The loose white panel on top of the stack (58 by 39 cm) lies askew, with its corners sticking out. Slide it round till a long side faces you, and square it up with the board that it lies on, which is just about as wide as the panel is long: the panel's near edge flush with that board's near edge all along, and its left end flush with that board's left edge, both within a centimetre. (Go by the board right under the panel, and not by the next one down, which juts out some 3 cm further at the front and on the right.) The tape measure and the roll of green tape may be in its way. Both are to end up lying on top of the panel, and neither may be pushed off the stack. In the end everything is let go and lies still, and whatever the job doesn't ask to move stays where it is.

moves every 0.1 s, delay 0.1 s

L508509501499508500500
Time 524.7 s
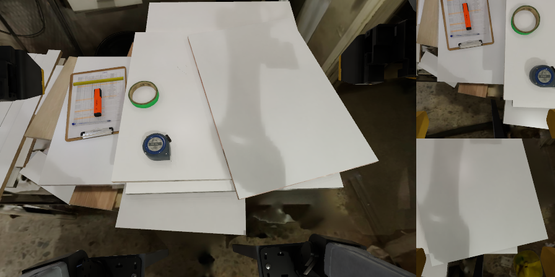C564 R565560309498587548600500504093 L426564300495590544600501507093

L516519502499516501500
L523527503498522501500
L529524505501527501500
L531518507504529501500
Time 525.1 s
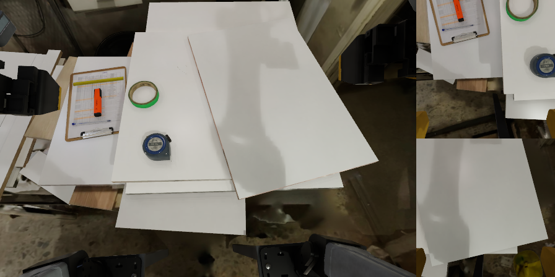C564 R565560309498587548600500504093 L430574300501593537600502493093

L531517507505530501500
L531518507504531500500
L531519507504531500500
L531520507504531500500
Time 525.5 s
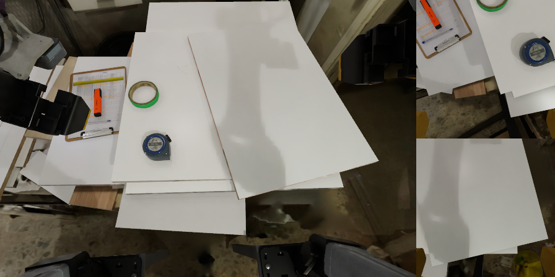C564 R565560309498587548600500504093 L436581301509593535595502470093

L532522507503531499500
L532523507502530499500
L532524507501530499500
L532527507500530499500
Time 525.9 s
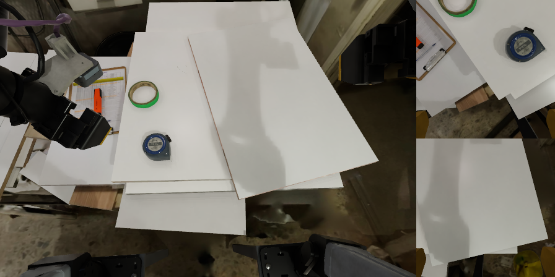C564 R565560309498587548600500504093 L445590302518594530581503442093

L532528506500531498500
L531528505500530498500
L532528505500530498500
L532528504499530498500
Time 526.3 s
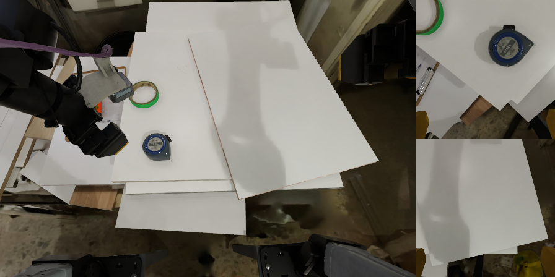C564 R565560309498587548600500504093 L453599304524595521562502422093

L532528504499530498500
L524519501500522497500
L522517500499521497500
L521516499499520497500
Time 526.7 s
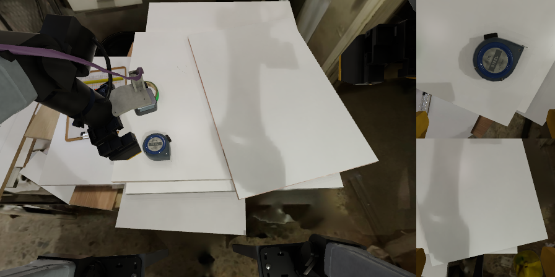C564 R565560309498587548600500504093 L459606305527595515543502410093

L523517499498520497500
L519512498498515496500
L516510497499513496500
L515509497498512496500
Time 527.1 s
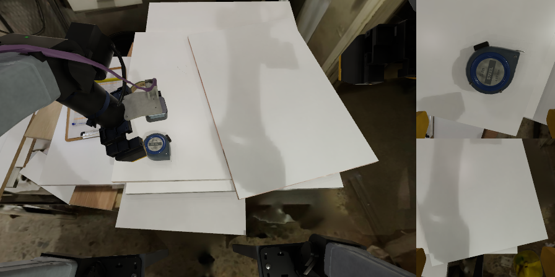C564 R565560309498587548600500504093 L463610306528595510531501405093

L516510496498512497500
L516510495497511497500
L514508495497510497500
L513508495497510497500
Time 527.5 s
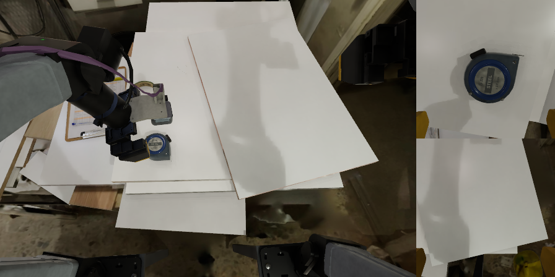C564 R565560309498587548600500504093 L465613307528596507522501402093

L513509495497510497500
L513506496497508496500
L511503496498506496500
L509501495498505496500
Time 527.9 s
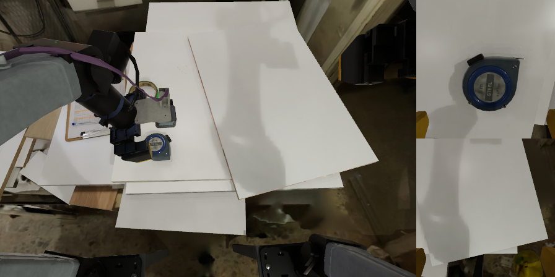C564 R565560309498587548600500504093 L467616307528596505516501401093

L509500495498504496500
L509500495498504496500
L509500494497503496500
L507500495497503497500
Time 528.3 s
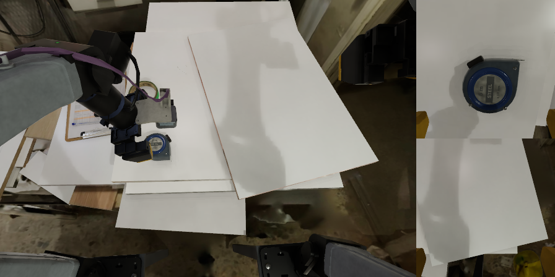C564 R565560309498587548600500504093 L467615307530595505515501401093

L504500496498502498500
L502500496
L500499497
L500499497
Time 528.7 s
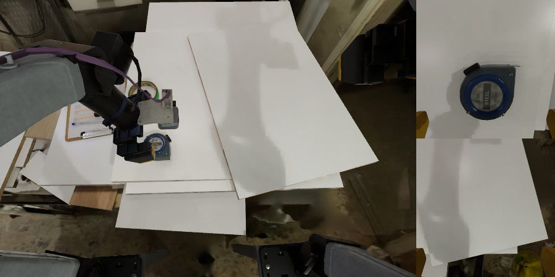C564 R565560309498587548600500504093 L469616307532595504513500401093

L499499497
L499499497
L499499498
L499499498
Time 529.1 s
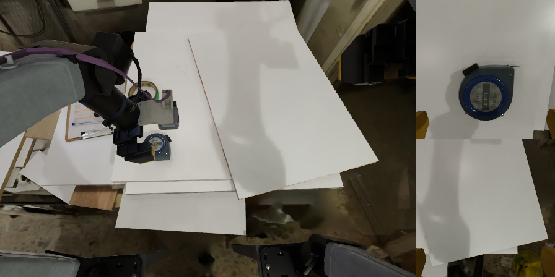C564 R565560309498587548600500504093 L469616306532595503513499401093

hold
hold
hold
hold
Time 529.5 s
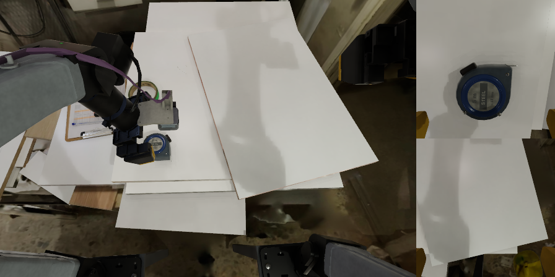C564 R565560309498587548600500504093 L469616306532595502513498401093

L499514501
L498526501
L498535501500501500500
L498536504
L499528508503501500500
L499523509504501499500
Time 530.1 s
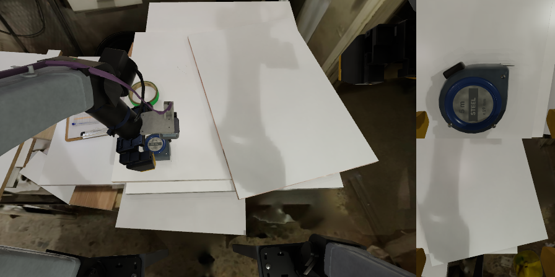C564 R565560309498587548600500504093 L469625304531595499512495401093

L499520509504501499500
L499521508503500499500
L499520506
L499518506
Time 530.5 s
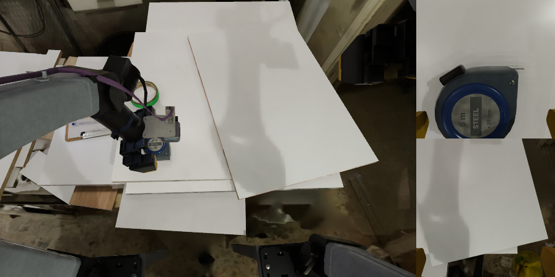C564 R565560309498587548600500504093 L469629304532595500511496401093

L499517505
L498517505
L498516504
L498513504
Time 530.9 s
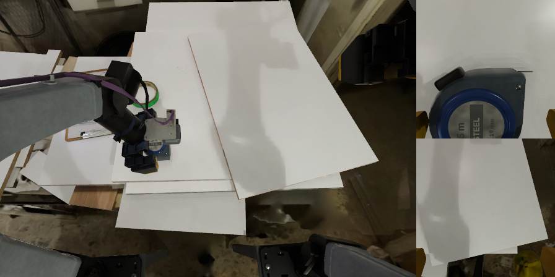C564 R565560309498587548600500504093 L469631305532595500511497401093

L499510504
L499509503
L499509503
L499507502
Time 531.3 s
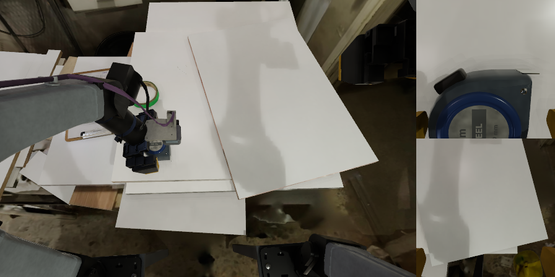C564 R565560309498587548600500504093 L469633305532595501510497401093

L499504502
L499501502
hold
hold
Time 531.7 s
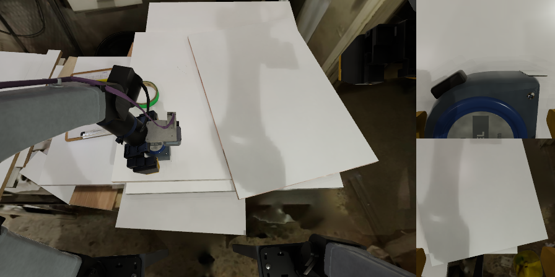C564 R565560309498587548600500504093 L469634306532595502510499401093

hold
hold
hold
L500500499500500501460
L500500499500501501460
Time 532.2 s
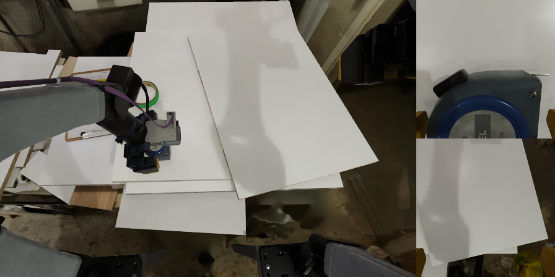C564 R565560309498587548600500504093 L469634306532595502510499401084

L500500499500500501460
L500500498500500501460
L500500498500500501460
L500500498500500501460
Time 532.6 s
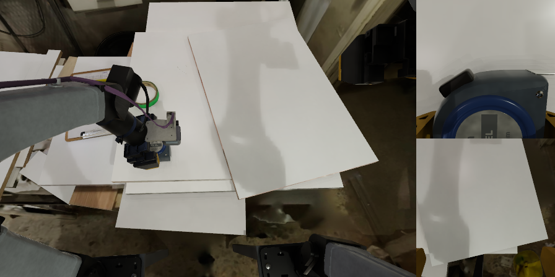C564 R565560309498587548600500504093 L469634306533595502510499401071

L499485499
L499470499
L498455499
L499441502
L500448506503500500490
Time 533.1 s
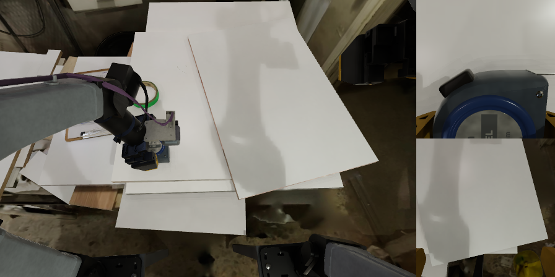C564 R565560309498587548600500504093 L469628305532595500510496401071

L499464502
L498480497
L499485496
L500485500
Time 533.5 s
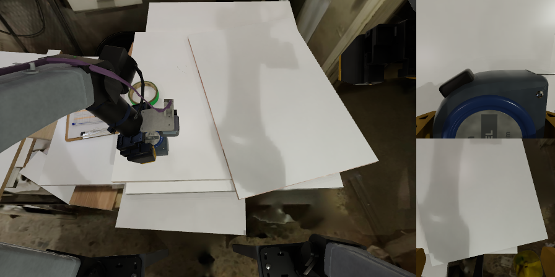C564 R565560309498587548600500504093 L469623305532595499510496401071

L500485502
L500485504504500500490
L500487505504500500490
L500492504
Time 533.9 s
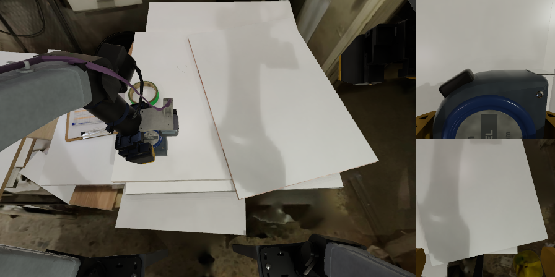C564 R565560309498587548600500504093 L469620305532595500510497401071

L500498502
hold
hold
hold
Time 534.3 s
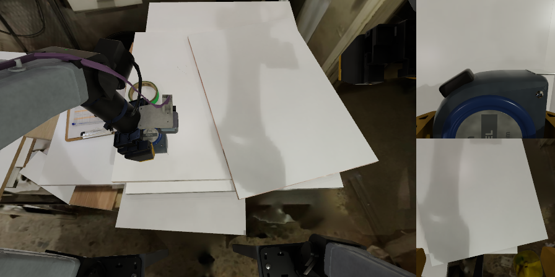C564 R565560309498587548600500504093 L468619306532595502511498401071

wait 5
L515501504500498500490
L529501506500495500490
L540501509500493500490
L545502514501491499490
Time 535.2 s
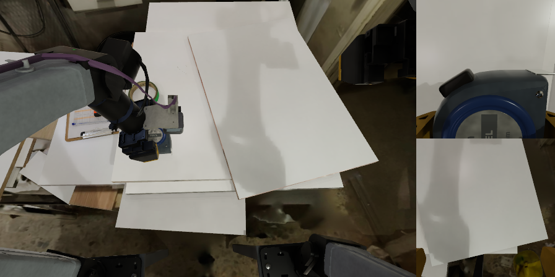C564 R565560309498587548600500504093 L473618305531595501511498401071

L545504518501489499490
L543506519501488499490
L545505520501487499490
L546505520502487499490
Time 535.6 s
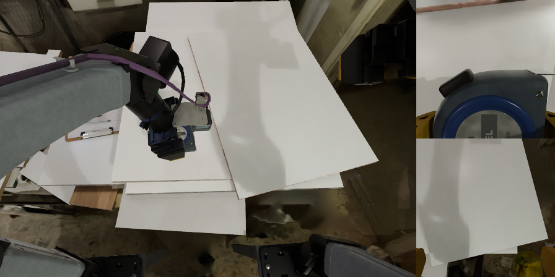C564 R565560309498587548600500504093 L488618307530595502517496402071

L546505520502487499490
L547505520502487499490
L547505520502487499490
L547505520502488499490
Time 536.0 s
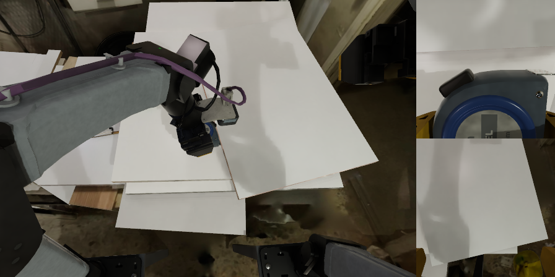C564 R565560309498587548600500504093 L500618310529595504525496403071

L547505520502488499490
L548506519502488499490
L546506518502488499490
L531507513502490500490
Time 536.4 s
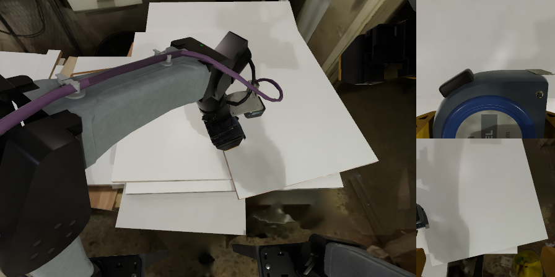C564 R565560309498587548600500504093 L515618314529595507532497405071

L525513511501491500490
L521517510501492501490
L523520512501493501490
L523519510501494500490
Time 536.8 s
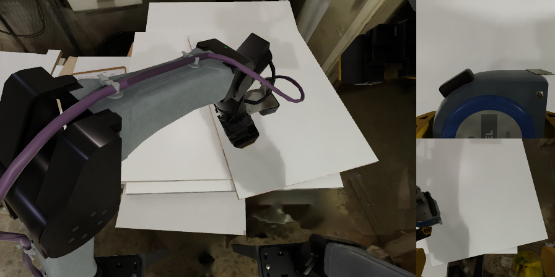C564 R565560309498587548600500504093 L522620316528596509539497408071

L521516510502495499490
L519512510503496499490
L516509511504496499490
L513510511504497498490
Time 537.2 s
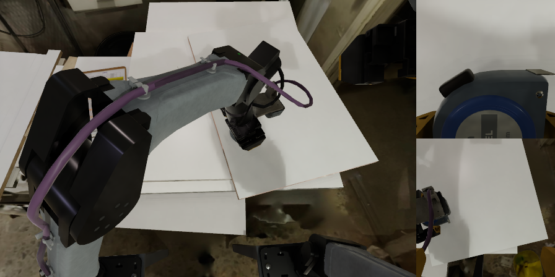C564 R565560309498587548600500504093 L526623316526596509542497409071

L511513510503498498490
L510516510503498498490
L509517510503499498490
L509518509503499499490
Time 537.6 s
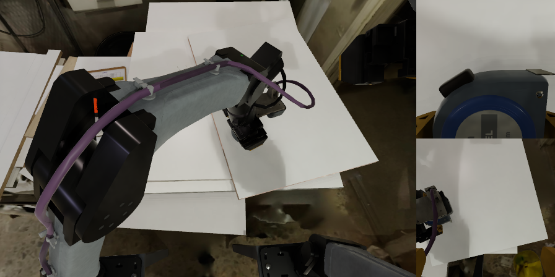C564 R565560309498587548600500504093 L527624316527596509542497409071

L508517508503499499490
L507517507503499499490
L506515507503499499522
L506515506503499499522
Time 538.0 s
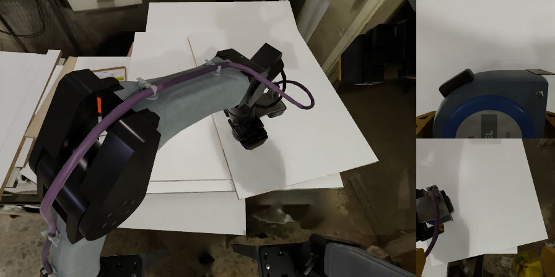C564 R565560309498587548600500504093 L528625317528596510542497409072

L505515505502499500520
L504516503
L502516502
L500515500
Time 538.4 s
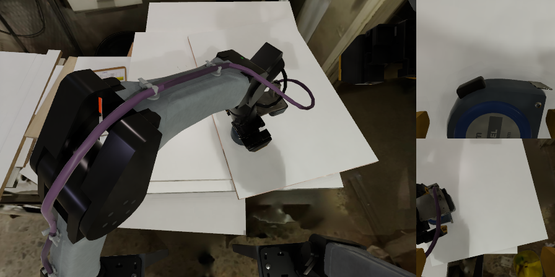C564 R565560309498587548600500504093 L529626319529595512543499410092

L500510499
L500503500
hold
hold
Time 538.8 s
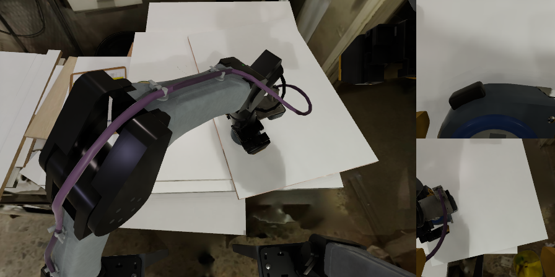C564 R565560309498587548600500504093 L529629318527595512543499410092

hold
L499475500500498500500
L498452501500496500500
L485448506500492499500
L471454509500488500500
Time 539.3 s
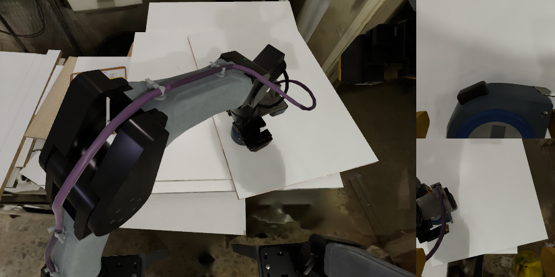C564 R565560309498587548600500504093 L530622321529595514545500411092

L455464509499485501500
L460470507499488501500
L457476508499487501500
L456481508500487500500
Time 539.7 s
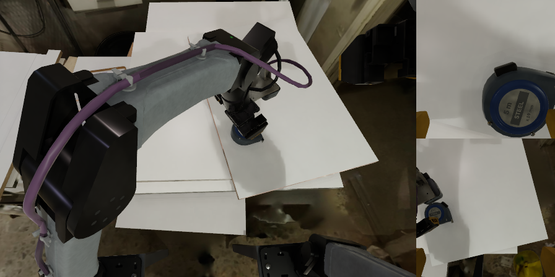C564 R565560309498587548600500504093 L521617325526595517556500417092

L451484509499485500500
L460482508500488499500
L461479511502487499500
L460479511502487499500
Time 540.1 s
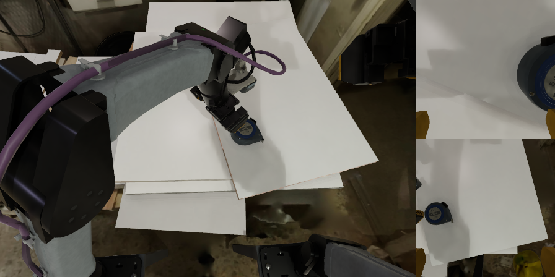C564 R565560309498587548600500504093 L510618327522596517566498425092

L455480513502486499500
L463480512503488498500
L462481512503488498500
L462480512504487498500
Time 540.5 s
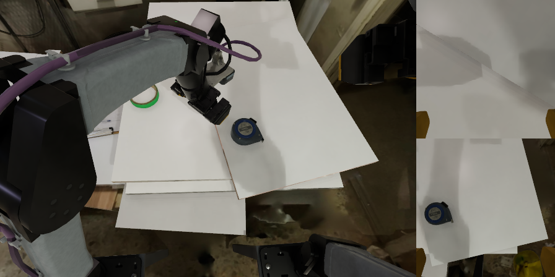C564 R565560309498587548600500504093 L498618331519596519575498434092

L457480516504486498500
L465479514505488498500
L464479515505488498489
L463479514505487498489
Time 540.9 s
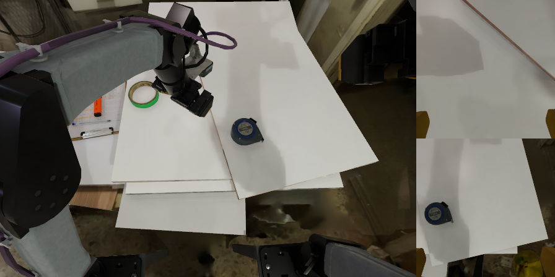C564 R565560309498587548600500504093 L486618335516597521584498445088

L458480516505486499494
L465480513505488499500
L463480514505488499480
L462480515505487499480
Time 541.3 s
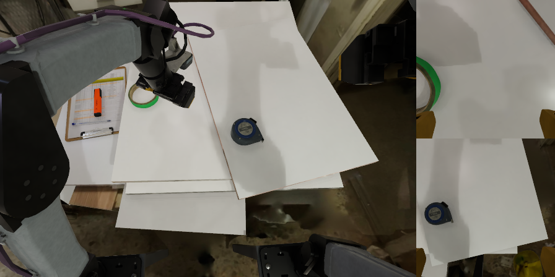C564 R565560309498587548600500504093 L476618339513597522589498455077

L457479517505486499490
L464479515505488499500
L463479517505488499480
L463480519505487499480
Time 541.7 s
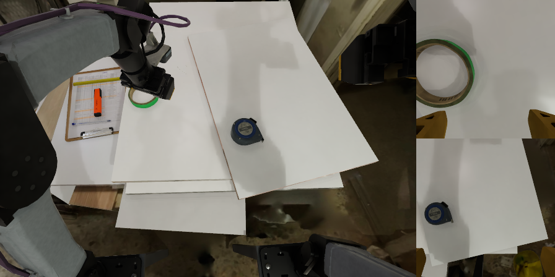C564 R565560309498587548600500504093 L463617343510596525595498469053

L461482520504486500490
L465487516503488500500
L469497511500490500500
L475504506499492500500
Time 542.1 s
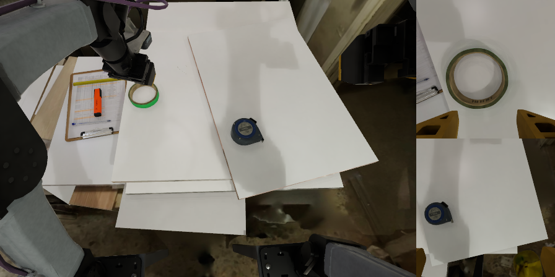C564 R565560309498587548600500504093 L454614348507595530598499480043

L479505506499493500500
L480502507500494500500
L483500508501495501500
L484498509502495501500
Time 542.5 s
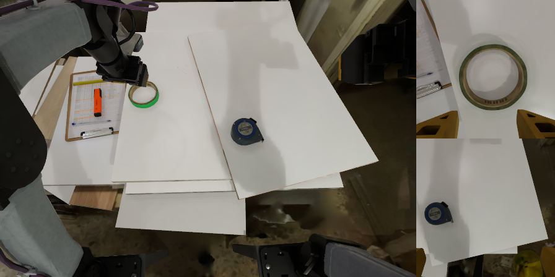C564 R565560309498587548600500504093 L450618348506596527599498485043

L485497509503496501500
L485495510504496500500
L485496511504496500500
L486497509503496500500
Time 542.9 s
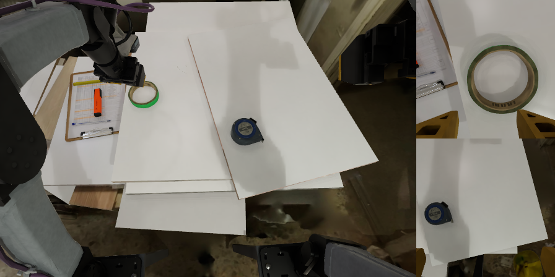C564 R565560309498587548600500504093 L447619349505596528599499488043

L489497507502497500500
L491496506502498500500
L492494506
L493494506
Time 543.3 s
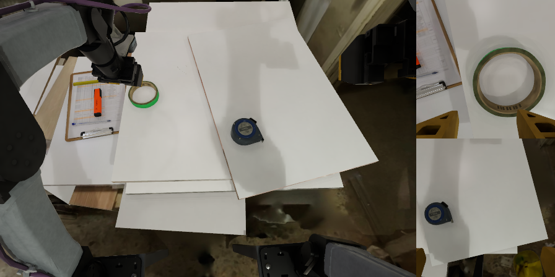C564 R565560309498587548600500504093 L446620350504596528599499489043

L493494506
L493494506
L494494506
L496495504
L499497502
hold
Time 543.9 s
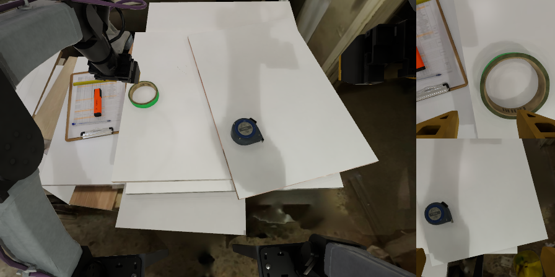C564 R565560309498587548600500504093 L444618351504595530600499491043

hold
L500514501
L499526501
L499535500
L499538496
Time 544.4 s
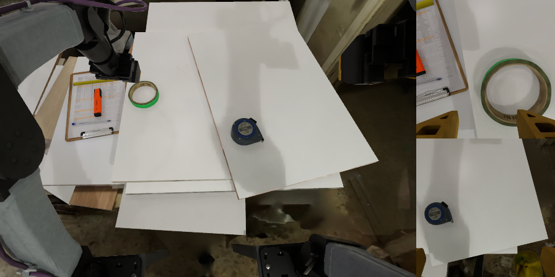C564 R565560309498587548600500504093 L444621353504595532600499491043

L499531496
L499523498
L499519498
L499519496
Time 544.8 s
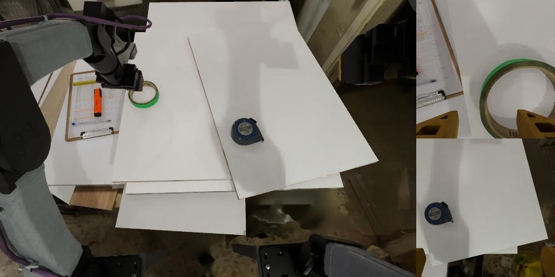C564 R565560309498587548600500504093 L444628353504595532600499491043

L499521494
L499520493
L499520493
L498519492
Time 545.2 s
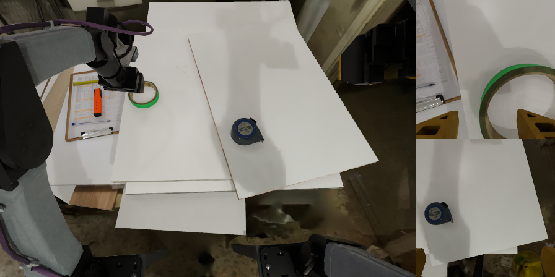C564 R565560309498587548600500504093 L444632354504595532600499491043

L499517492
L499514492
L499512492
L499511491
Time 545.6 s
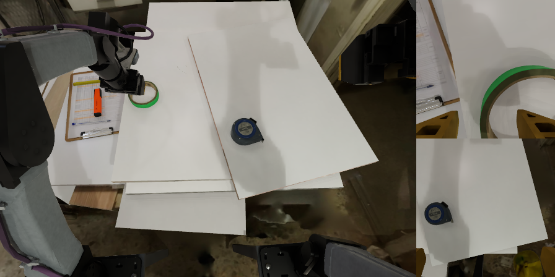C564 R565560309498587548600500504093 L444633354504595532600499491043

L499511491497499500500
L499509492497499500500
L500504496
L500502498
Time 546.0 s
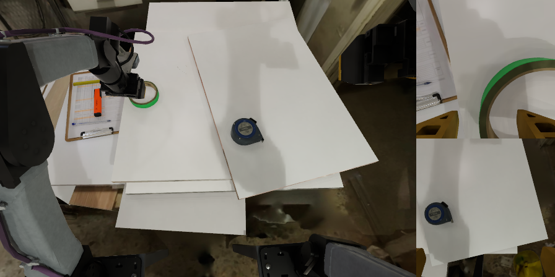C564 R565560309498587548600500504093 L444636352504595530600499491043

hold
hold
hold
hold
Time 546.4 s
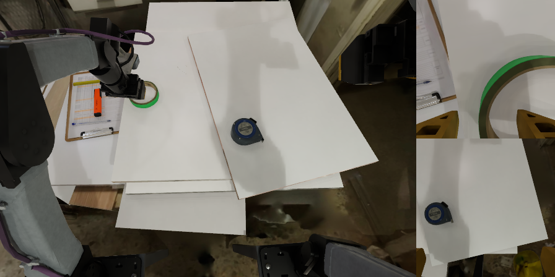C564 R565560309498587548600500504093 L444636352504595530600499491043

hold
L500500500500500500460
L500500500500500500460
L500500500500500500479
L500500499500500500492
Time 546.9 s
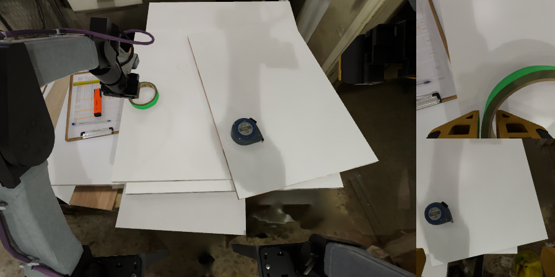C564 R565560309498587548600500504093 L444636352504595530600499492009

L500500499500501500492
L500500500500500500492
L500484500
L500469500
L500455500
L500440502
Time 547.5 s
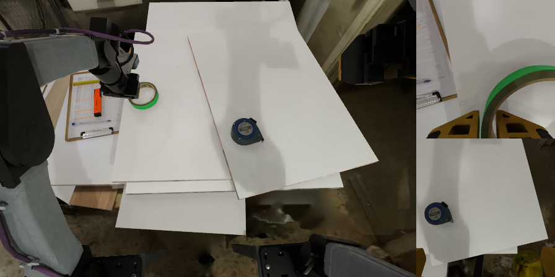C564 R565560309498587548600500504093 L444635351504596528600499492009

L500447501
L500457498
L500467496
L500473497
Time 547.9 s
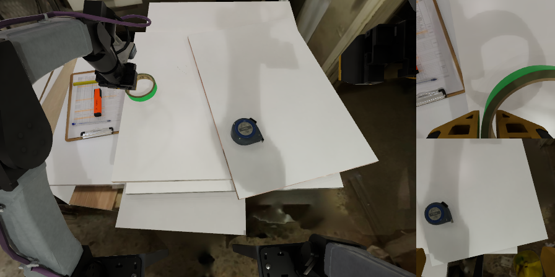C564 R565560309498587548600500504093 L444628352504596528600499492009

L500472500
L500474503504501500492
L500480504504501500492
L500490502
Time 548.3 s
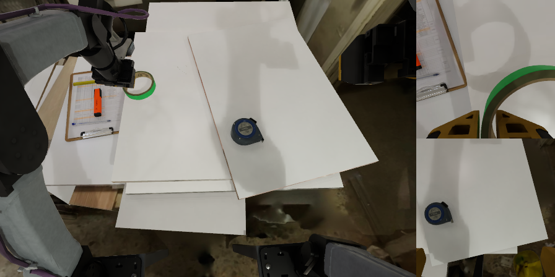C564 R565560309498587548600500504093 L444621352504595530600499492009

hold
L500505499
L500505500
L500504500
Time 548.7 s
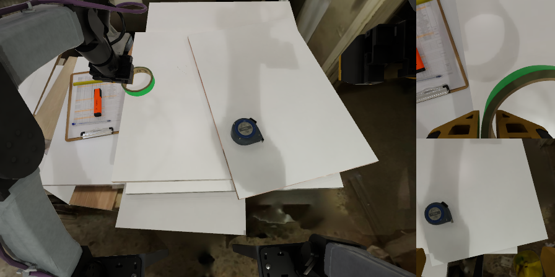C564 R565560309498587548600500504093 L444620352504595530600499492009

L500504500
L500504500
L500504500
L500504500
L500504500
L500504500
L515504499
L530504498499502500492
L538504498
L548504497499503500492
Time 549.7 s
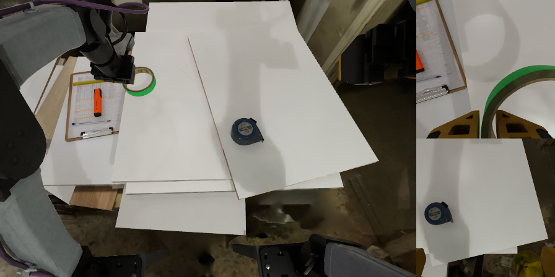C564 R565560309498587548600500504093 L448620352504595530599499489009

L550504497
L543504498499500500492
L542504498499500500492
L542504499
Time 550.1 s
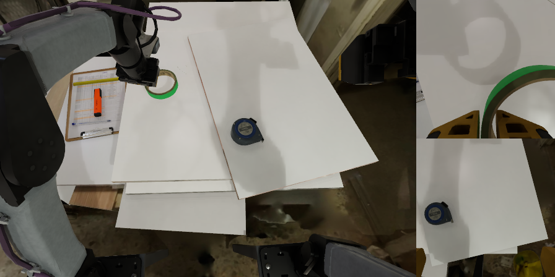C564 R565560309498587548600500504093 L461620351506595530599499484009

L540506499499499500492
L543508497498500501492
L544508496
L541508497498500501492
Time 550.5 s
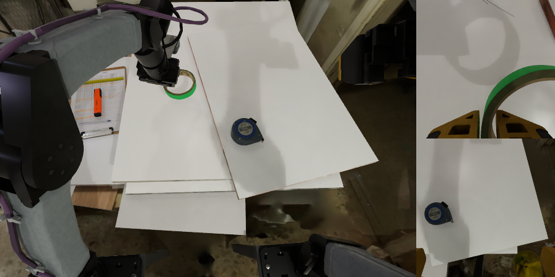C564 R565560309498587548600500504093 L476619351507595531598499481009

L542508496
L542508495497500501492
L540508496497499501492
L541509495497500502492
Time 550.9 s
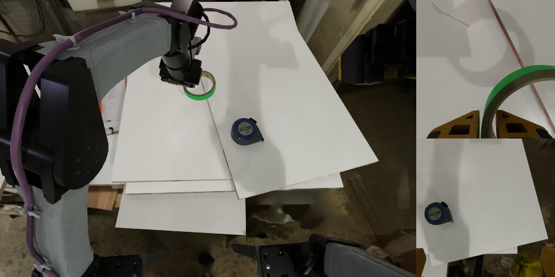C564 R565560309498587548600500504093 L490619351509594532597499477009

L542510493497500502492
L540511493497500502492
L534516493497499502492
L527520493496498502492
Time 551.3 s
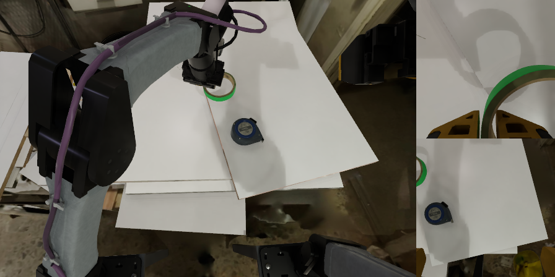C564 R565560309498587548600500504093 L502619351510594532597498474009

L520522494497498503492
L517521495497498503492
L515518496498498502492
L514515497
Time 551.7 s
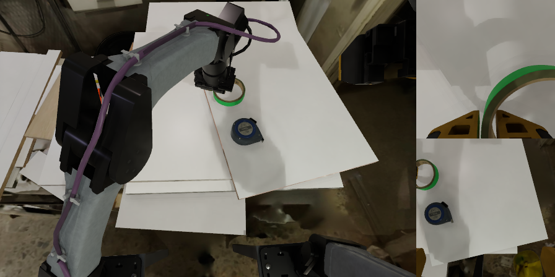C564 R565560309498587548600500504093 L508624349509595530597499474009

L509515497
L507516498
L505517499
L505519499
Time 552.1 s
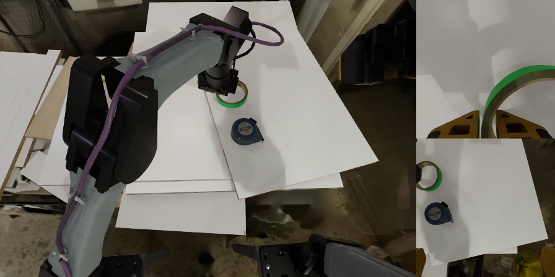C564 R565560309498587548600500504093 L510625349509595529597499474009

L505521499
L505522499
L505522498
L505520498499499502526
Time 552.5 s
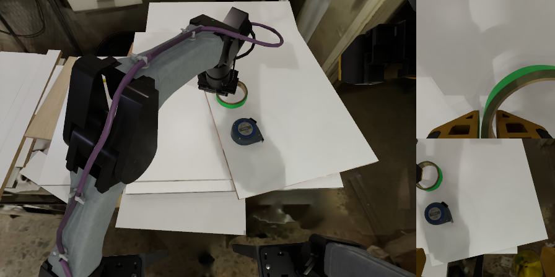C564 R565560309498587548600500504093 L510626349509595530597499475009

L505518498499499502526
L505517498499499502519
L505517498
L505514498
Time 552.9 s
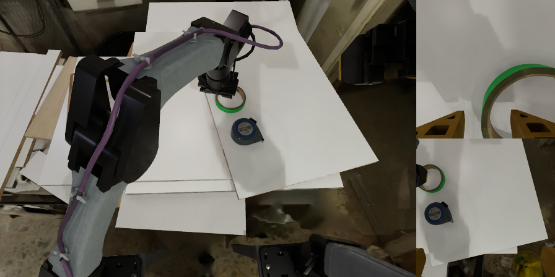C564 R565560309498587548600500504093 L510628349508595529597500475033

L503508499
L501502500
hold
hold
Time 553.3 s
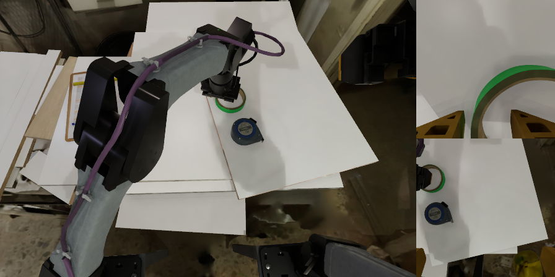C564 R565560309498587548600500504093 L511630349507595529597500475033

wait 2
L499485500
L499470499
L498456499
L486455493500498500500
L473462483498497501500
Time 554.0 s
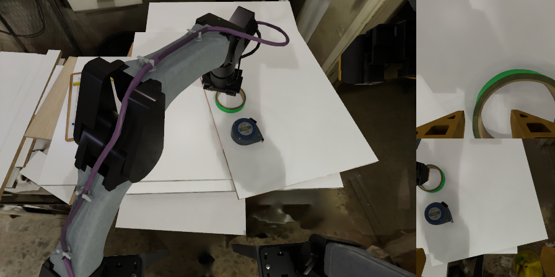C564 R565560309498587548600500504093 L513622351509594532597499475033

L464467476497496502500
R504508512501500501500 L458463476499495500500
R507517524502499503500 L454459481502494499500
R510525535502499504500 L453463482504494498500
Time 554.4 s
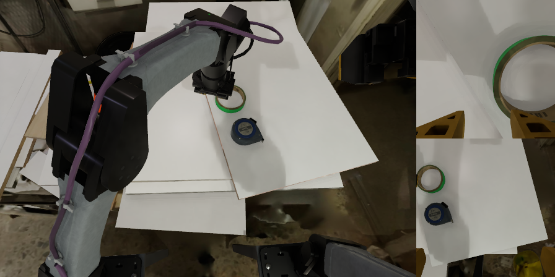C564 R566561311498587549600500503093 L501620341504597525598502479033

R507520530502498504500 L470469491505496497500
R506518533504497504500 L473472492506497497500
R506517535506497505500 L472473491506498497500
R508523540506497505500 L463473485505497497500
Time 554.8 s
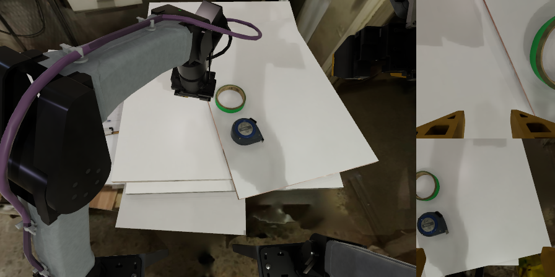C564 R569568319495587549600504503093 L491618336502597525599502484033

R506519532505497505500 L471471493506498497500
R506518533505496505500 L472470494507499496500
R506517535506496505500 L472473491507499497500
R508522541506496505500 L465475483505499497500
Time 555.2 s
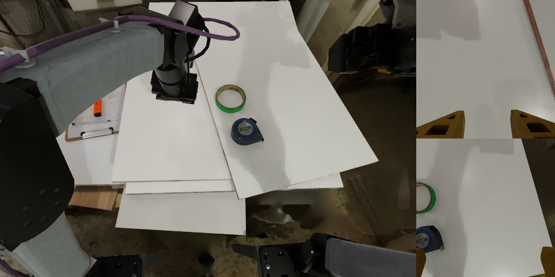C564 R572575328492586551600507504093 L481615332501597526599502489033

R505519531505497504500 L473475490505499497500
R506519531505497505492 L473474491506500497500
R507519533506497505492 L473476488505500497500
R509524540506497506495 L466478480504500497500
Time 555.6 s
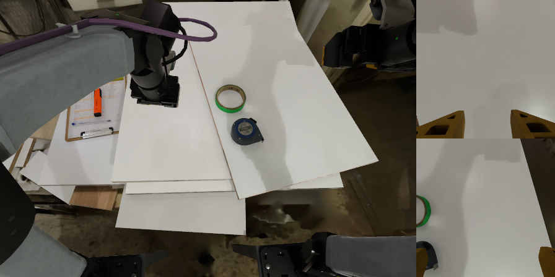C564 R574581337489584553599511505085 L471612328499596527600503493033

R506519531504497505500 L475478487504500496500
R506518531505497505494 L475478487504500496520
R506516534506496505494 L474479485504501496520
R509519541507496505500 L468481479503500496510
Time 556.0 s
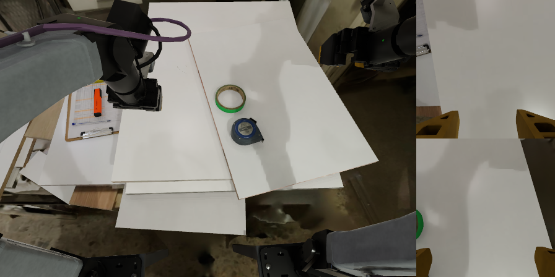C564 R576588345485584553599514505081 L461610324498596528600503497047

R507513533506497504500 L477480485504501496500
R508508535508497504494 L478480485504502497520
R509505538509497504494 L476482481503502497520
R511510545510497505500 L469483476502501496510
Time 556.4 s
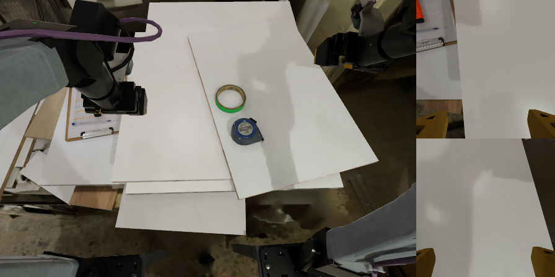C564 R579596354481582554598518506074 L451607319497595530600503500072

R508510534507497504500 L477483482502501496500
R507511533507497505493 L478483480502502496519
R508509536508497505493 L477486476500502497519
R511512544509497505500 L472486471500502496511
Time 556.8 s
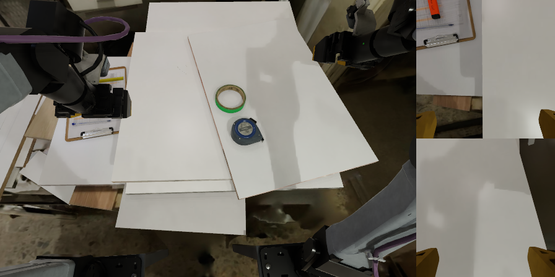C564 R581602362478580555597521508069 L441605316496595532600503505085

R508510533507498505500 L479486477500502497500
R508513532506498505500 L481486476500503497500
R508512534506498506500 L480487475500503496500
R510513540507498506500 L477487472500502496500
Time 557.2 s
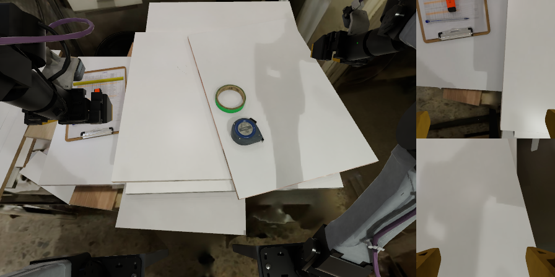C564 R585609373475577558597524510067 L430603311495595531600503508091

R508514531506498506500 L481487475501502496500
R505516521505498506500 L497489482501505496500
R503513517505498505500 L507492488501506496500
R503511518505499504500 L510493490501505496500
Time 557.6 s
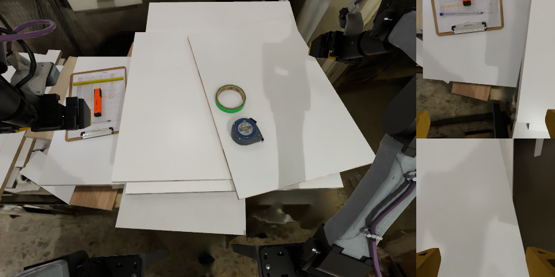C564 R587615379472576559596527511067 L423602307494595531599503511091

R503510517505499504500 L510492491501504496500
R503509515504499504500 L510492491501504496500
R502507513504499504500 L509491491501504496500
R503506513504499504500 L508492493501503497500
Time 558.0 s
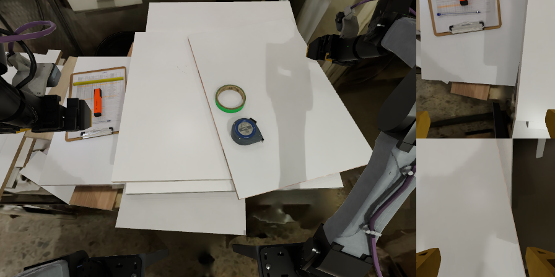C564 R587619381471575560595528512067 L423601307495595532600502509091

R503506512504499503500 L506495495500502498500
R503506512504499503500 L503499498
R502507511504499503500
R502504509503499503500
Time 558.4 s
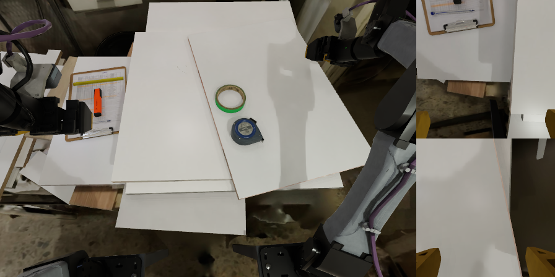C564 R587621383471574561595528512067 L425600305498595532600499507091

R502502508503499503500
R502500507503499503500
R501500506503499503500
R501500506503499503500
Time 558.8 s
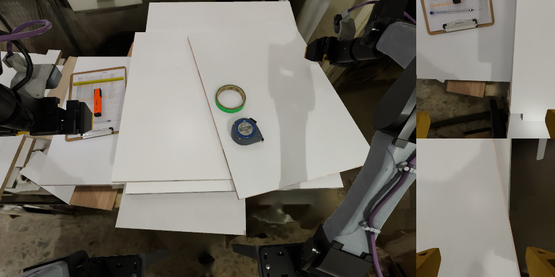C564 R588622384470574561595528512067 L425600305498595532600499507091

R501500506503499503500
R501501505502500503500
R500500503
R500500502
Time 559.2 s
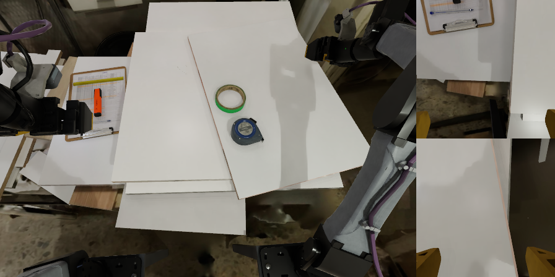C564 R588622385468572562594530513067 L425600305498595532600499507091

R499499502
R500499501
hold
hold
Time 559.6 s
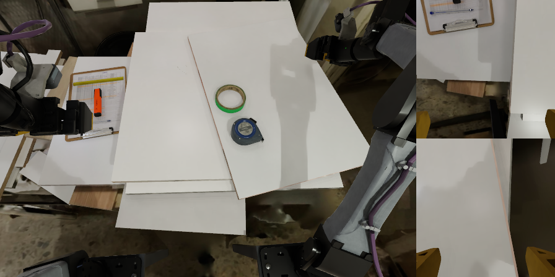C564 R588622385468571563594531513067 L425600305498595532600499507091

hold
R499513499
R498524499
R497530499
R496535495
R494530494497499501500
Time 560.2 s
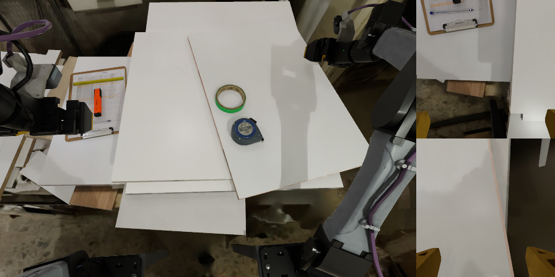C564 R588626386468570564594530514067 L425600305498595532600499507091

R493522494498498500500
R490514493500496500500
R486511491500494501500
R481510489499493502500
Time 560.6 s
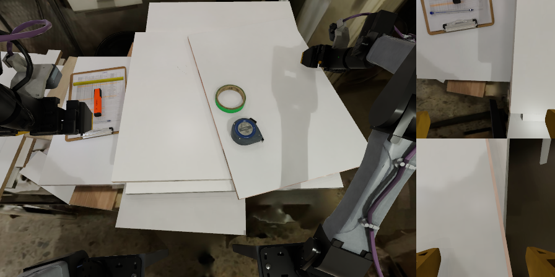C564 R588630386467570563594531514067 L425600305498595532600499507091

R478505490499492502500
R475504489498492503500
R471503487497492504500
R466501487496491505500
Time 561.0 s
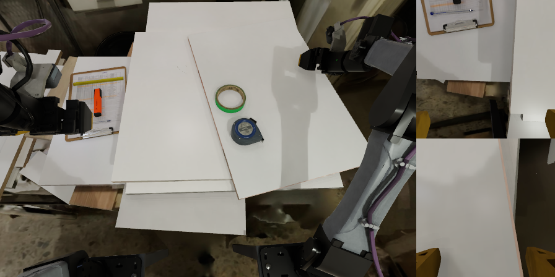C564 R585631385463568563592534518067 L425600305498595532600499507091

R463499487496490506500
R455498487496488507500
R447498487496487507500
R438498488496485507500
R429499489496483507500
R419499488495481507500
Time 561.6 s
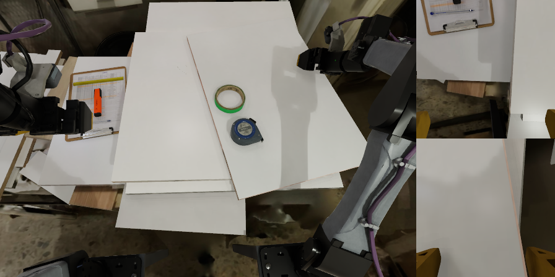C564 R583631385461568562592534520067 L425600305498595532600499507091

R426499487495482507500
R426499486495482507500
R425499484495482508500
R426499483495482508500
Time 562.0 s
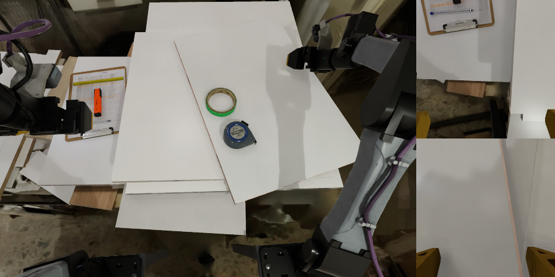C564 R576631386459568560591533524068 L425600305498595532600499507091

R428499483495482508500
R428499483495482508500
R428499483495482508500
R428499483495482508500
R428499483495482508500
R428499483495482508500
R428499483495482508500
R428499483495482508500
R428499483495482508500
R428499483495482508500
R428499483495482508500
R428499483495482508500
R500500500500500500500
hold
R496500500
R494500500
R493495500499501498500
R490491500498503497500
R484493497498500498500
R477494494498497499500
R470495492497494500500
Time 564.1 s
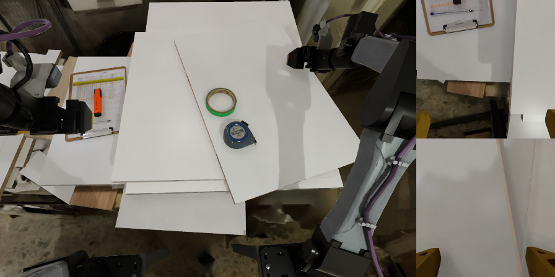C564 R576631386460569560591534522067 L425600305498595532600499507091

R464496490497493502500
R457496489496491504500
R450495487496489506500
R442495487496487506500
R435495486496485507500
R425495486496483507500
R426495486496483507500
R427495486496483507500
R427495486496483507500
R427495486496483507500
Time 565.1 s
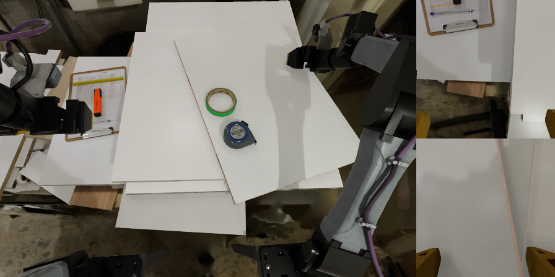C564 R576631387460569560592534521067 L425600305498595532600499507091

R427495485496483507500
R427495485496483507500
R427495485496483507500
R427495485496483507500
R427495485497482507500
R427495485497482507500
R427495485497482507500
R427495485497482507500
R427495485497482507500
R500500500500500500500
hold
R495499500
R494499500
R493494500500499498500
R491489499500500496500
R491490499499500496500
R492490499499500496500
R492490499500500496500
R492490499500499496500
R492490499500499496500
R492490499500499496500
R492490499500499496500
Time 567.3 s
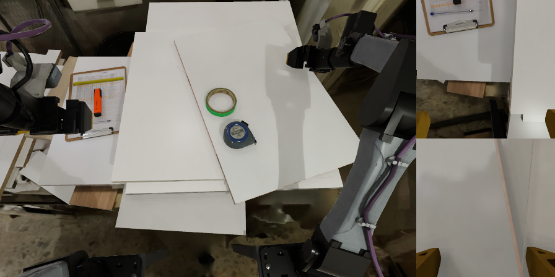C564 R576631387461570560592533520067 L425600305498595532600499507091

R493491498
R493492498
R493492498
R493493498501498502500
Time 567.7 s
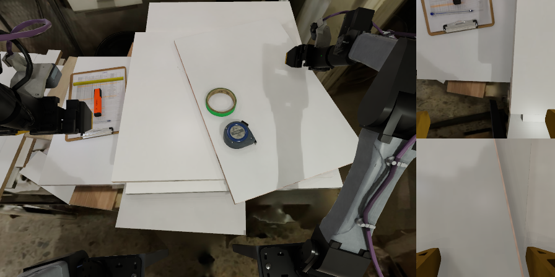C564 R576630387466572560594529519067 L425600305498595532600499507091

R494493498501498503500
R494496498500498503500
R497500498500499503500
R497502498499499503500
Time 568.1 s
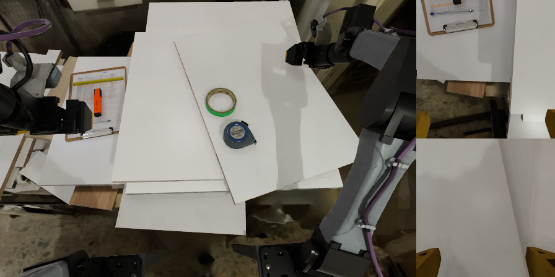C564 R575628387466572561594528520067 L425600305498595532600499507091

R497502498499499503500
R497502498499499503500
R497502498499499503500
R497502498499499503500
R497502498
R498502498
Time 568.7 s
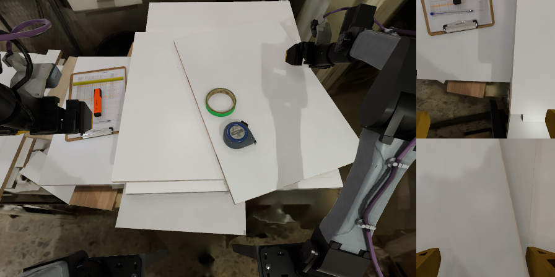C564 R575628387465571561593529521067 L425600305498595532600499507091

R498503498
R499503498
R500503499
R500503499
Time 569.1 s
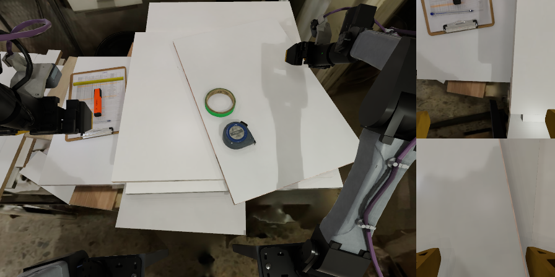C564 R574628387463571561593530521067 L425600305498595532600499507091

R500503499
R498507498499499500500
R497512496500497500500
R493511495499496501500
R489510494498496502500
R483510492496495503500
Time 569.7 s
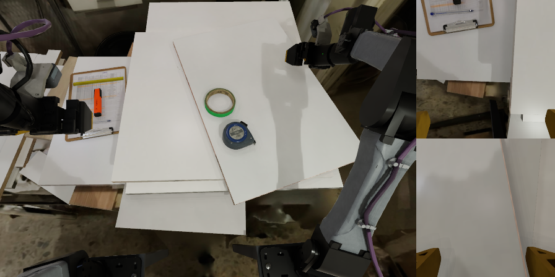C564 R574628387461569561592531523067 L425600305498595532600499507091

R477511491495494505500
R471511491496492506500
R466511490495491507500
R461511490495490506500
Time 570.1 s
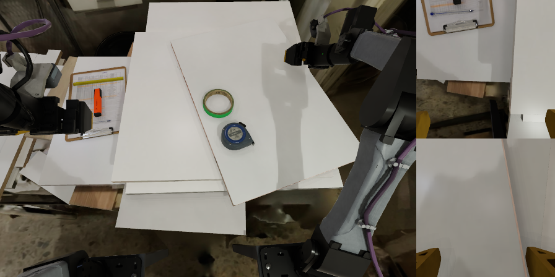C564 R572627386457568560590534526067 L425600305498595532600499507091

R457512490495490505500
R453513490495489504500
R452513490495489503500
R449513490495488502500
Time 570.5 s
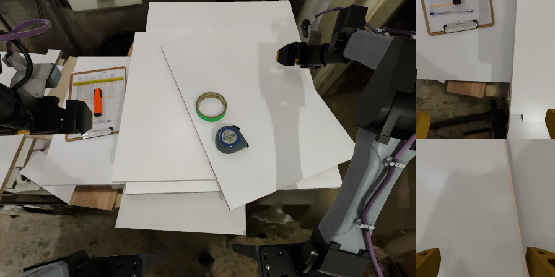C564 R563627386450566556587538533067 L425600305498595532600499507091

R448513489496488502500
R445514488496487501500
R443514487497487500500
R456513488497489500500
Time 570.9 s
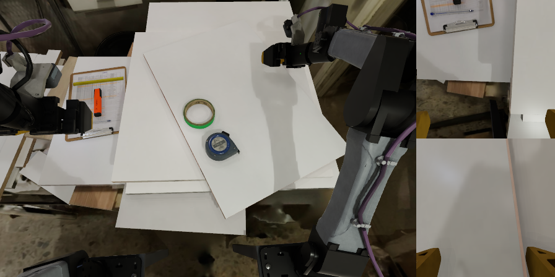C564 R549627384443566550582540542067 L425600305498595532600499507091

R456513486497489499500
R456512486498489499500
R465513488498491498500
R461512485499489498500
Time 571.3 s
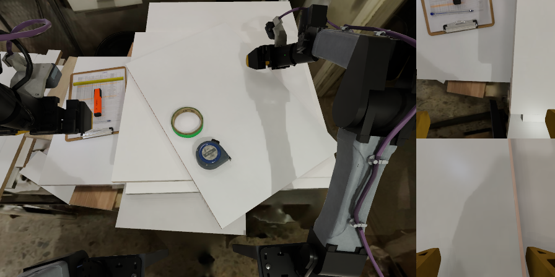C564 R539628382438565544577541548067 L425600305498595532600499507091

R455511483499488498500
R461511484499489498500
R457510482499489498500
R454509480499488499500
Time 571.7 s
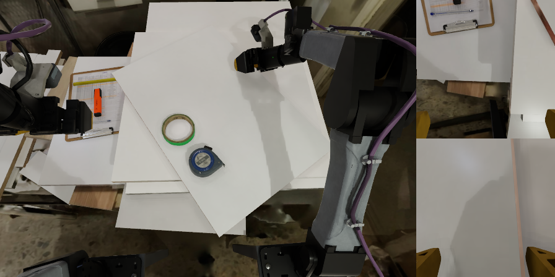C564 R529629379434565538572541556067 L425600305498595532600499507091

R462508483499490498500
R460509481499490498500
R457509478499490498500
R465509481499491498500
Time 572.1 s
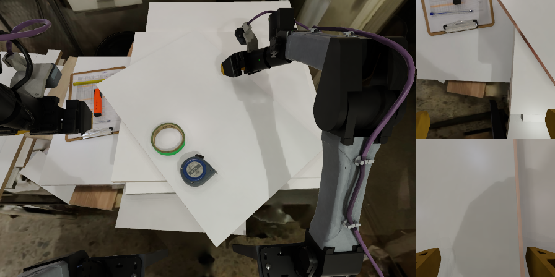C564 R516629375430564531566541563067 L425600305498595532600499507091

R461509479499491497500
R458509477499490497500
R466509480499492497500
R463509477499492497500
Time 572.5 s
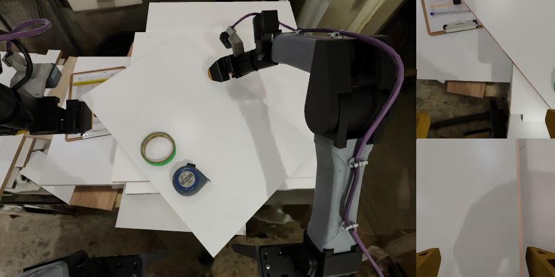C564 R507629371427564526561541568067 L425600305498595532600499507091

R461509475499491497500
R470509480500493497500
R490508496501499495500
R511507513503504493500
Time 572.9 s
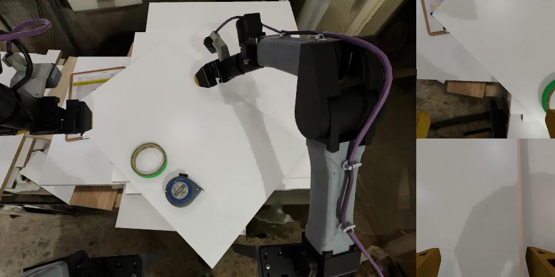C564 R496630365425563519554542573067 L425600305498595532600499507091

R526506526505508491500
R534505534507510490500
R535506536507510490500
R539494542507514488500
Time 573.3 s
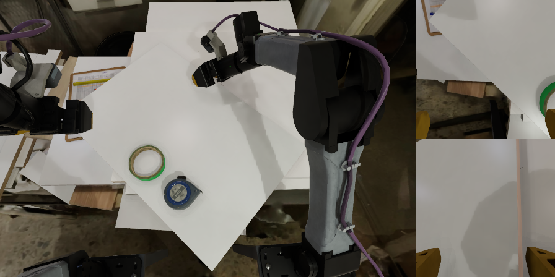C564 R497628366425564519555542573067 L425600305498595532600499507091

R541484546506517487500
R535491539505516487500
R531503530503514488500
R529516521501512488500
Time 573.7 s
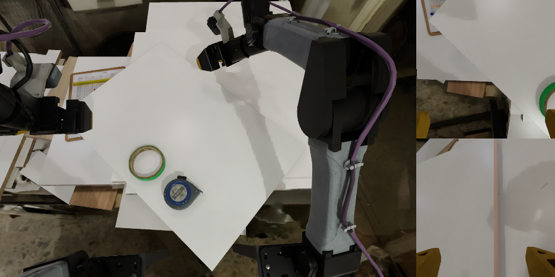C564 R500619373428564526559538571067 L425600305498595532600499507091

R527517521502511489500
R526515523504510489500
R526514524504510490500
R524513523504509491500
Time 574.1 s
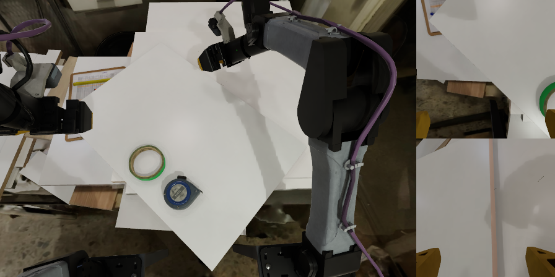C564 R502620373430566527562538569067 L425600305498595532600499507091

R519513518503507492500
R513512512502505493500
R506508507502503494500
R502502505503502496500
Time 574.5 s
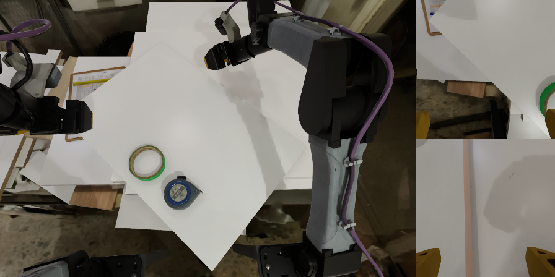C564 R507624377436570531568534565067 L425600305498595532600499507091

R500499504503501498500
R499497503
R498497501
R498498500
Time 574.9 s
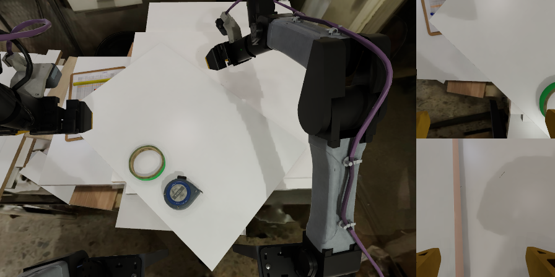C564 R508624378438571534570531564067 L425600305498595532600499507091

R499498499
R500499499
R499499498
R499499498
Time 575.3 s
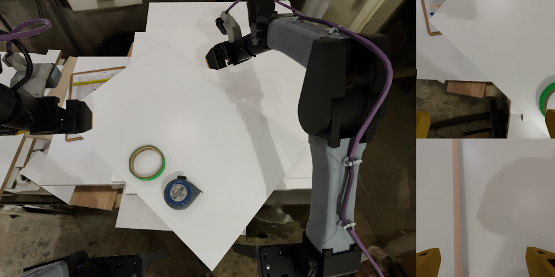C564 R508623379438570534570530565067 L425600305498595532600499507091

R500499498
R500500498
R500499498
R499499497
R507495485496504501495
R515491474493509501495
R517484472493511501500
R520474476496514500500
R525473478497517500500
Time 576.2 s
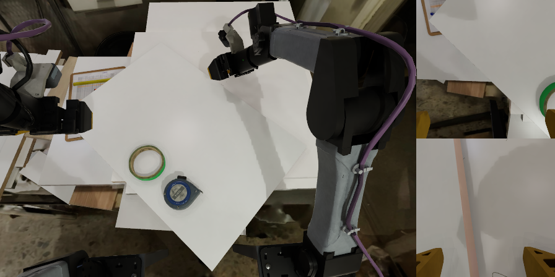C564 R510626368440574530573537557063 L425600305498595532600499507091

R526482478496517499500
R528488476494518499500
R528491474493519499500
R526492475493518499500
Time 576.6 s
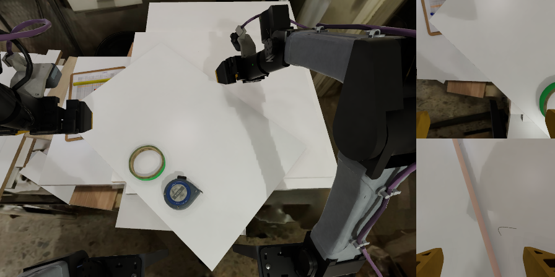C564 R517623359445577533581540543063 L425600305498595532600499507091

R527490474493518499495
R528490474493519499495
R526492474493518499500
R527493472492518499500
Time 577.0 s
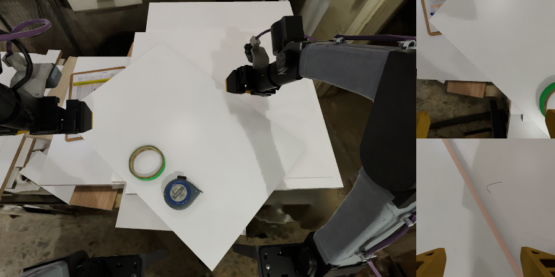C564 R525622347451580534587543522058 L425600305498595532600499507091

R528494469491519498500
R527496470491518498500
R528496467489518498500
R529498463488519498500
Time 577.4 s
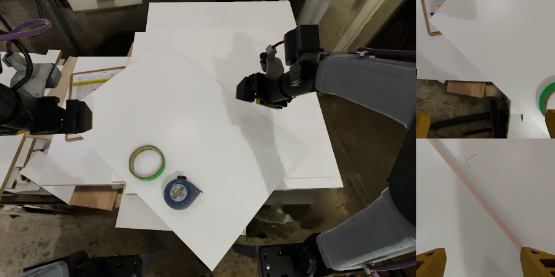C564 R532621339457583536589544506058 L425600305498595532600499507091

R527500462487517498500
R528501459486518498495
R528502458486518498495
R527503459486517498500
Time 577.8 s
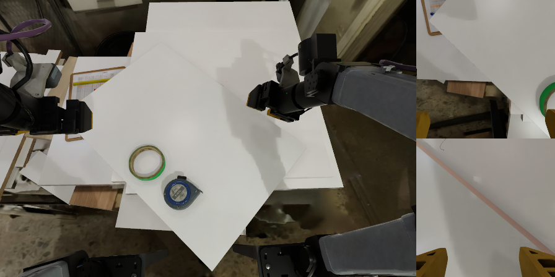C564 R539620329462586534589544487054 L425600305498595532600499507091

R527503457486518498500
R527502456485518498500
R526503457485517498500
R526503455485517498500
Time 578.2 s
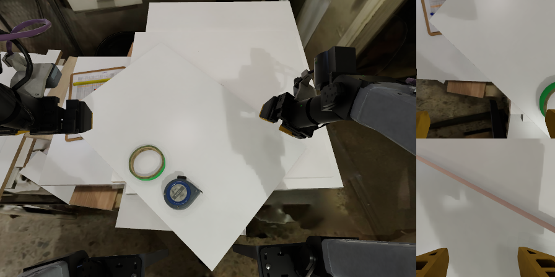C564 R546620319468589532585542468053 L425600305498595532600499507091

R525504455484517498500
R523505455484516499500
R517504465487512499500
R514507468488509498500
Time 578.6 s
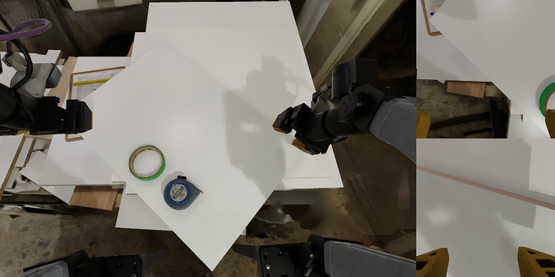C564 R552620311472592528579539453053 L425600305498595532600499507091

R511509471489507498500
R512510472490507498500
R511509474491507499500
R509507476492506498500
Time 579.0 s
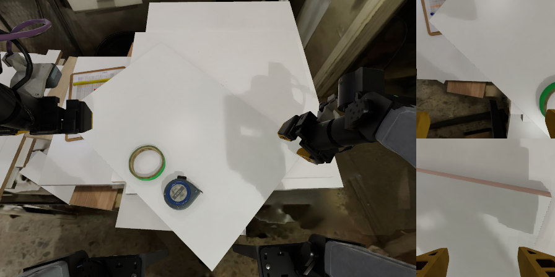C564 R556622305473593525575537445053 L425600305498595532600499507091

R508506479493505498500
R507505479493504498500
R508505480492505499500
R508506479492505499500
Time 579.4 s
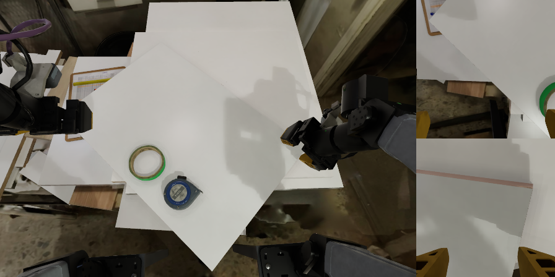C564 R557623303474593525573535442053 L425600305498595532600499507091

R506505481493504499500
R504504482493502499500
R503502485494502498500
R502501486494502498500
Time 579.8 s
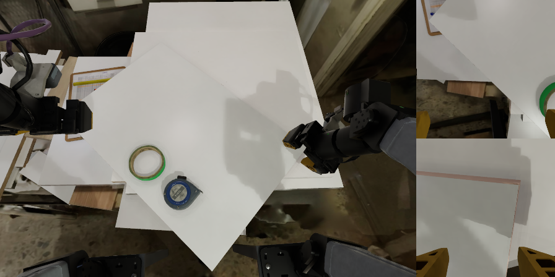C564 R558624301474594524572535440053 L425600305498595532600499507091

R502501487494502498500
R502501487494501499500
R501501488495501499500
R501501491497500499500
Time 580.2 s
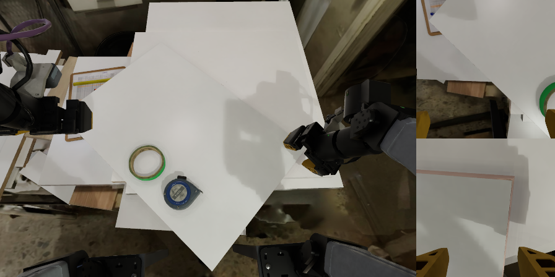C564 R558624299476595521572532438053 L425600305498595532600499507091

R501500495
R501501497
hold
hold
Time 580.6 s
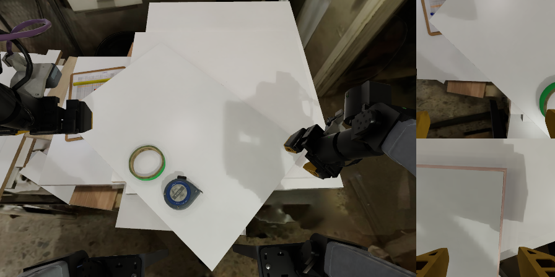C564 R559624298476595520572531438053 L425600305498595532600499507091

hold
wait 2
R499509503
R499518504
R498522505
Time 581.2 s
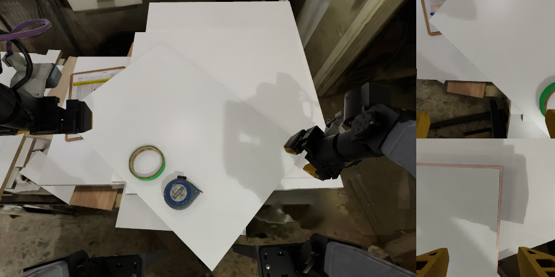C564 R559626297476595518572530437053 L425600305498595532600499507091

R499522509
R499515512503500500500
R499510514504500500500
R496506516504500500500
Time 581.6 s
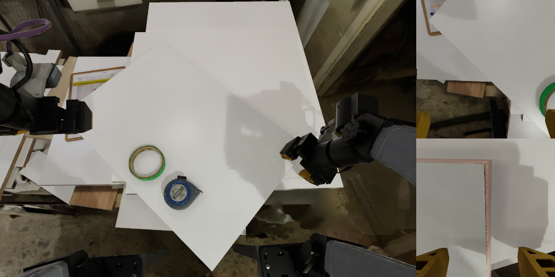C564 R558632296476596516572529437053 L425600305498595532600499507091

R492504516
R490502517503500500500
R489500518504500501500
R492497524506499501500
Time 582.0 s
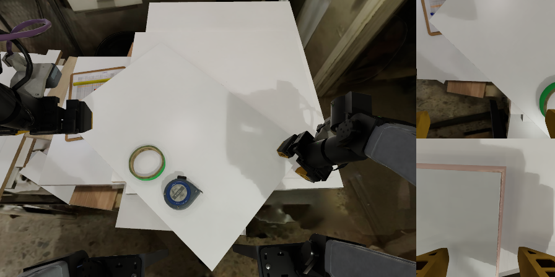C564 R556633298475595517572530437053 L425600305498595532600499507091

R493495529507498501500
R494494535506496501500
R494494540506495501500
R493494543506493501500
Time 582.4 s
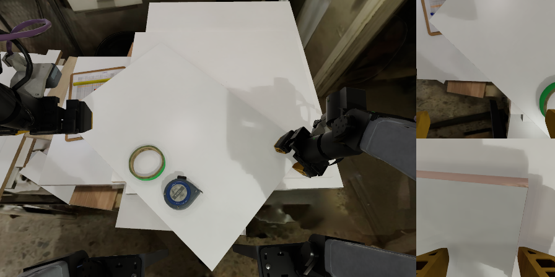C564 R556633302475595517572530438054 L425600305498595532600499507091

R491495548507492500500
R489495550508490500500
R487495551509489501500
R486495551509489501500
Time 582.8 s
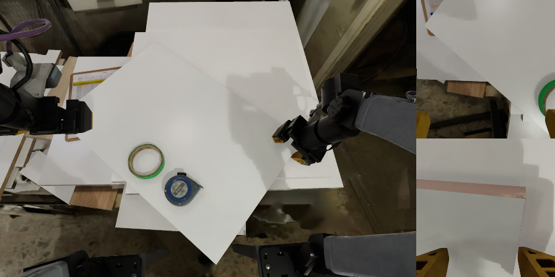C564 R555632310475596514575528441054 L425600305498595532600499507091

R484495550509489502500
R483495550509488502500
R481496550509488503500
R479496550509488503500
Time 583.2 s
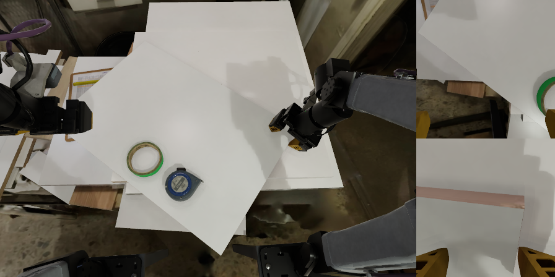C564 R554632318475596512580527446054 L425600305498595532600499507091

R477496550509488503500
R476496549509487504500
R475496548509487504500
R474496545508488505500 L488508504500503497494
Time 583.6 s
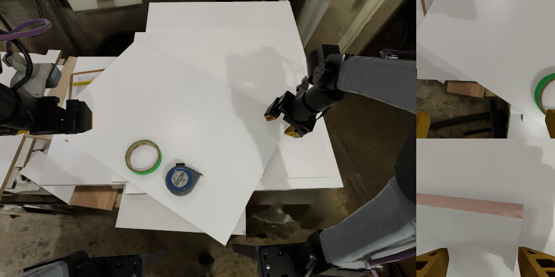C564 R552632326475596510583527451054 L425600305498595532600499507091

R473497542508489505500 L476515509499506494494
R474497537508489505500 L472519513499508493500
R473497536507490506500 L473518518501512491492
R472497536507489506500 L476515522504515490492
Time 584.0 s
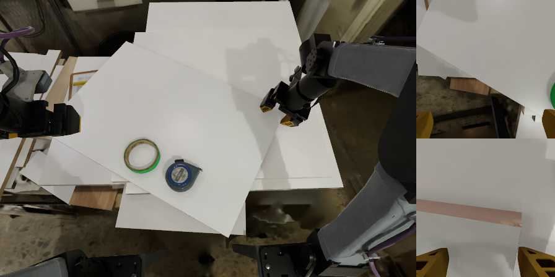C564 R550632334475596510586527457053 L417606305502596526600496507084

R471497535507490506500 L478511522505515490500
R470497536508489506500 L477514521505515490492
R469497535507490506500 L478515520504516489492
R469497535507490506500 L480514518504515490495
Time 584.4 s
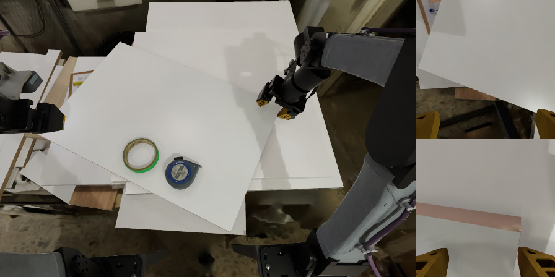C564 R548632339475596509588527461053 L406612311512596526599488498073

R468497534509490506500 L479516516503515489493
R467497534511490505500 L480517514502515488493
R467497532511491505500 L483517512501514487500
R466497534513491505500 L486522507499513486500
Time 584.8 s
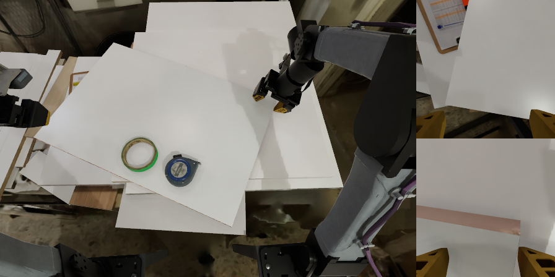C564 R546632344476597509590526465053 L393619319521594527598483486064

R466497536514492505500 L491525503498512485500
R466496536514492505500 L494524502498511485500
R468496533513492506500 L503515498498508487500
R470497530512493507500 L511505494499506489500
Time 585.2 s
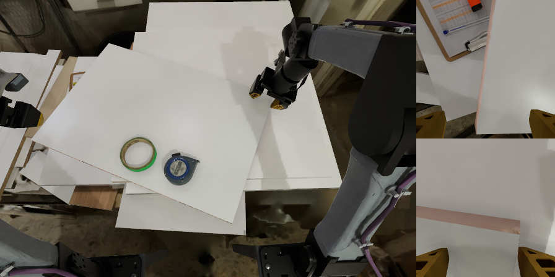C564 R544632346477597512591525468053 L385627322528593524595477479064

R476498522509494506500 L516497493499504490500
R482499515506495504500 L515496494500503491500
R484493513506495504500 L514496495500502492500
R486488512506495504500 L514497495499502492500
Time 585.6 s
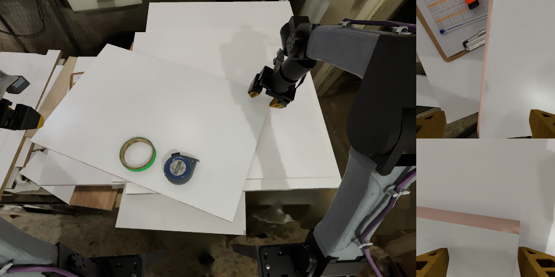C564 R543632347478597513592525469053 L386628321531592523594475476064

R488485511506495504500 L512497495499501493500
R489482510505496504500 L508498496499500494500
R490480510505496504500 L505499497499500496500
R491477510506496505500 L502500499
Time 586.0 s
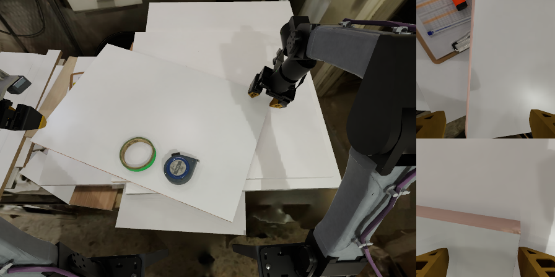C564 R543632347478597512592525470053 L389627320536591522592470475064

R492475509505496505500 L500502499
R493474508505497505500 L499503500
R492472508506497504500 L499503500
R492475509506498504500 L499502500
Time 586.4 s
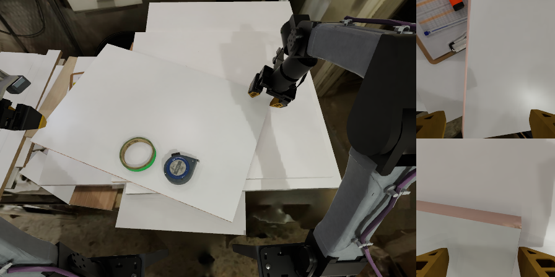C564 R543630346477597511592525471053 L389627320538590522591468475064

R493477510506498504500
R493481510505498504500
R492482510505498504500
R493482510505498504500
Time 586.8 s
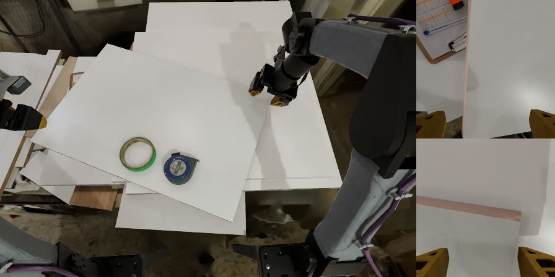C564 R543629346477597512592526472053 L389627320538590522591468475064

R493483511505498504500
R493485510505498504500
R495489506504498503500
R497495502
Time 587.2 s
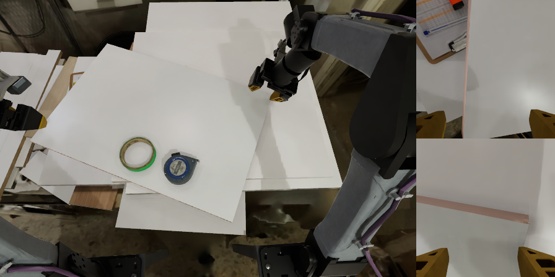C564 R542625349474595515592530474053 L389627320538590522591468475064

R498499501
hold
hold
hold
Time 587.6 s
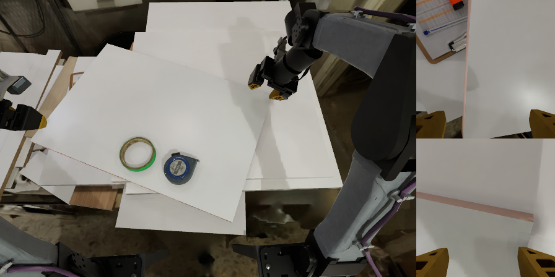C564 R541624349473595516592531475053 L389627320538590522591468475064

R504502490498502500500
R508502479495503501500
R512503468492504502500
R515505462490506502500
R512508469491504502500
R506509477492503501500
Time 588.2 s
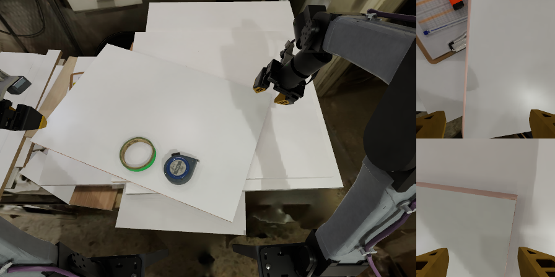C564 R545622342472595514590531470053 L389627320538590522591468475064

R498520486494501501500
R493530489495501501500
R493535491495501501500
R496535495496502500500
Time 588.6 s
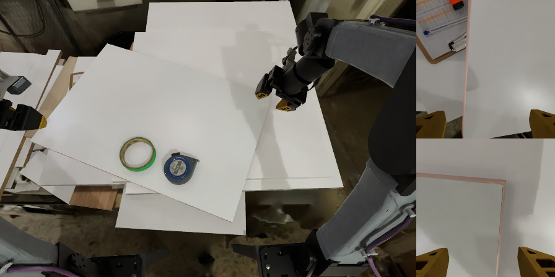C564 R545625340471595511590531469053 L389627320538590522591468475064

R494531498497501500500
R493531496496501500500
R490529496495501500500
R487527496494501500500
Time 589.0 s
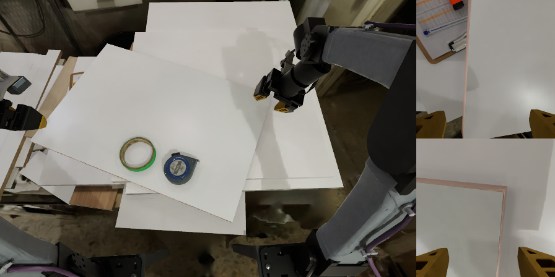C564 R545627341471595514590532470053 L389627320538590522591468475064

R485524497494501501500
R484521498495501502500
R482515502498500504500
R481510506500500506500
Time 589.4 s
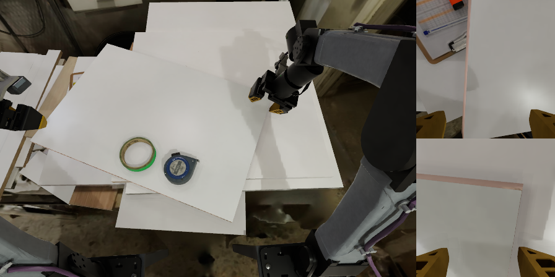C564 R542629341470595512590532470053 L389627320538590522591468475064

R480508510501499506500
R476505514502498507500
R473505520502496507500
R471506526503495507500
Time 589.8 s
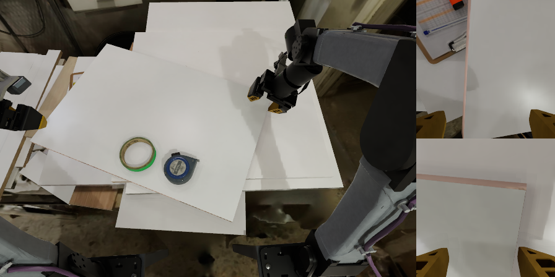C564 R541629341470595512590532470053 L389627320538590521591468475064

R469506529505494506500
R469507528507494504500
R468508527508494503500 L498500496499499501500
R467508528510494502500 L497500491
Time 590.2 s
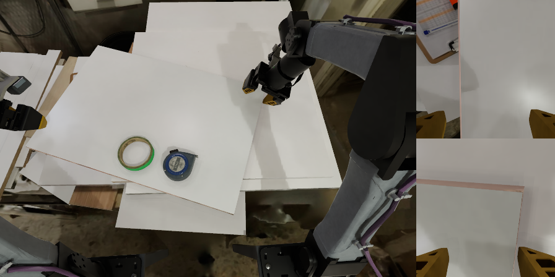C564 R537628348469594515590534474053 L389627320537590521591468475064

R470509524508495503500 L497500491
R482514514503497502500 L499500493
R504521501497502497500 L502499496
R516524493494504493500 L503498498
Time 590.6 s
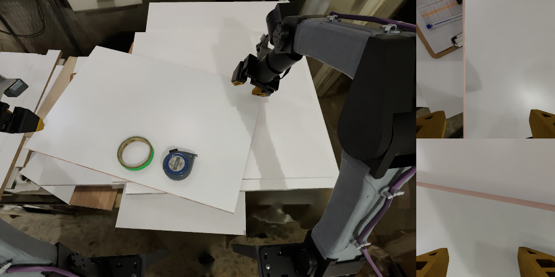C564 R529625353465591521591538482053 L387628318537591521592468477064

R519525491493505492500 L504498498
R519519488493504493500 L504498498
R520514486493504494500 L503497498
R520510485492503494500 L502495500
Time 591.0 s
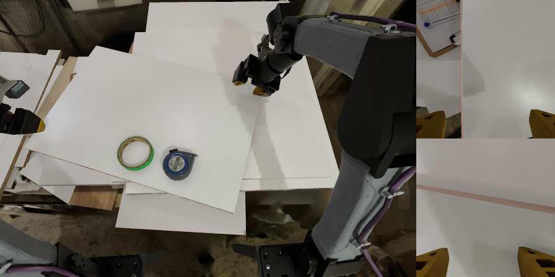C564 R531626353467592521591537481053 L388629318537591520592467477064

R518506485493502495500 L500494501
R515503487494502495500 L500494501
R513499490496502495500 L500494501
R513496492497501496500 L500496501
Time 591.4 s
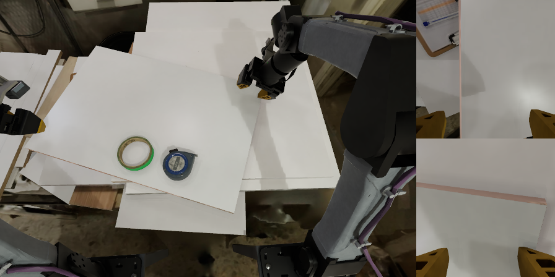C564 R534627350469594517591534478053 L388628318537591521592468477064

R513494494498501496500
R513493495499501496500
R511495497499501496500
R509496498500501496500
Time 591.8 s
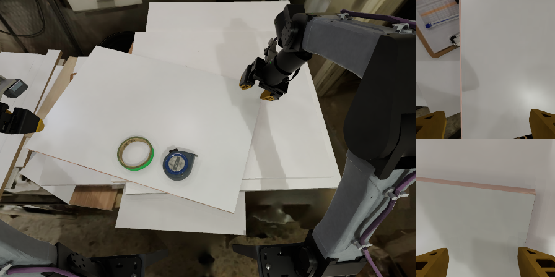C564 R535625349469594515592534478053 L388627318537591521592468476064

R508498499500501496500
R509499499500502496500
R508500499499502496500
R508500499499502496500
R507500499499502496500
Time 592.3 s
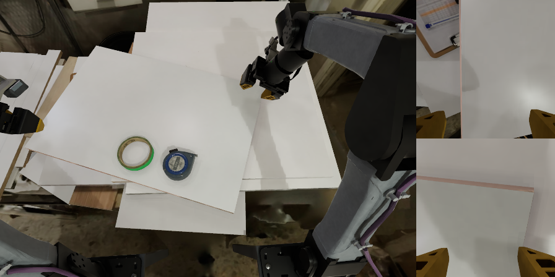C564 R536624349470594515592533478053 L388627318537591521592468476064

R506500500
R503499500
hold
hold
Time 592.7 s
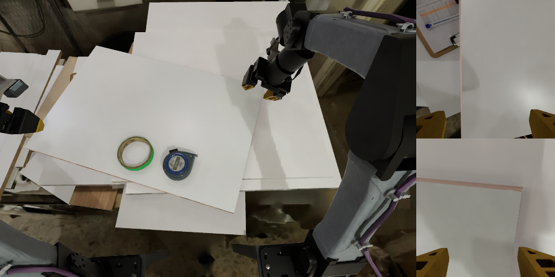C564 R537625348473595515593530477053 L388627318537591521592468476064

hold
hold
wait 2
L501512498499502500500
L501523496498504500500
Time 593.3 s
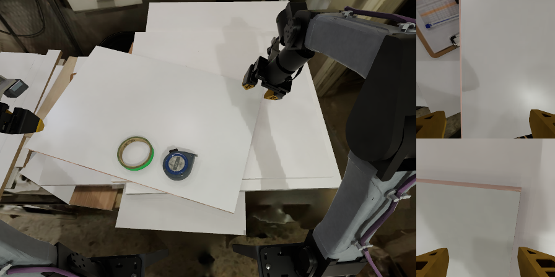C564 R537624349473595515592530477053 L388627318536591521592469476064

L501528496498503500500
L501529497
L502527498
L503524498497501499500
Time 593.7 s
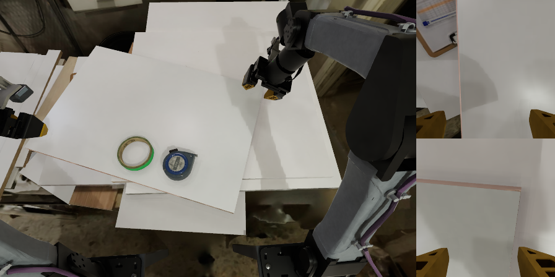C564 R537624349473595515592530476053 L388631317536591521592470474064

R501486497501496499500 L506519497496501499500
R502471494502493498500 L509517496495501499500
R503469493502492498500 L510515496494501499500
R506474484503485495500 L514511496494501498500
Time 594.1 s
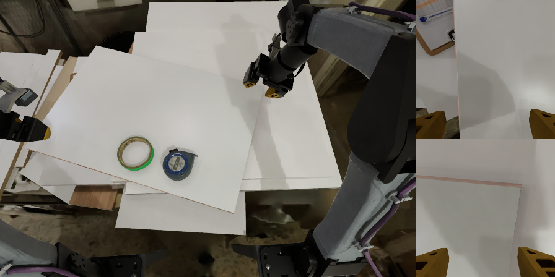C564 R537618348473595517593530480053 L389635316535592518592470474064

R510487473502480493500 L515508495494501496500
R513499464501475490500 L520506491493500493500
R516507458500473489500 L524503489492500491500
R517512457500472489500 L530501486490500488500
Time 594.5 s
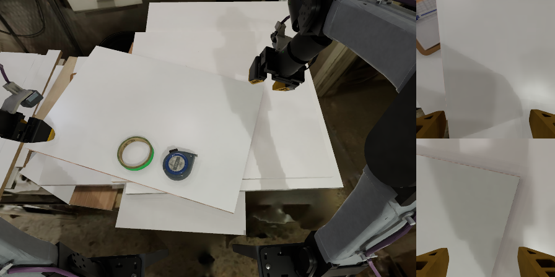C564 R540611341476595518597525500053 L391635316535592517591470473064

R517513459501471489500 L536499483489500485500
R517512460502470489505 L542499478486500485500
R516511462503470489505 L548498473484500485500
R516510463504470489500 L555498467481500486500
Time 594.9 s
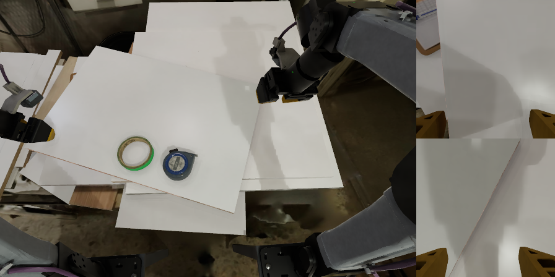C564 R544611330480597515596516522056 L391635315535592516591470473064

R516511464504470489500 L560497463478499486500
R516511466504470489500 L566496462476499487500
R515511468504470489500 L568495462475498488500
R515511469504470489500 L573494462476497488500
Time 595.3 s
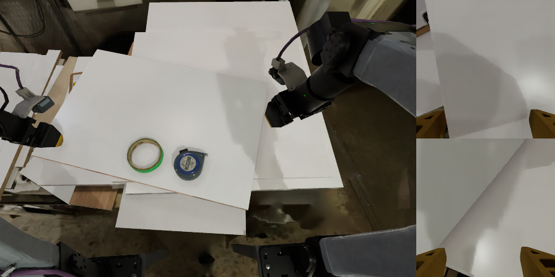C564 R548611318486598514588506547058 L398636310533594507592470476064

R515511469504470489500 L576494462478496488500
R515511469505470489505 L577493464482494487500
R515512468504470489505 L576492468487492487500
R515512468504470489500 L572491474492491488500
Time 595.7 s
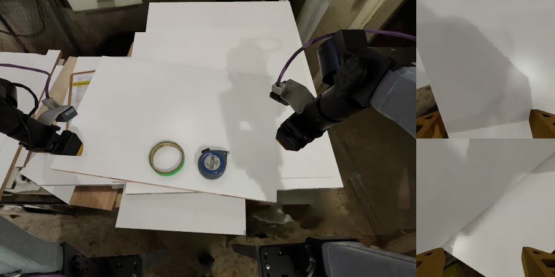C564 R553610306491598518570493571062 L415636301532594493593467483064

R515511468504470488500 L568491480495490489500
R515512468503470488500 L566490486497490489500
R514512467503469489500 L566490491499490489500
R514513466501470489500 L566490494500491489500
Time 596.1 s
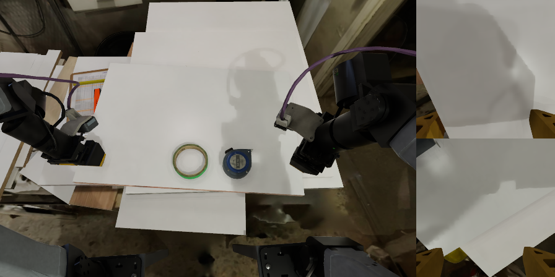C564 R558610297496597524547480586062 L430636295532594491594468490064

R513515464500469489500 L567491496501491489500
R512519464499469488500 L563490499502492488500
R511524462498469488500 L559490502503492487500
R508538470496474491500 L551491504503492487500
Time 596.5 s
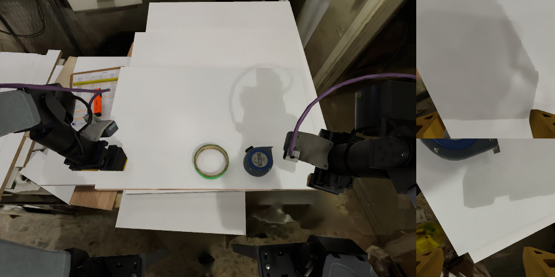C564 R562611288501595532521469593062 L443635292530595493595469493065

R504548479495479493500 L545491506503493487500
R501549487495483495500 L538491507503494487500
R500533497498488497500 L532491508503496487500
R501517504501493498500 L529491507503498487500
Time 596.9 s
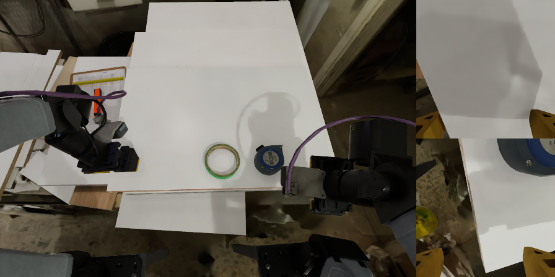C564 R563622280501596526504474596062 L448635292530595495595470499065

R501510506502496499500 L514493508503499491500
R500510502500497500500 L502495509503499495500
R500512500 L493496510503499498500
R499512498498498501500 L493496510504499498500
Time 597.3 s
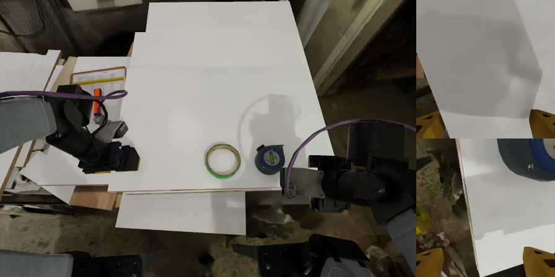C564 R564622282502596529502471596062 L448635292530595495595470499064

R499510499 L492490510503499499500
R498506500 L492485510503500499500
R498503500 L492482510
R498502500 L493482505
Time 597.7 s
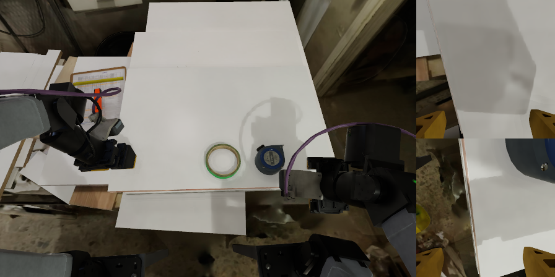C564 R564624282502596529501471596062 L445634295530595499595470499064

R498501499 L495483500
R498501499 L496484499
R498501499 L496484499
R498501499 L496484500
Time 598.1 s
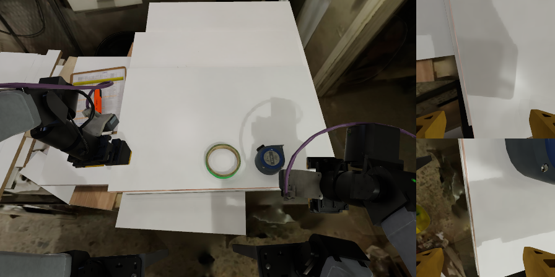C564 R564625282501596529501471596062 L444631295530595499595470498064

L496485499
L498487499
L499489499
L500491499
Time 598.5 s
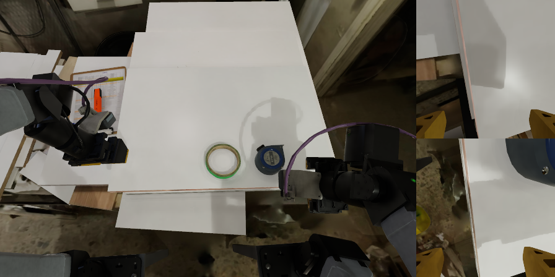C564 R564625282501596529501471596062 L443629295530595499595470498064

L500491500
L500491500
L499491501
L499493501
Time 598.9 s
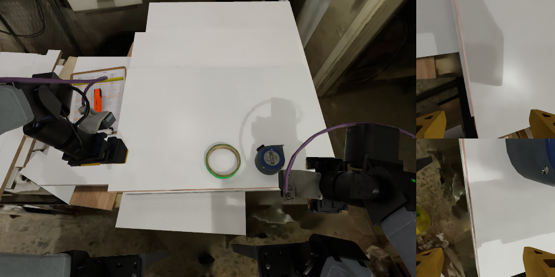C564 R564625282501596529501471596062 L442628295530595498595470498064

L500496499
L502499498
L502499499
hold
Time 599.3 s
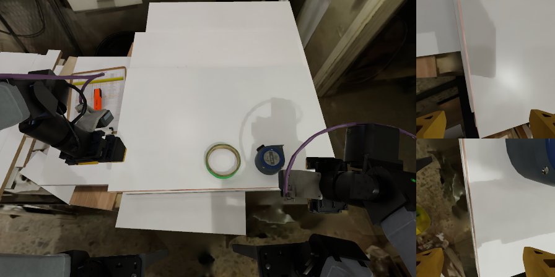C564 R564625282501596529501471596062 L442627295530595498595470499064

hold
hold
hold
R502500504500497500500 L506496499502506503500
R503500510500494500500 L511491496504512505500
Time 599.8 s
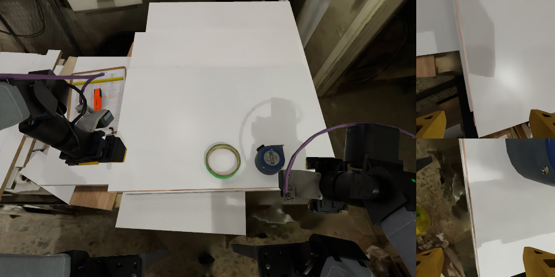C564 R563625282501596528501472596062 L442627295531595498595469499064

R502508510500494499500 L514491494506518507500
R502512512502495499500 L513495491506521509500
R502514512504496499500 L510502489505522511500
R501515511504497499500 L508507486504523512500
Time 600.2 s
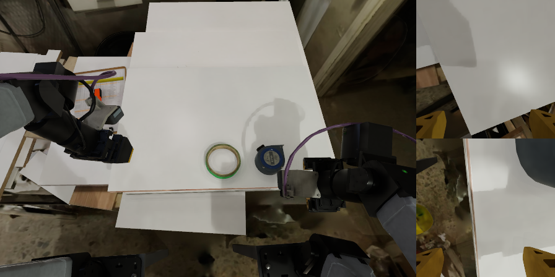C564 R564630282499597524498476597062 L448622295527596502594474478064

R501510513505497499500 L508509486504523512500
R502505516505498499500 L507509489506523513500
R502501517505498499500 L506508492507523513500
R501500516504498499500 L506508494509524513500
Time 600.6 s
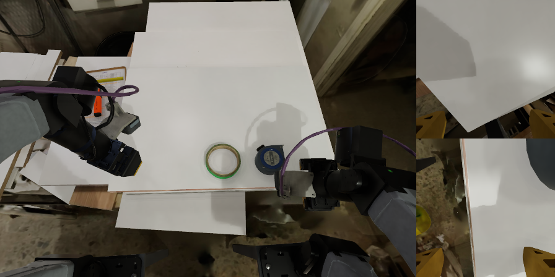C564 R564633284499597526498474597062 L453622291521598500589481458064

R500500513502498499500 L506508497510524513500
R500499511 L506508499511523513500
R500497511502498499500 L506508500511523513500
R500494511504498499500 L506508501511523512500
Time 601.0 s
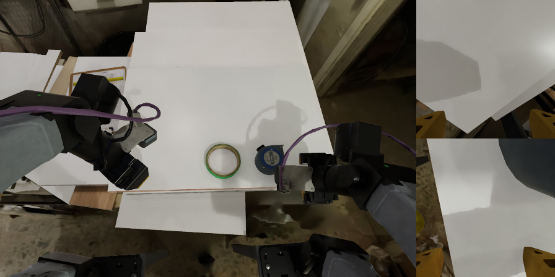C564 R564633288499596529497471596062 L458622287514599503576491436064

R501491515507498499500 L506507502512523512500
R501488520509498499500 L507507503512523512500
R501486525511498499500 L507507503512523512500
R501483528512498498500 L508506504513522512500
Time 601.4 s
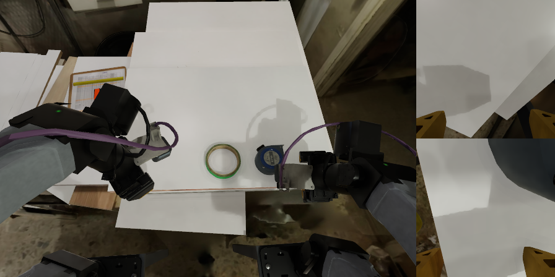C564 R565633289499595530497470595062 L462622284507599508555503417064

R501480534515498498500 L507507504513522512500
R501477540517497498500 L508506504513522512500
R502476547518496498500 L508507505513522512500
R503474553519495498500 L509507505514522511500
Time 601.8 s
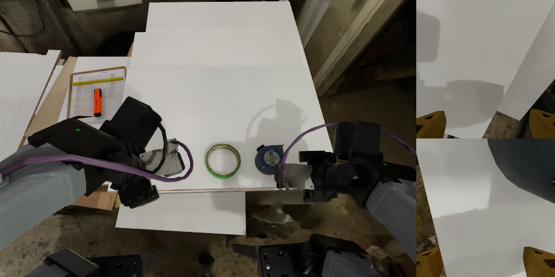C564 R564633289499595530497470595063 L467623282502599514533513406064

R504473559519494498500 L509511505514521510500
R505472564519493498500 L511513505514520510500
R500500500500500500500 L500500500500500500500
R500500500 L500500500500500500500
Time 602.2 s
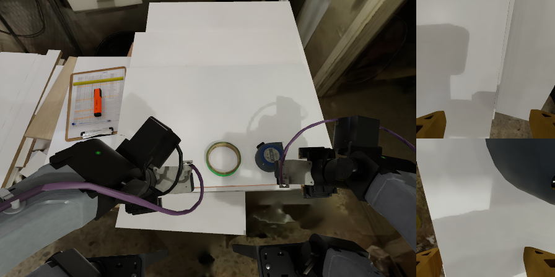C564 R565633292499595530495470595063 L470625280500598520513520403064

R499502494 L498499503
R499501496 L502501501
R499501497 L502501501
R499501497 L502501501
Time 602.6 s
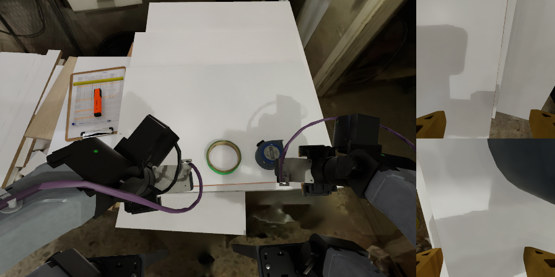C564 R565633293499595531496469595063 L470625280500598519515519403064

R499501497 L501501501
R499501497 L501501501
R500501497 L501501502
R500501497 L500501502
R500501497 L500501502
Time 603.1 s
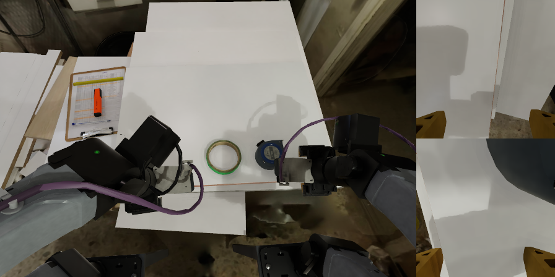C564 R565633293499595531496469595063 L470625280500598519514519403064

R500501497 L500501502
R500501498 L500501502
R500501498 L499501502
R500501498 L499501502
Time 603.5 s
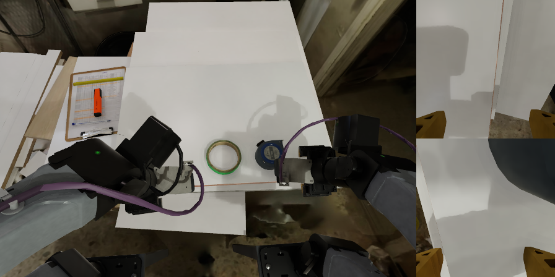C564 R565633292499595531496469595063 L470625280500598519514519403064

R501495496498498500500 L513503504503501502500
R502489493497497500500 L528505507506504503500
R502489494497497500500 L525505508505503503500
R502479493498497500500 L530502514508502502500
R503468493 L536498520511501502500
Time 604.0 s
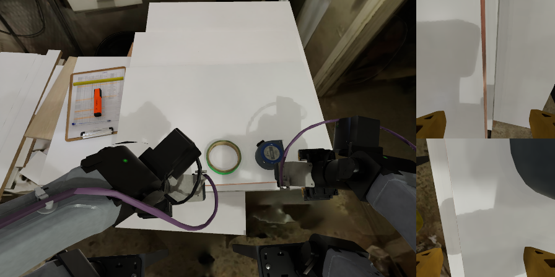C564 R564633289498596527494473596063 L476627278498598521506521402064

R503469498 L531498518509501501500
R503476504504499500500 L519506516507499500500
R502486506 L506514513505497499500
R503489508 L502519512504497500500
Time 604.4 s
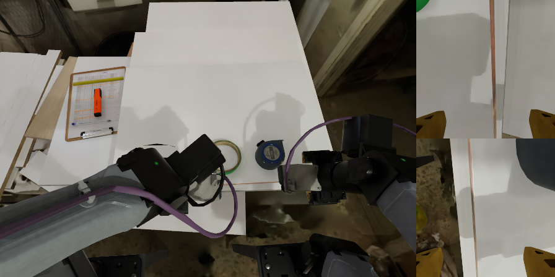C564 R564628286498597525494475597063 L484628281498596527503527404064

R504488511504500500500 L499523509
R504487512505500500500 L498518510
R503489512505499500500 L498513512
R501493508503499500500 L498509514
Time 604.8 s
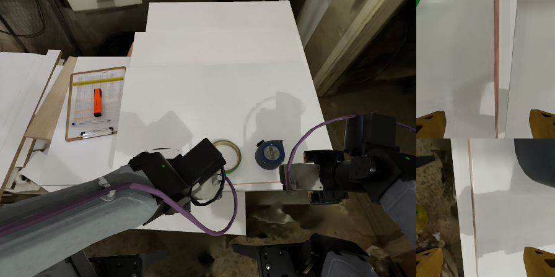C564 R565626287498596527494473596063 L485633283498596529504529404064

R500497505 L497508513
R500498503 L496506512
R500499502 L497504512
L499502512502501501500
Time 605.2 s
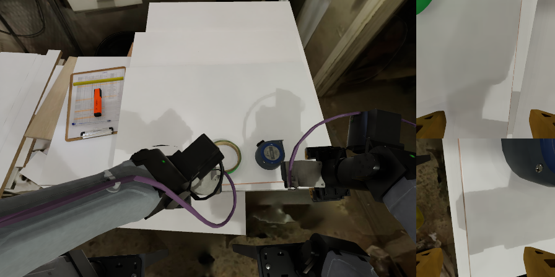C564 R565625288498596528493472596063 L484634285498596529506529405064

L501500512503500500500
L504496517506500499500
L504494522509499499500
L504491526510498499500
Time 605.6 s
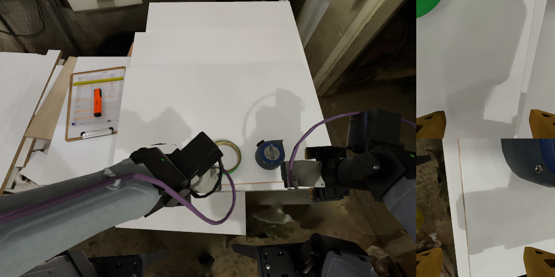C564 R565625288498596527493472596063 L485634287499595531506531405064

L504489529511498499500
L504488531511497499500
L505485536514497498500
L505484542514498498500
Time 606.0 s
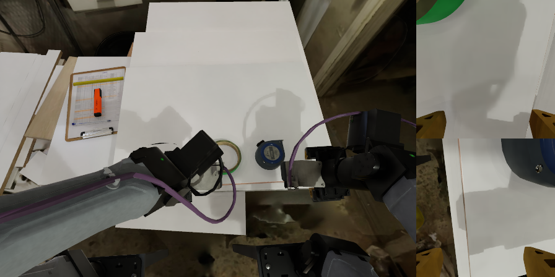C564 R565625288498596527493473596063 L485634288499594533507533406064

L504483547515498498500
L503482553516499498500
L503481556516500497500
L506481551516500497500
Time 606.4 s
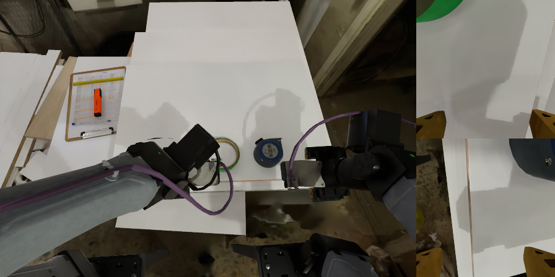C564 R565625288498596527493472596063 L484634291498594533506533406064

L508481546516499497500
L508487529511500498500
L506492517506501498500
L504497506501501499500
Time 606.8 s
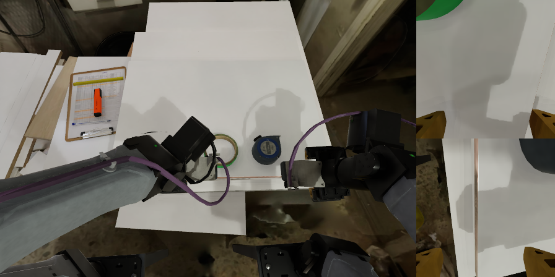C564 R565625288498596527493472596063 L482633294498594534504534406064

L502501498498502500500
L502502495496502500500
L501496492496502500500
L499492491496502501500
L500488490497502500500
L502485490497502500500
L503485491
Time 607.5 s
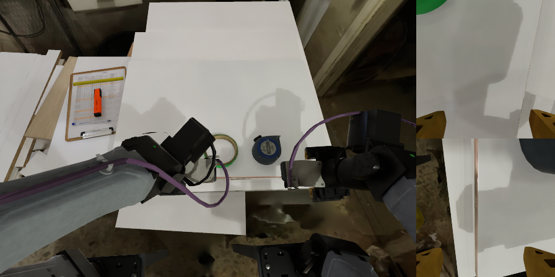C564 R565625288498596527493472596063 L482632292497595532503533405064

L502487492
L501488492
L501487493
L502488494
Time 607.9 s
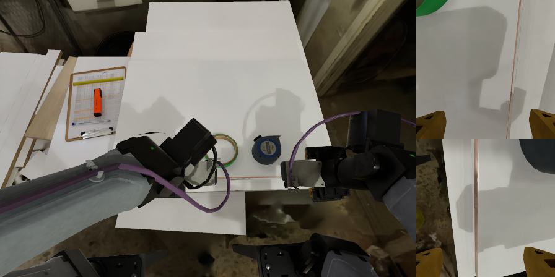C564 R565625288498596527493472596063 L482630290497595532502532405064

L502490496
L502492497
L502494498
L502494499
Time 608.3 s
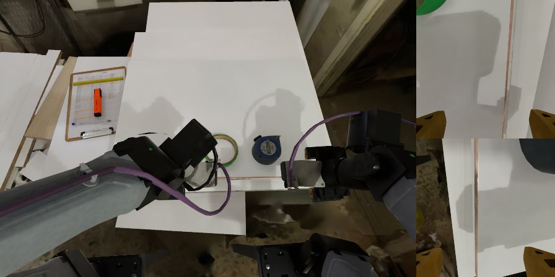C564 R565625288498596527493472596063 L482628289497595531502531405064

L503493500
L502493500
L503494500
L502497499
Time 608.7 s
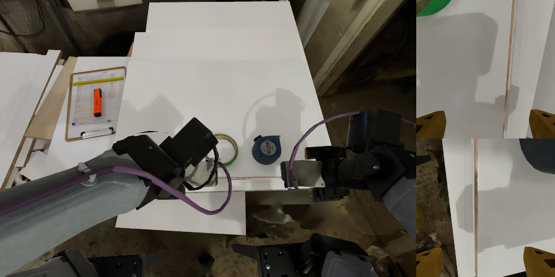C564 R565625288498596527493472596063 L482627289497595531502531405064

hold
hold
hold
hold
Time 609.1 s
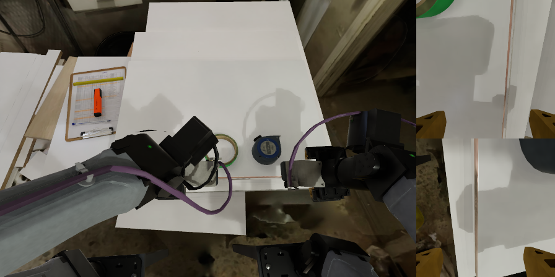C564 R565625288498596527493472596063 L482627289498595530502531405064

hold
hold
R502484502501504501500 L491481502500496499500
R504468504501507502500 L482463503500493497500
R506465506501511504507 L469461504501489496507
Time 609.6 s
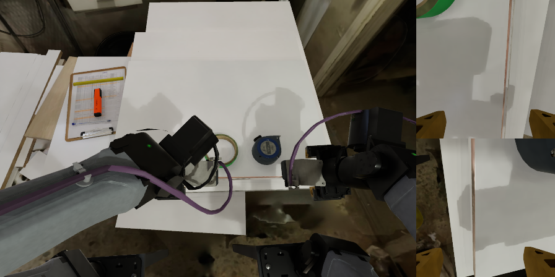C564 R566621290499596530494470595063 L482622289499595531504531405064

R507474502500514505507 L458471504500486496507
R505485497497516507500 L451487499497486498500
R505490497497516508511 L451495498496488499510
R506488502498517509511 L453496498497489498510
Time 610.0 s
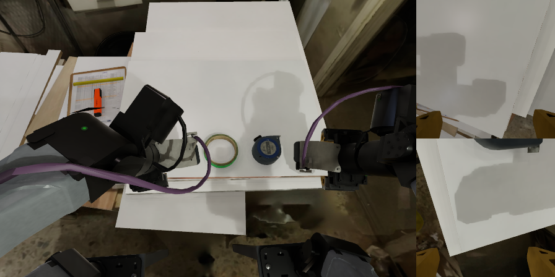C564 R569612293500595532506468595072 L471612292500594535522534408073

R507487504499517508505 L454497497498490497506
R503491502499512507500 L470502495497495499500
R503492502500512507510 L471504494496496499511
R504491503500513508510 L468504496496495498510
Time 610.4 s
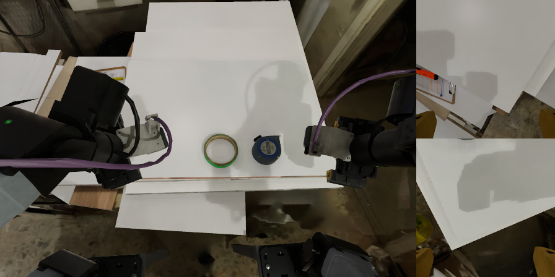C564 R572608295501594533522468592085 L457608294499593536536534413085

R506489505500514508506 L461500498497492496505
R504491505500511506500 L470499498498495497500
R502493503500510506500 L479499499499498497500
R502495501499509506500 L483498501499499497500
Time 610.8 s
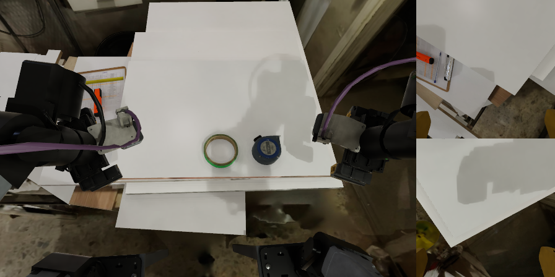C564 R575604298501594534533468589090 L446607293498594534547530417090

R502495502500509506500 L483496502500498497500
R502495502500508505500 L484495503501498498500
R500496501500507505500 L488496503501499498500
R500497501500506504500 L490498502
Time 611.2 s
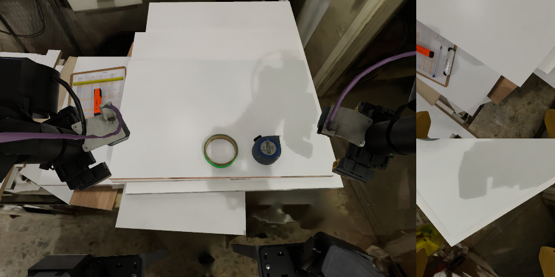C564 R576603299501594534540468586090 L440606294499594534552529420090

R500498500500505504500 L490498503500500499500
R500498500499505504500 L491498503500499499500
R500498501499505504500 L491498503
R500498501500505504500 L491500502500499499500
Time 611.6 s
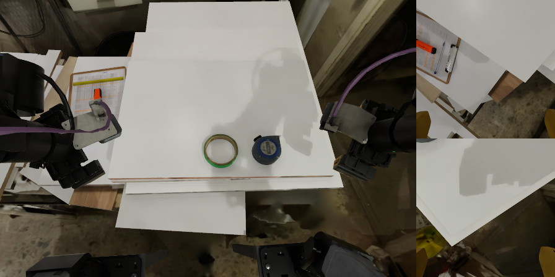C564 R577602299501594534543469585090 L438605294499594535554530421090

R500499500500504504500 L493501502
R499499499500503503500 L496502502
R498499499500502503500 L498502502
R498500499500502503500 L499502502
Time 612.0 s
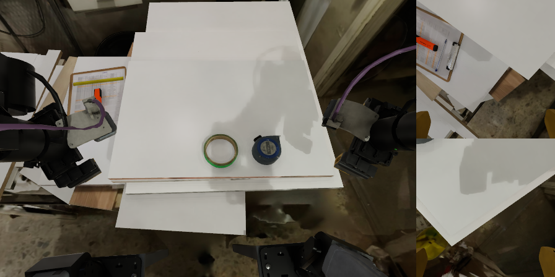C564 R577601300501594534545469584090 L436604294499594535556530422090

R498500499500501503500 L498502502
R498500499500501503500 L498502502
R498500499 L499503502
R498500499 L499503501
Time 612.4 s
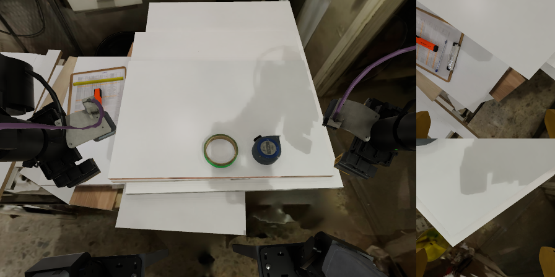C564 R577601300499594534546470583090 L436604294499594535555529422090

L500502501
hold
hold
hold
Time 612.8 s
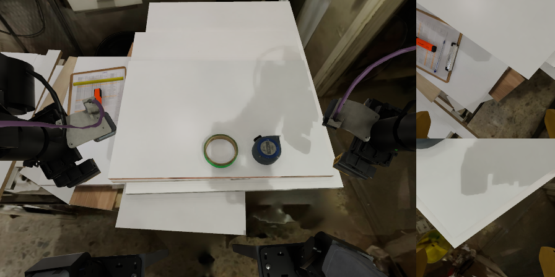C564 R577601299498594534547470583090 L436605294500594534555529421090

hold
hold
hold
hold
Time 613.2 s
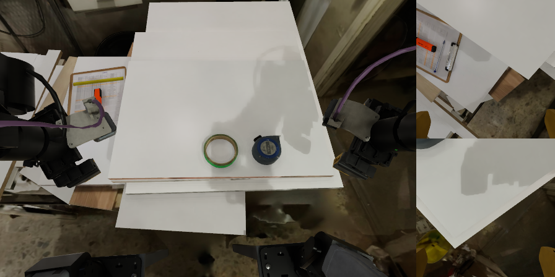C564 R577601299498594534547470583090 L436605294500594534555529421090

hold
hold
hold
hold
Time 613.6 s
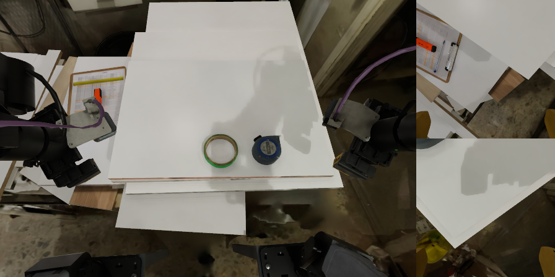C564 R577601299498594534547470583090 L436605294500594534555529421090

hold
hold
hold
hold
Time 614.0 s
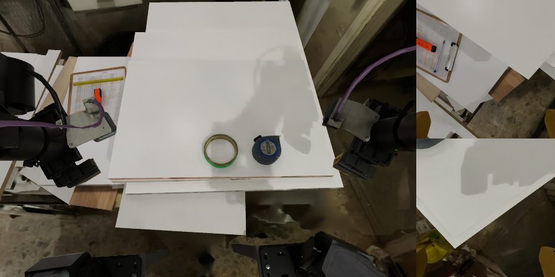C564 R577601299498594534547470583090 L436605294500594534555529421090

done
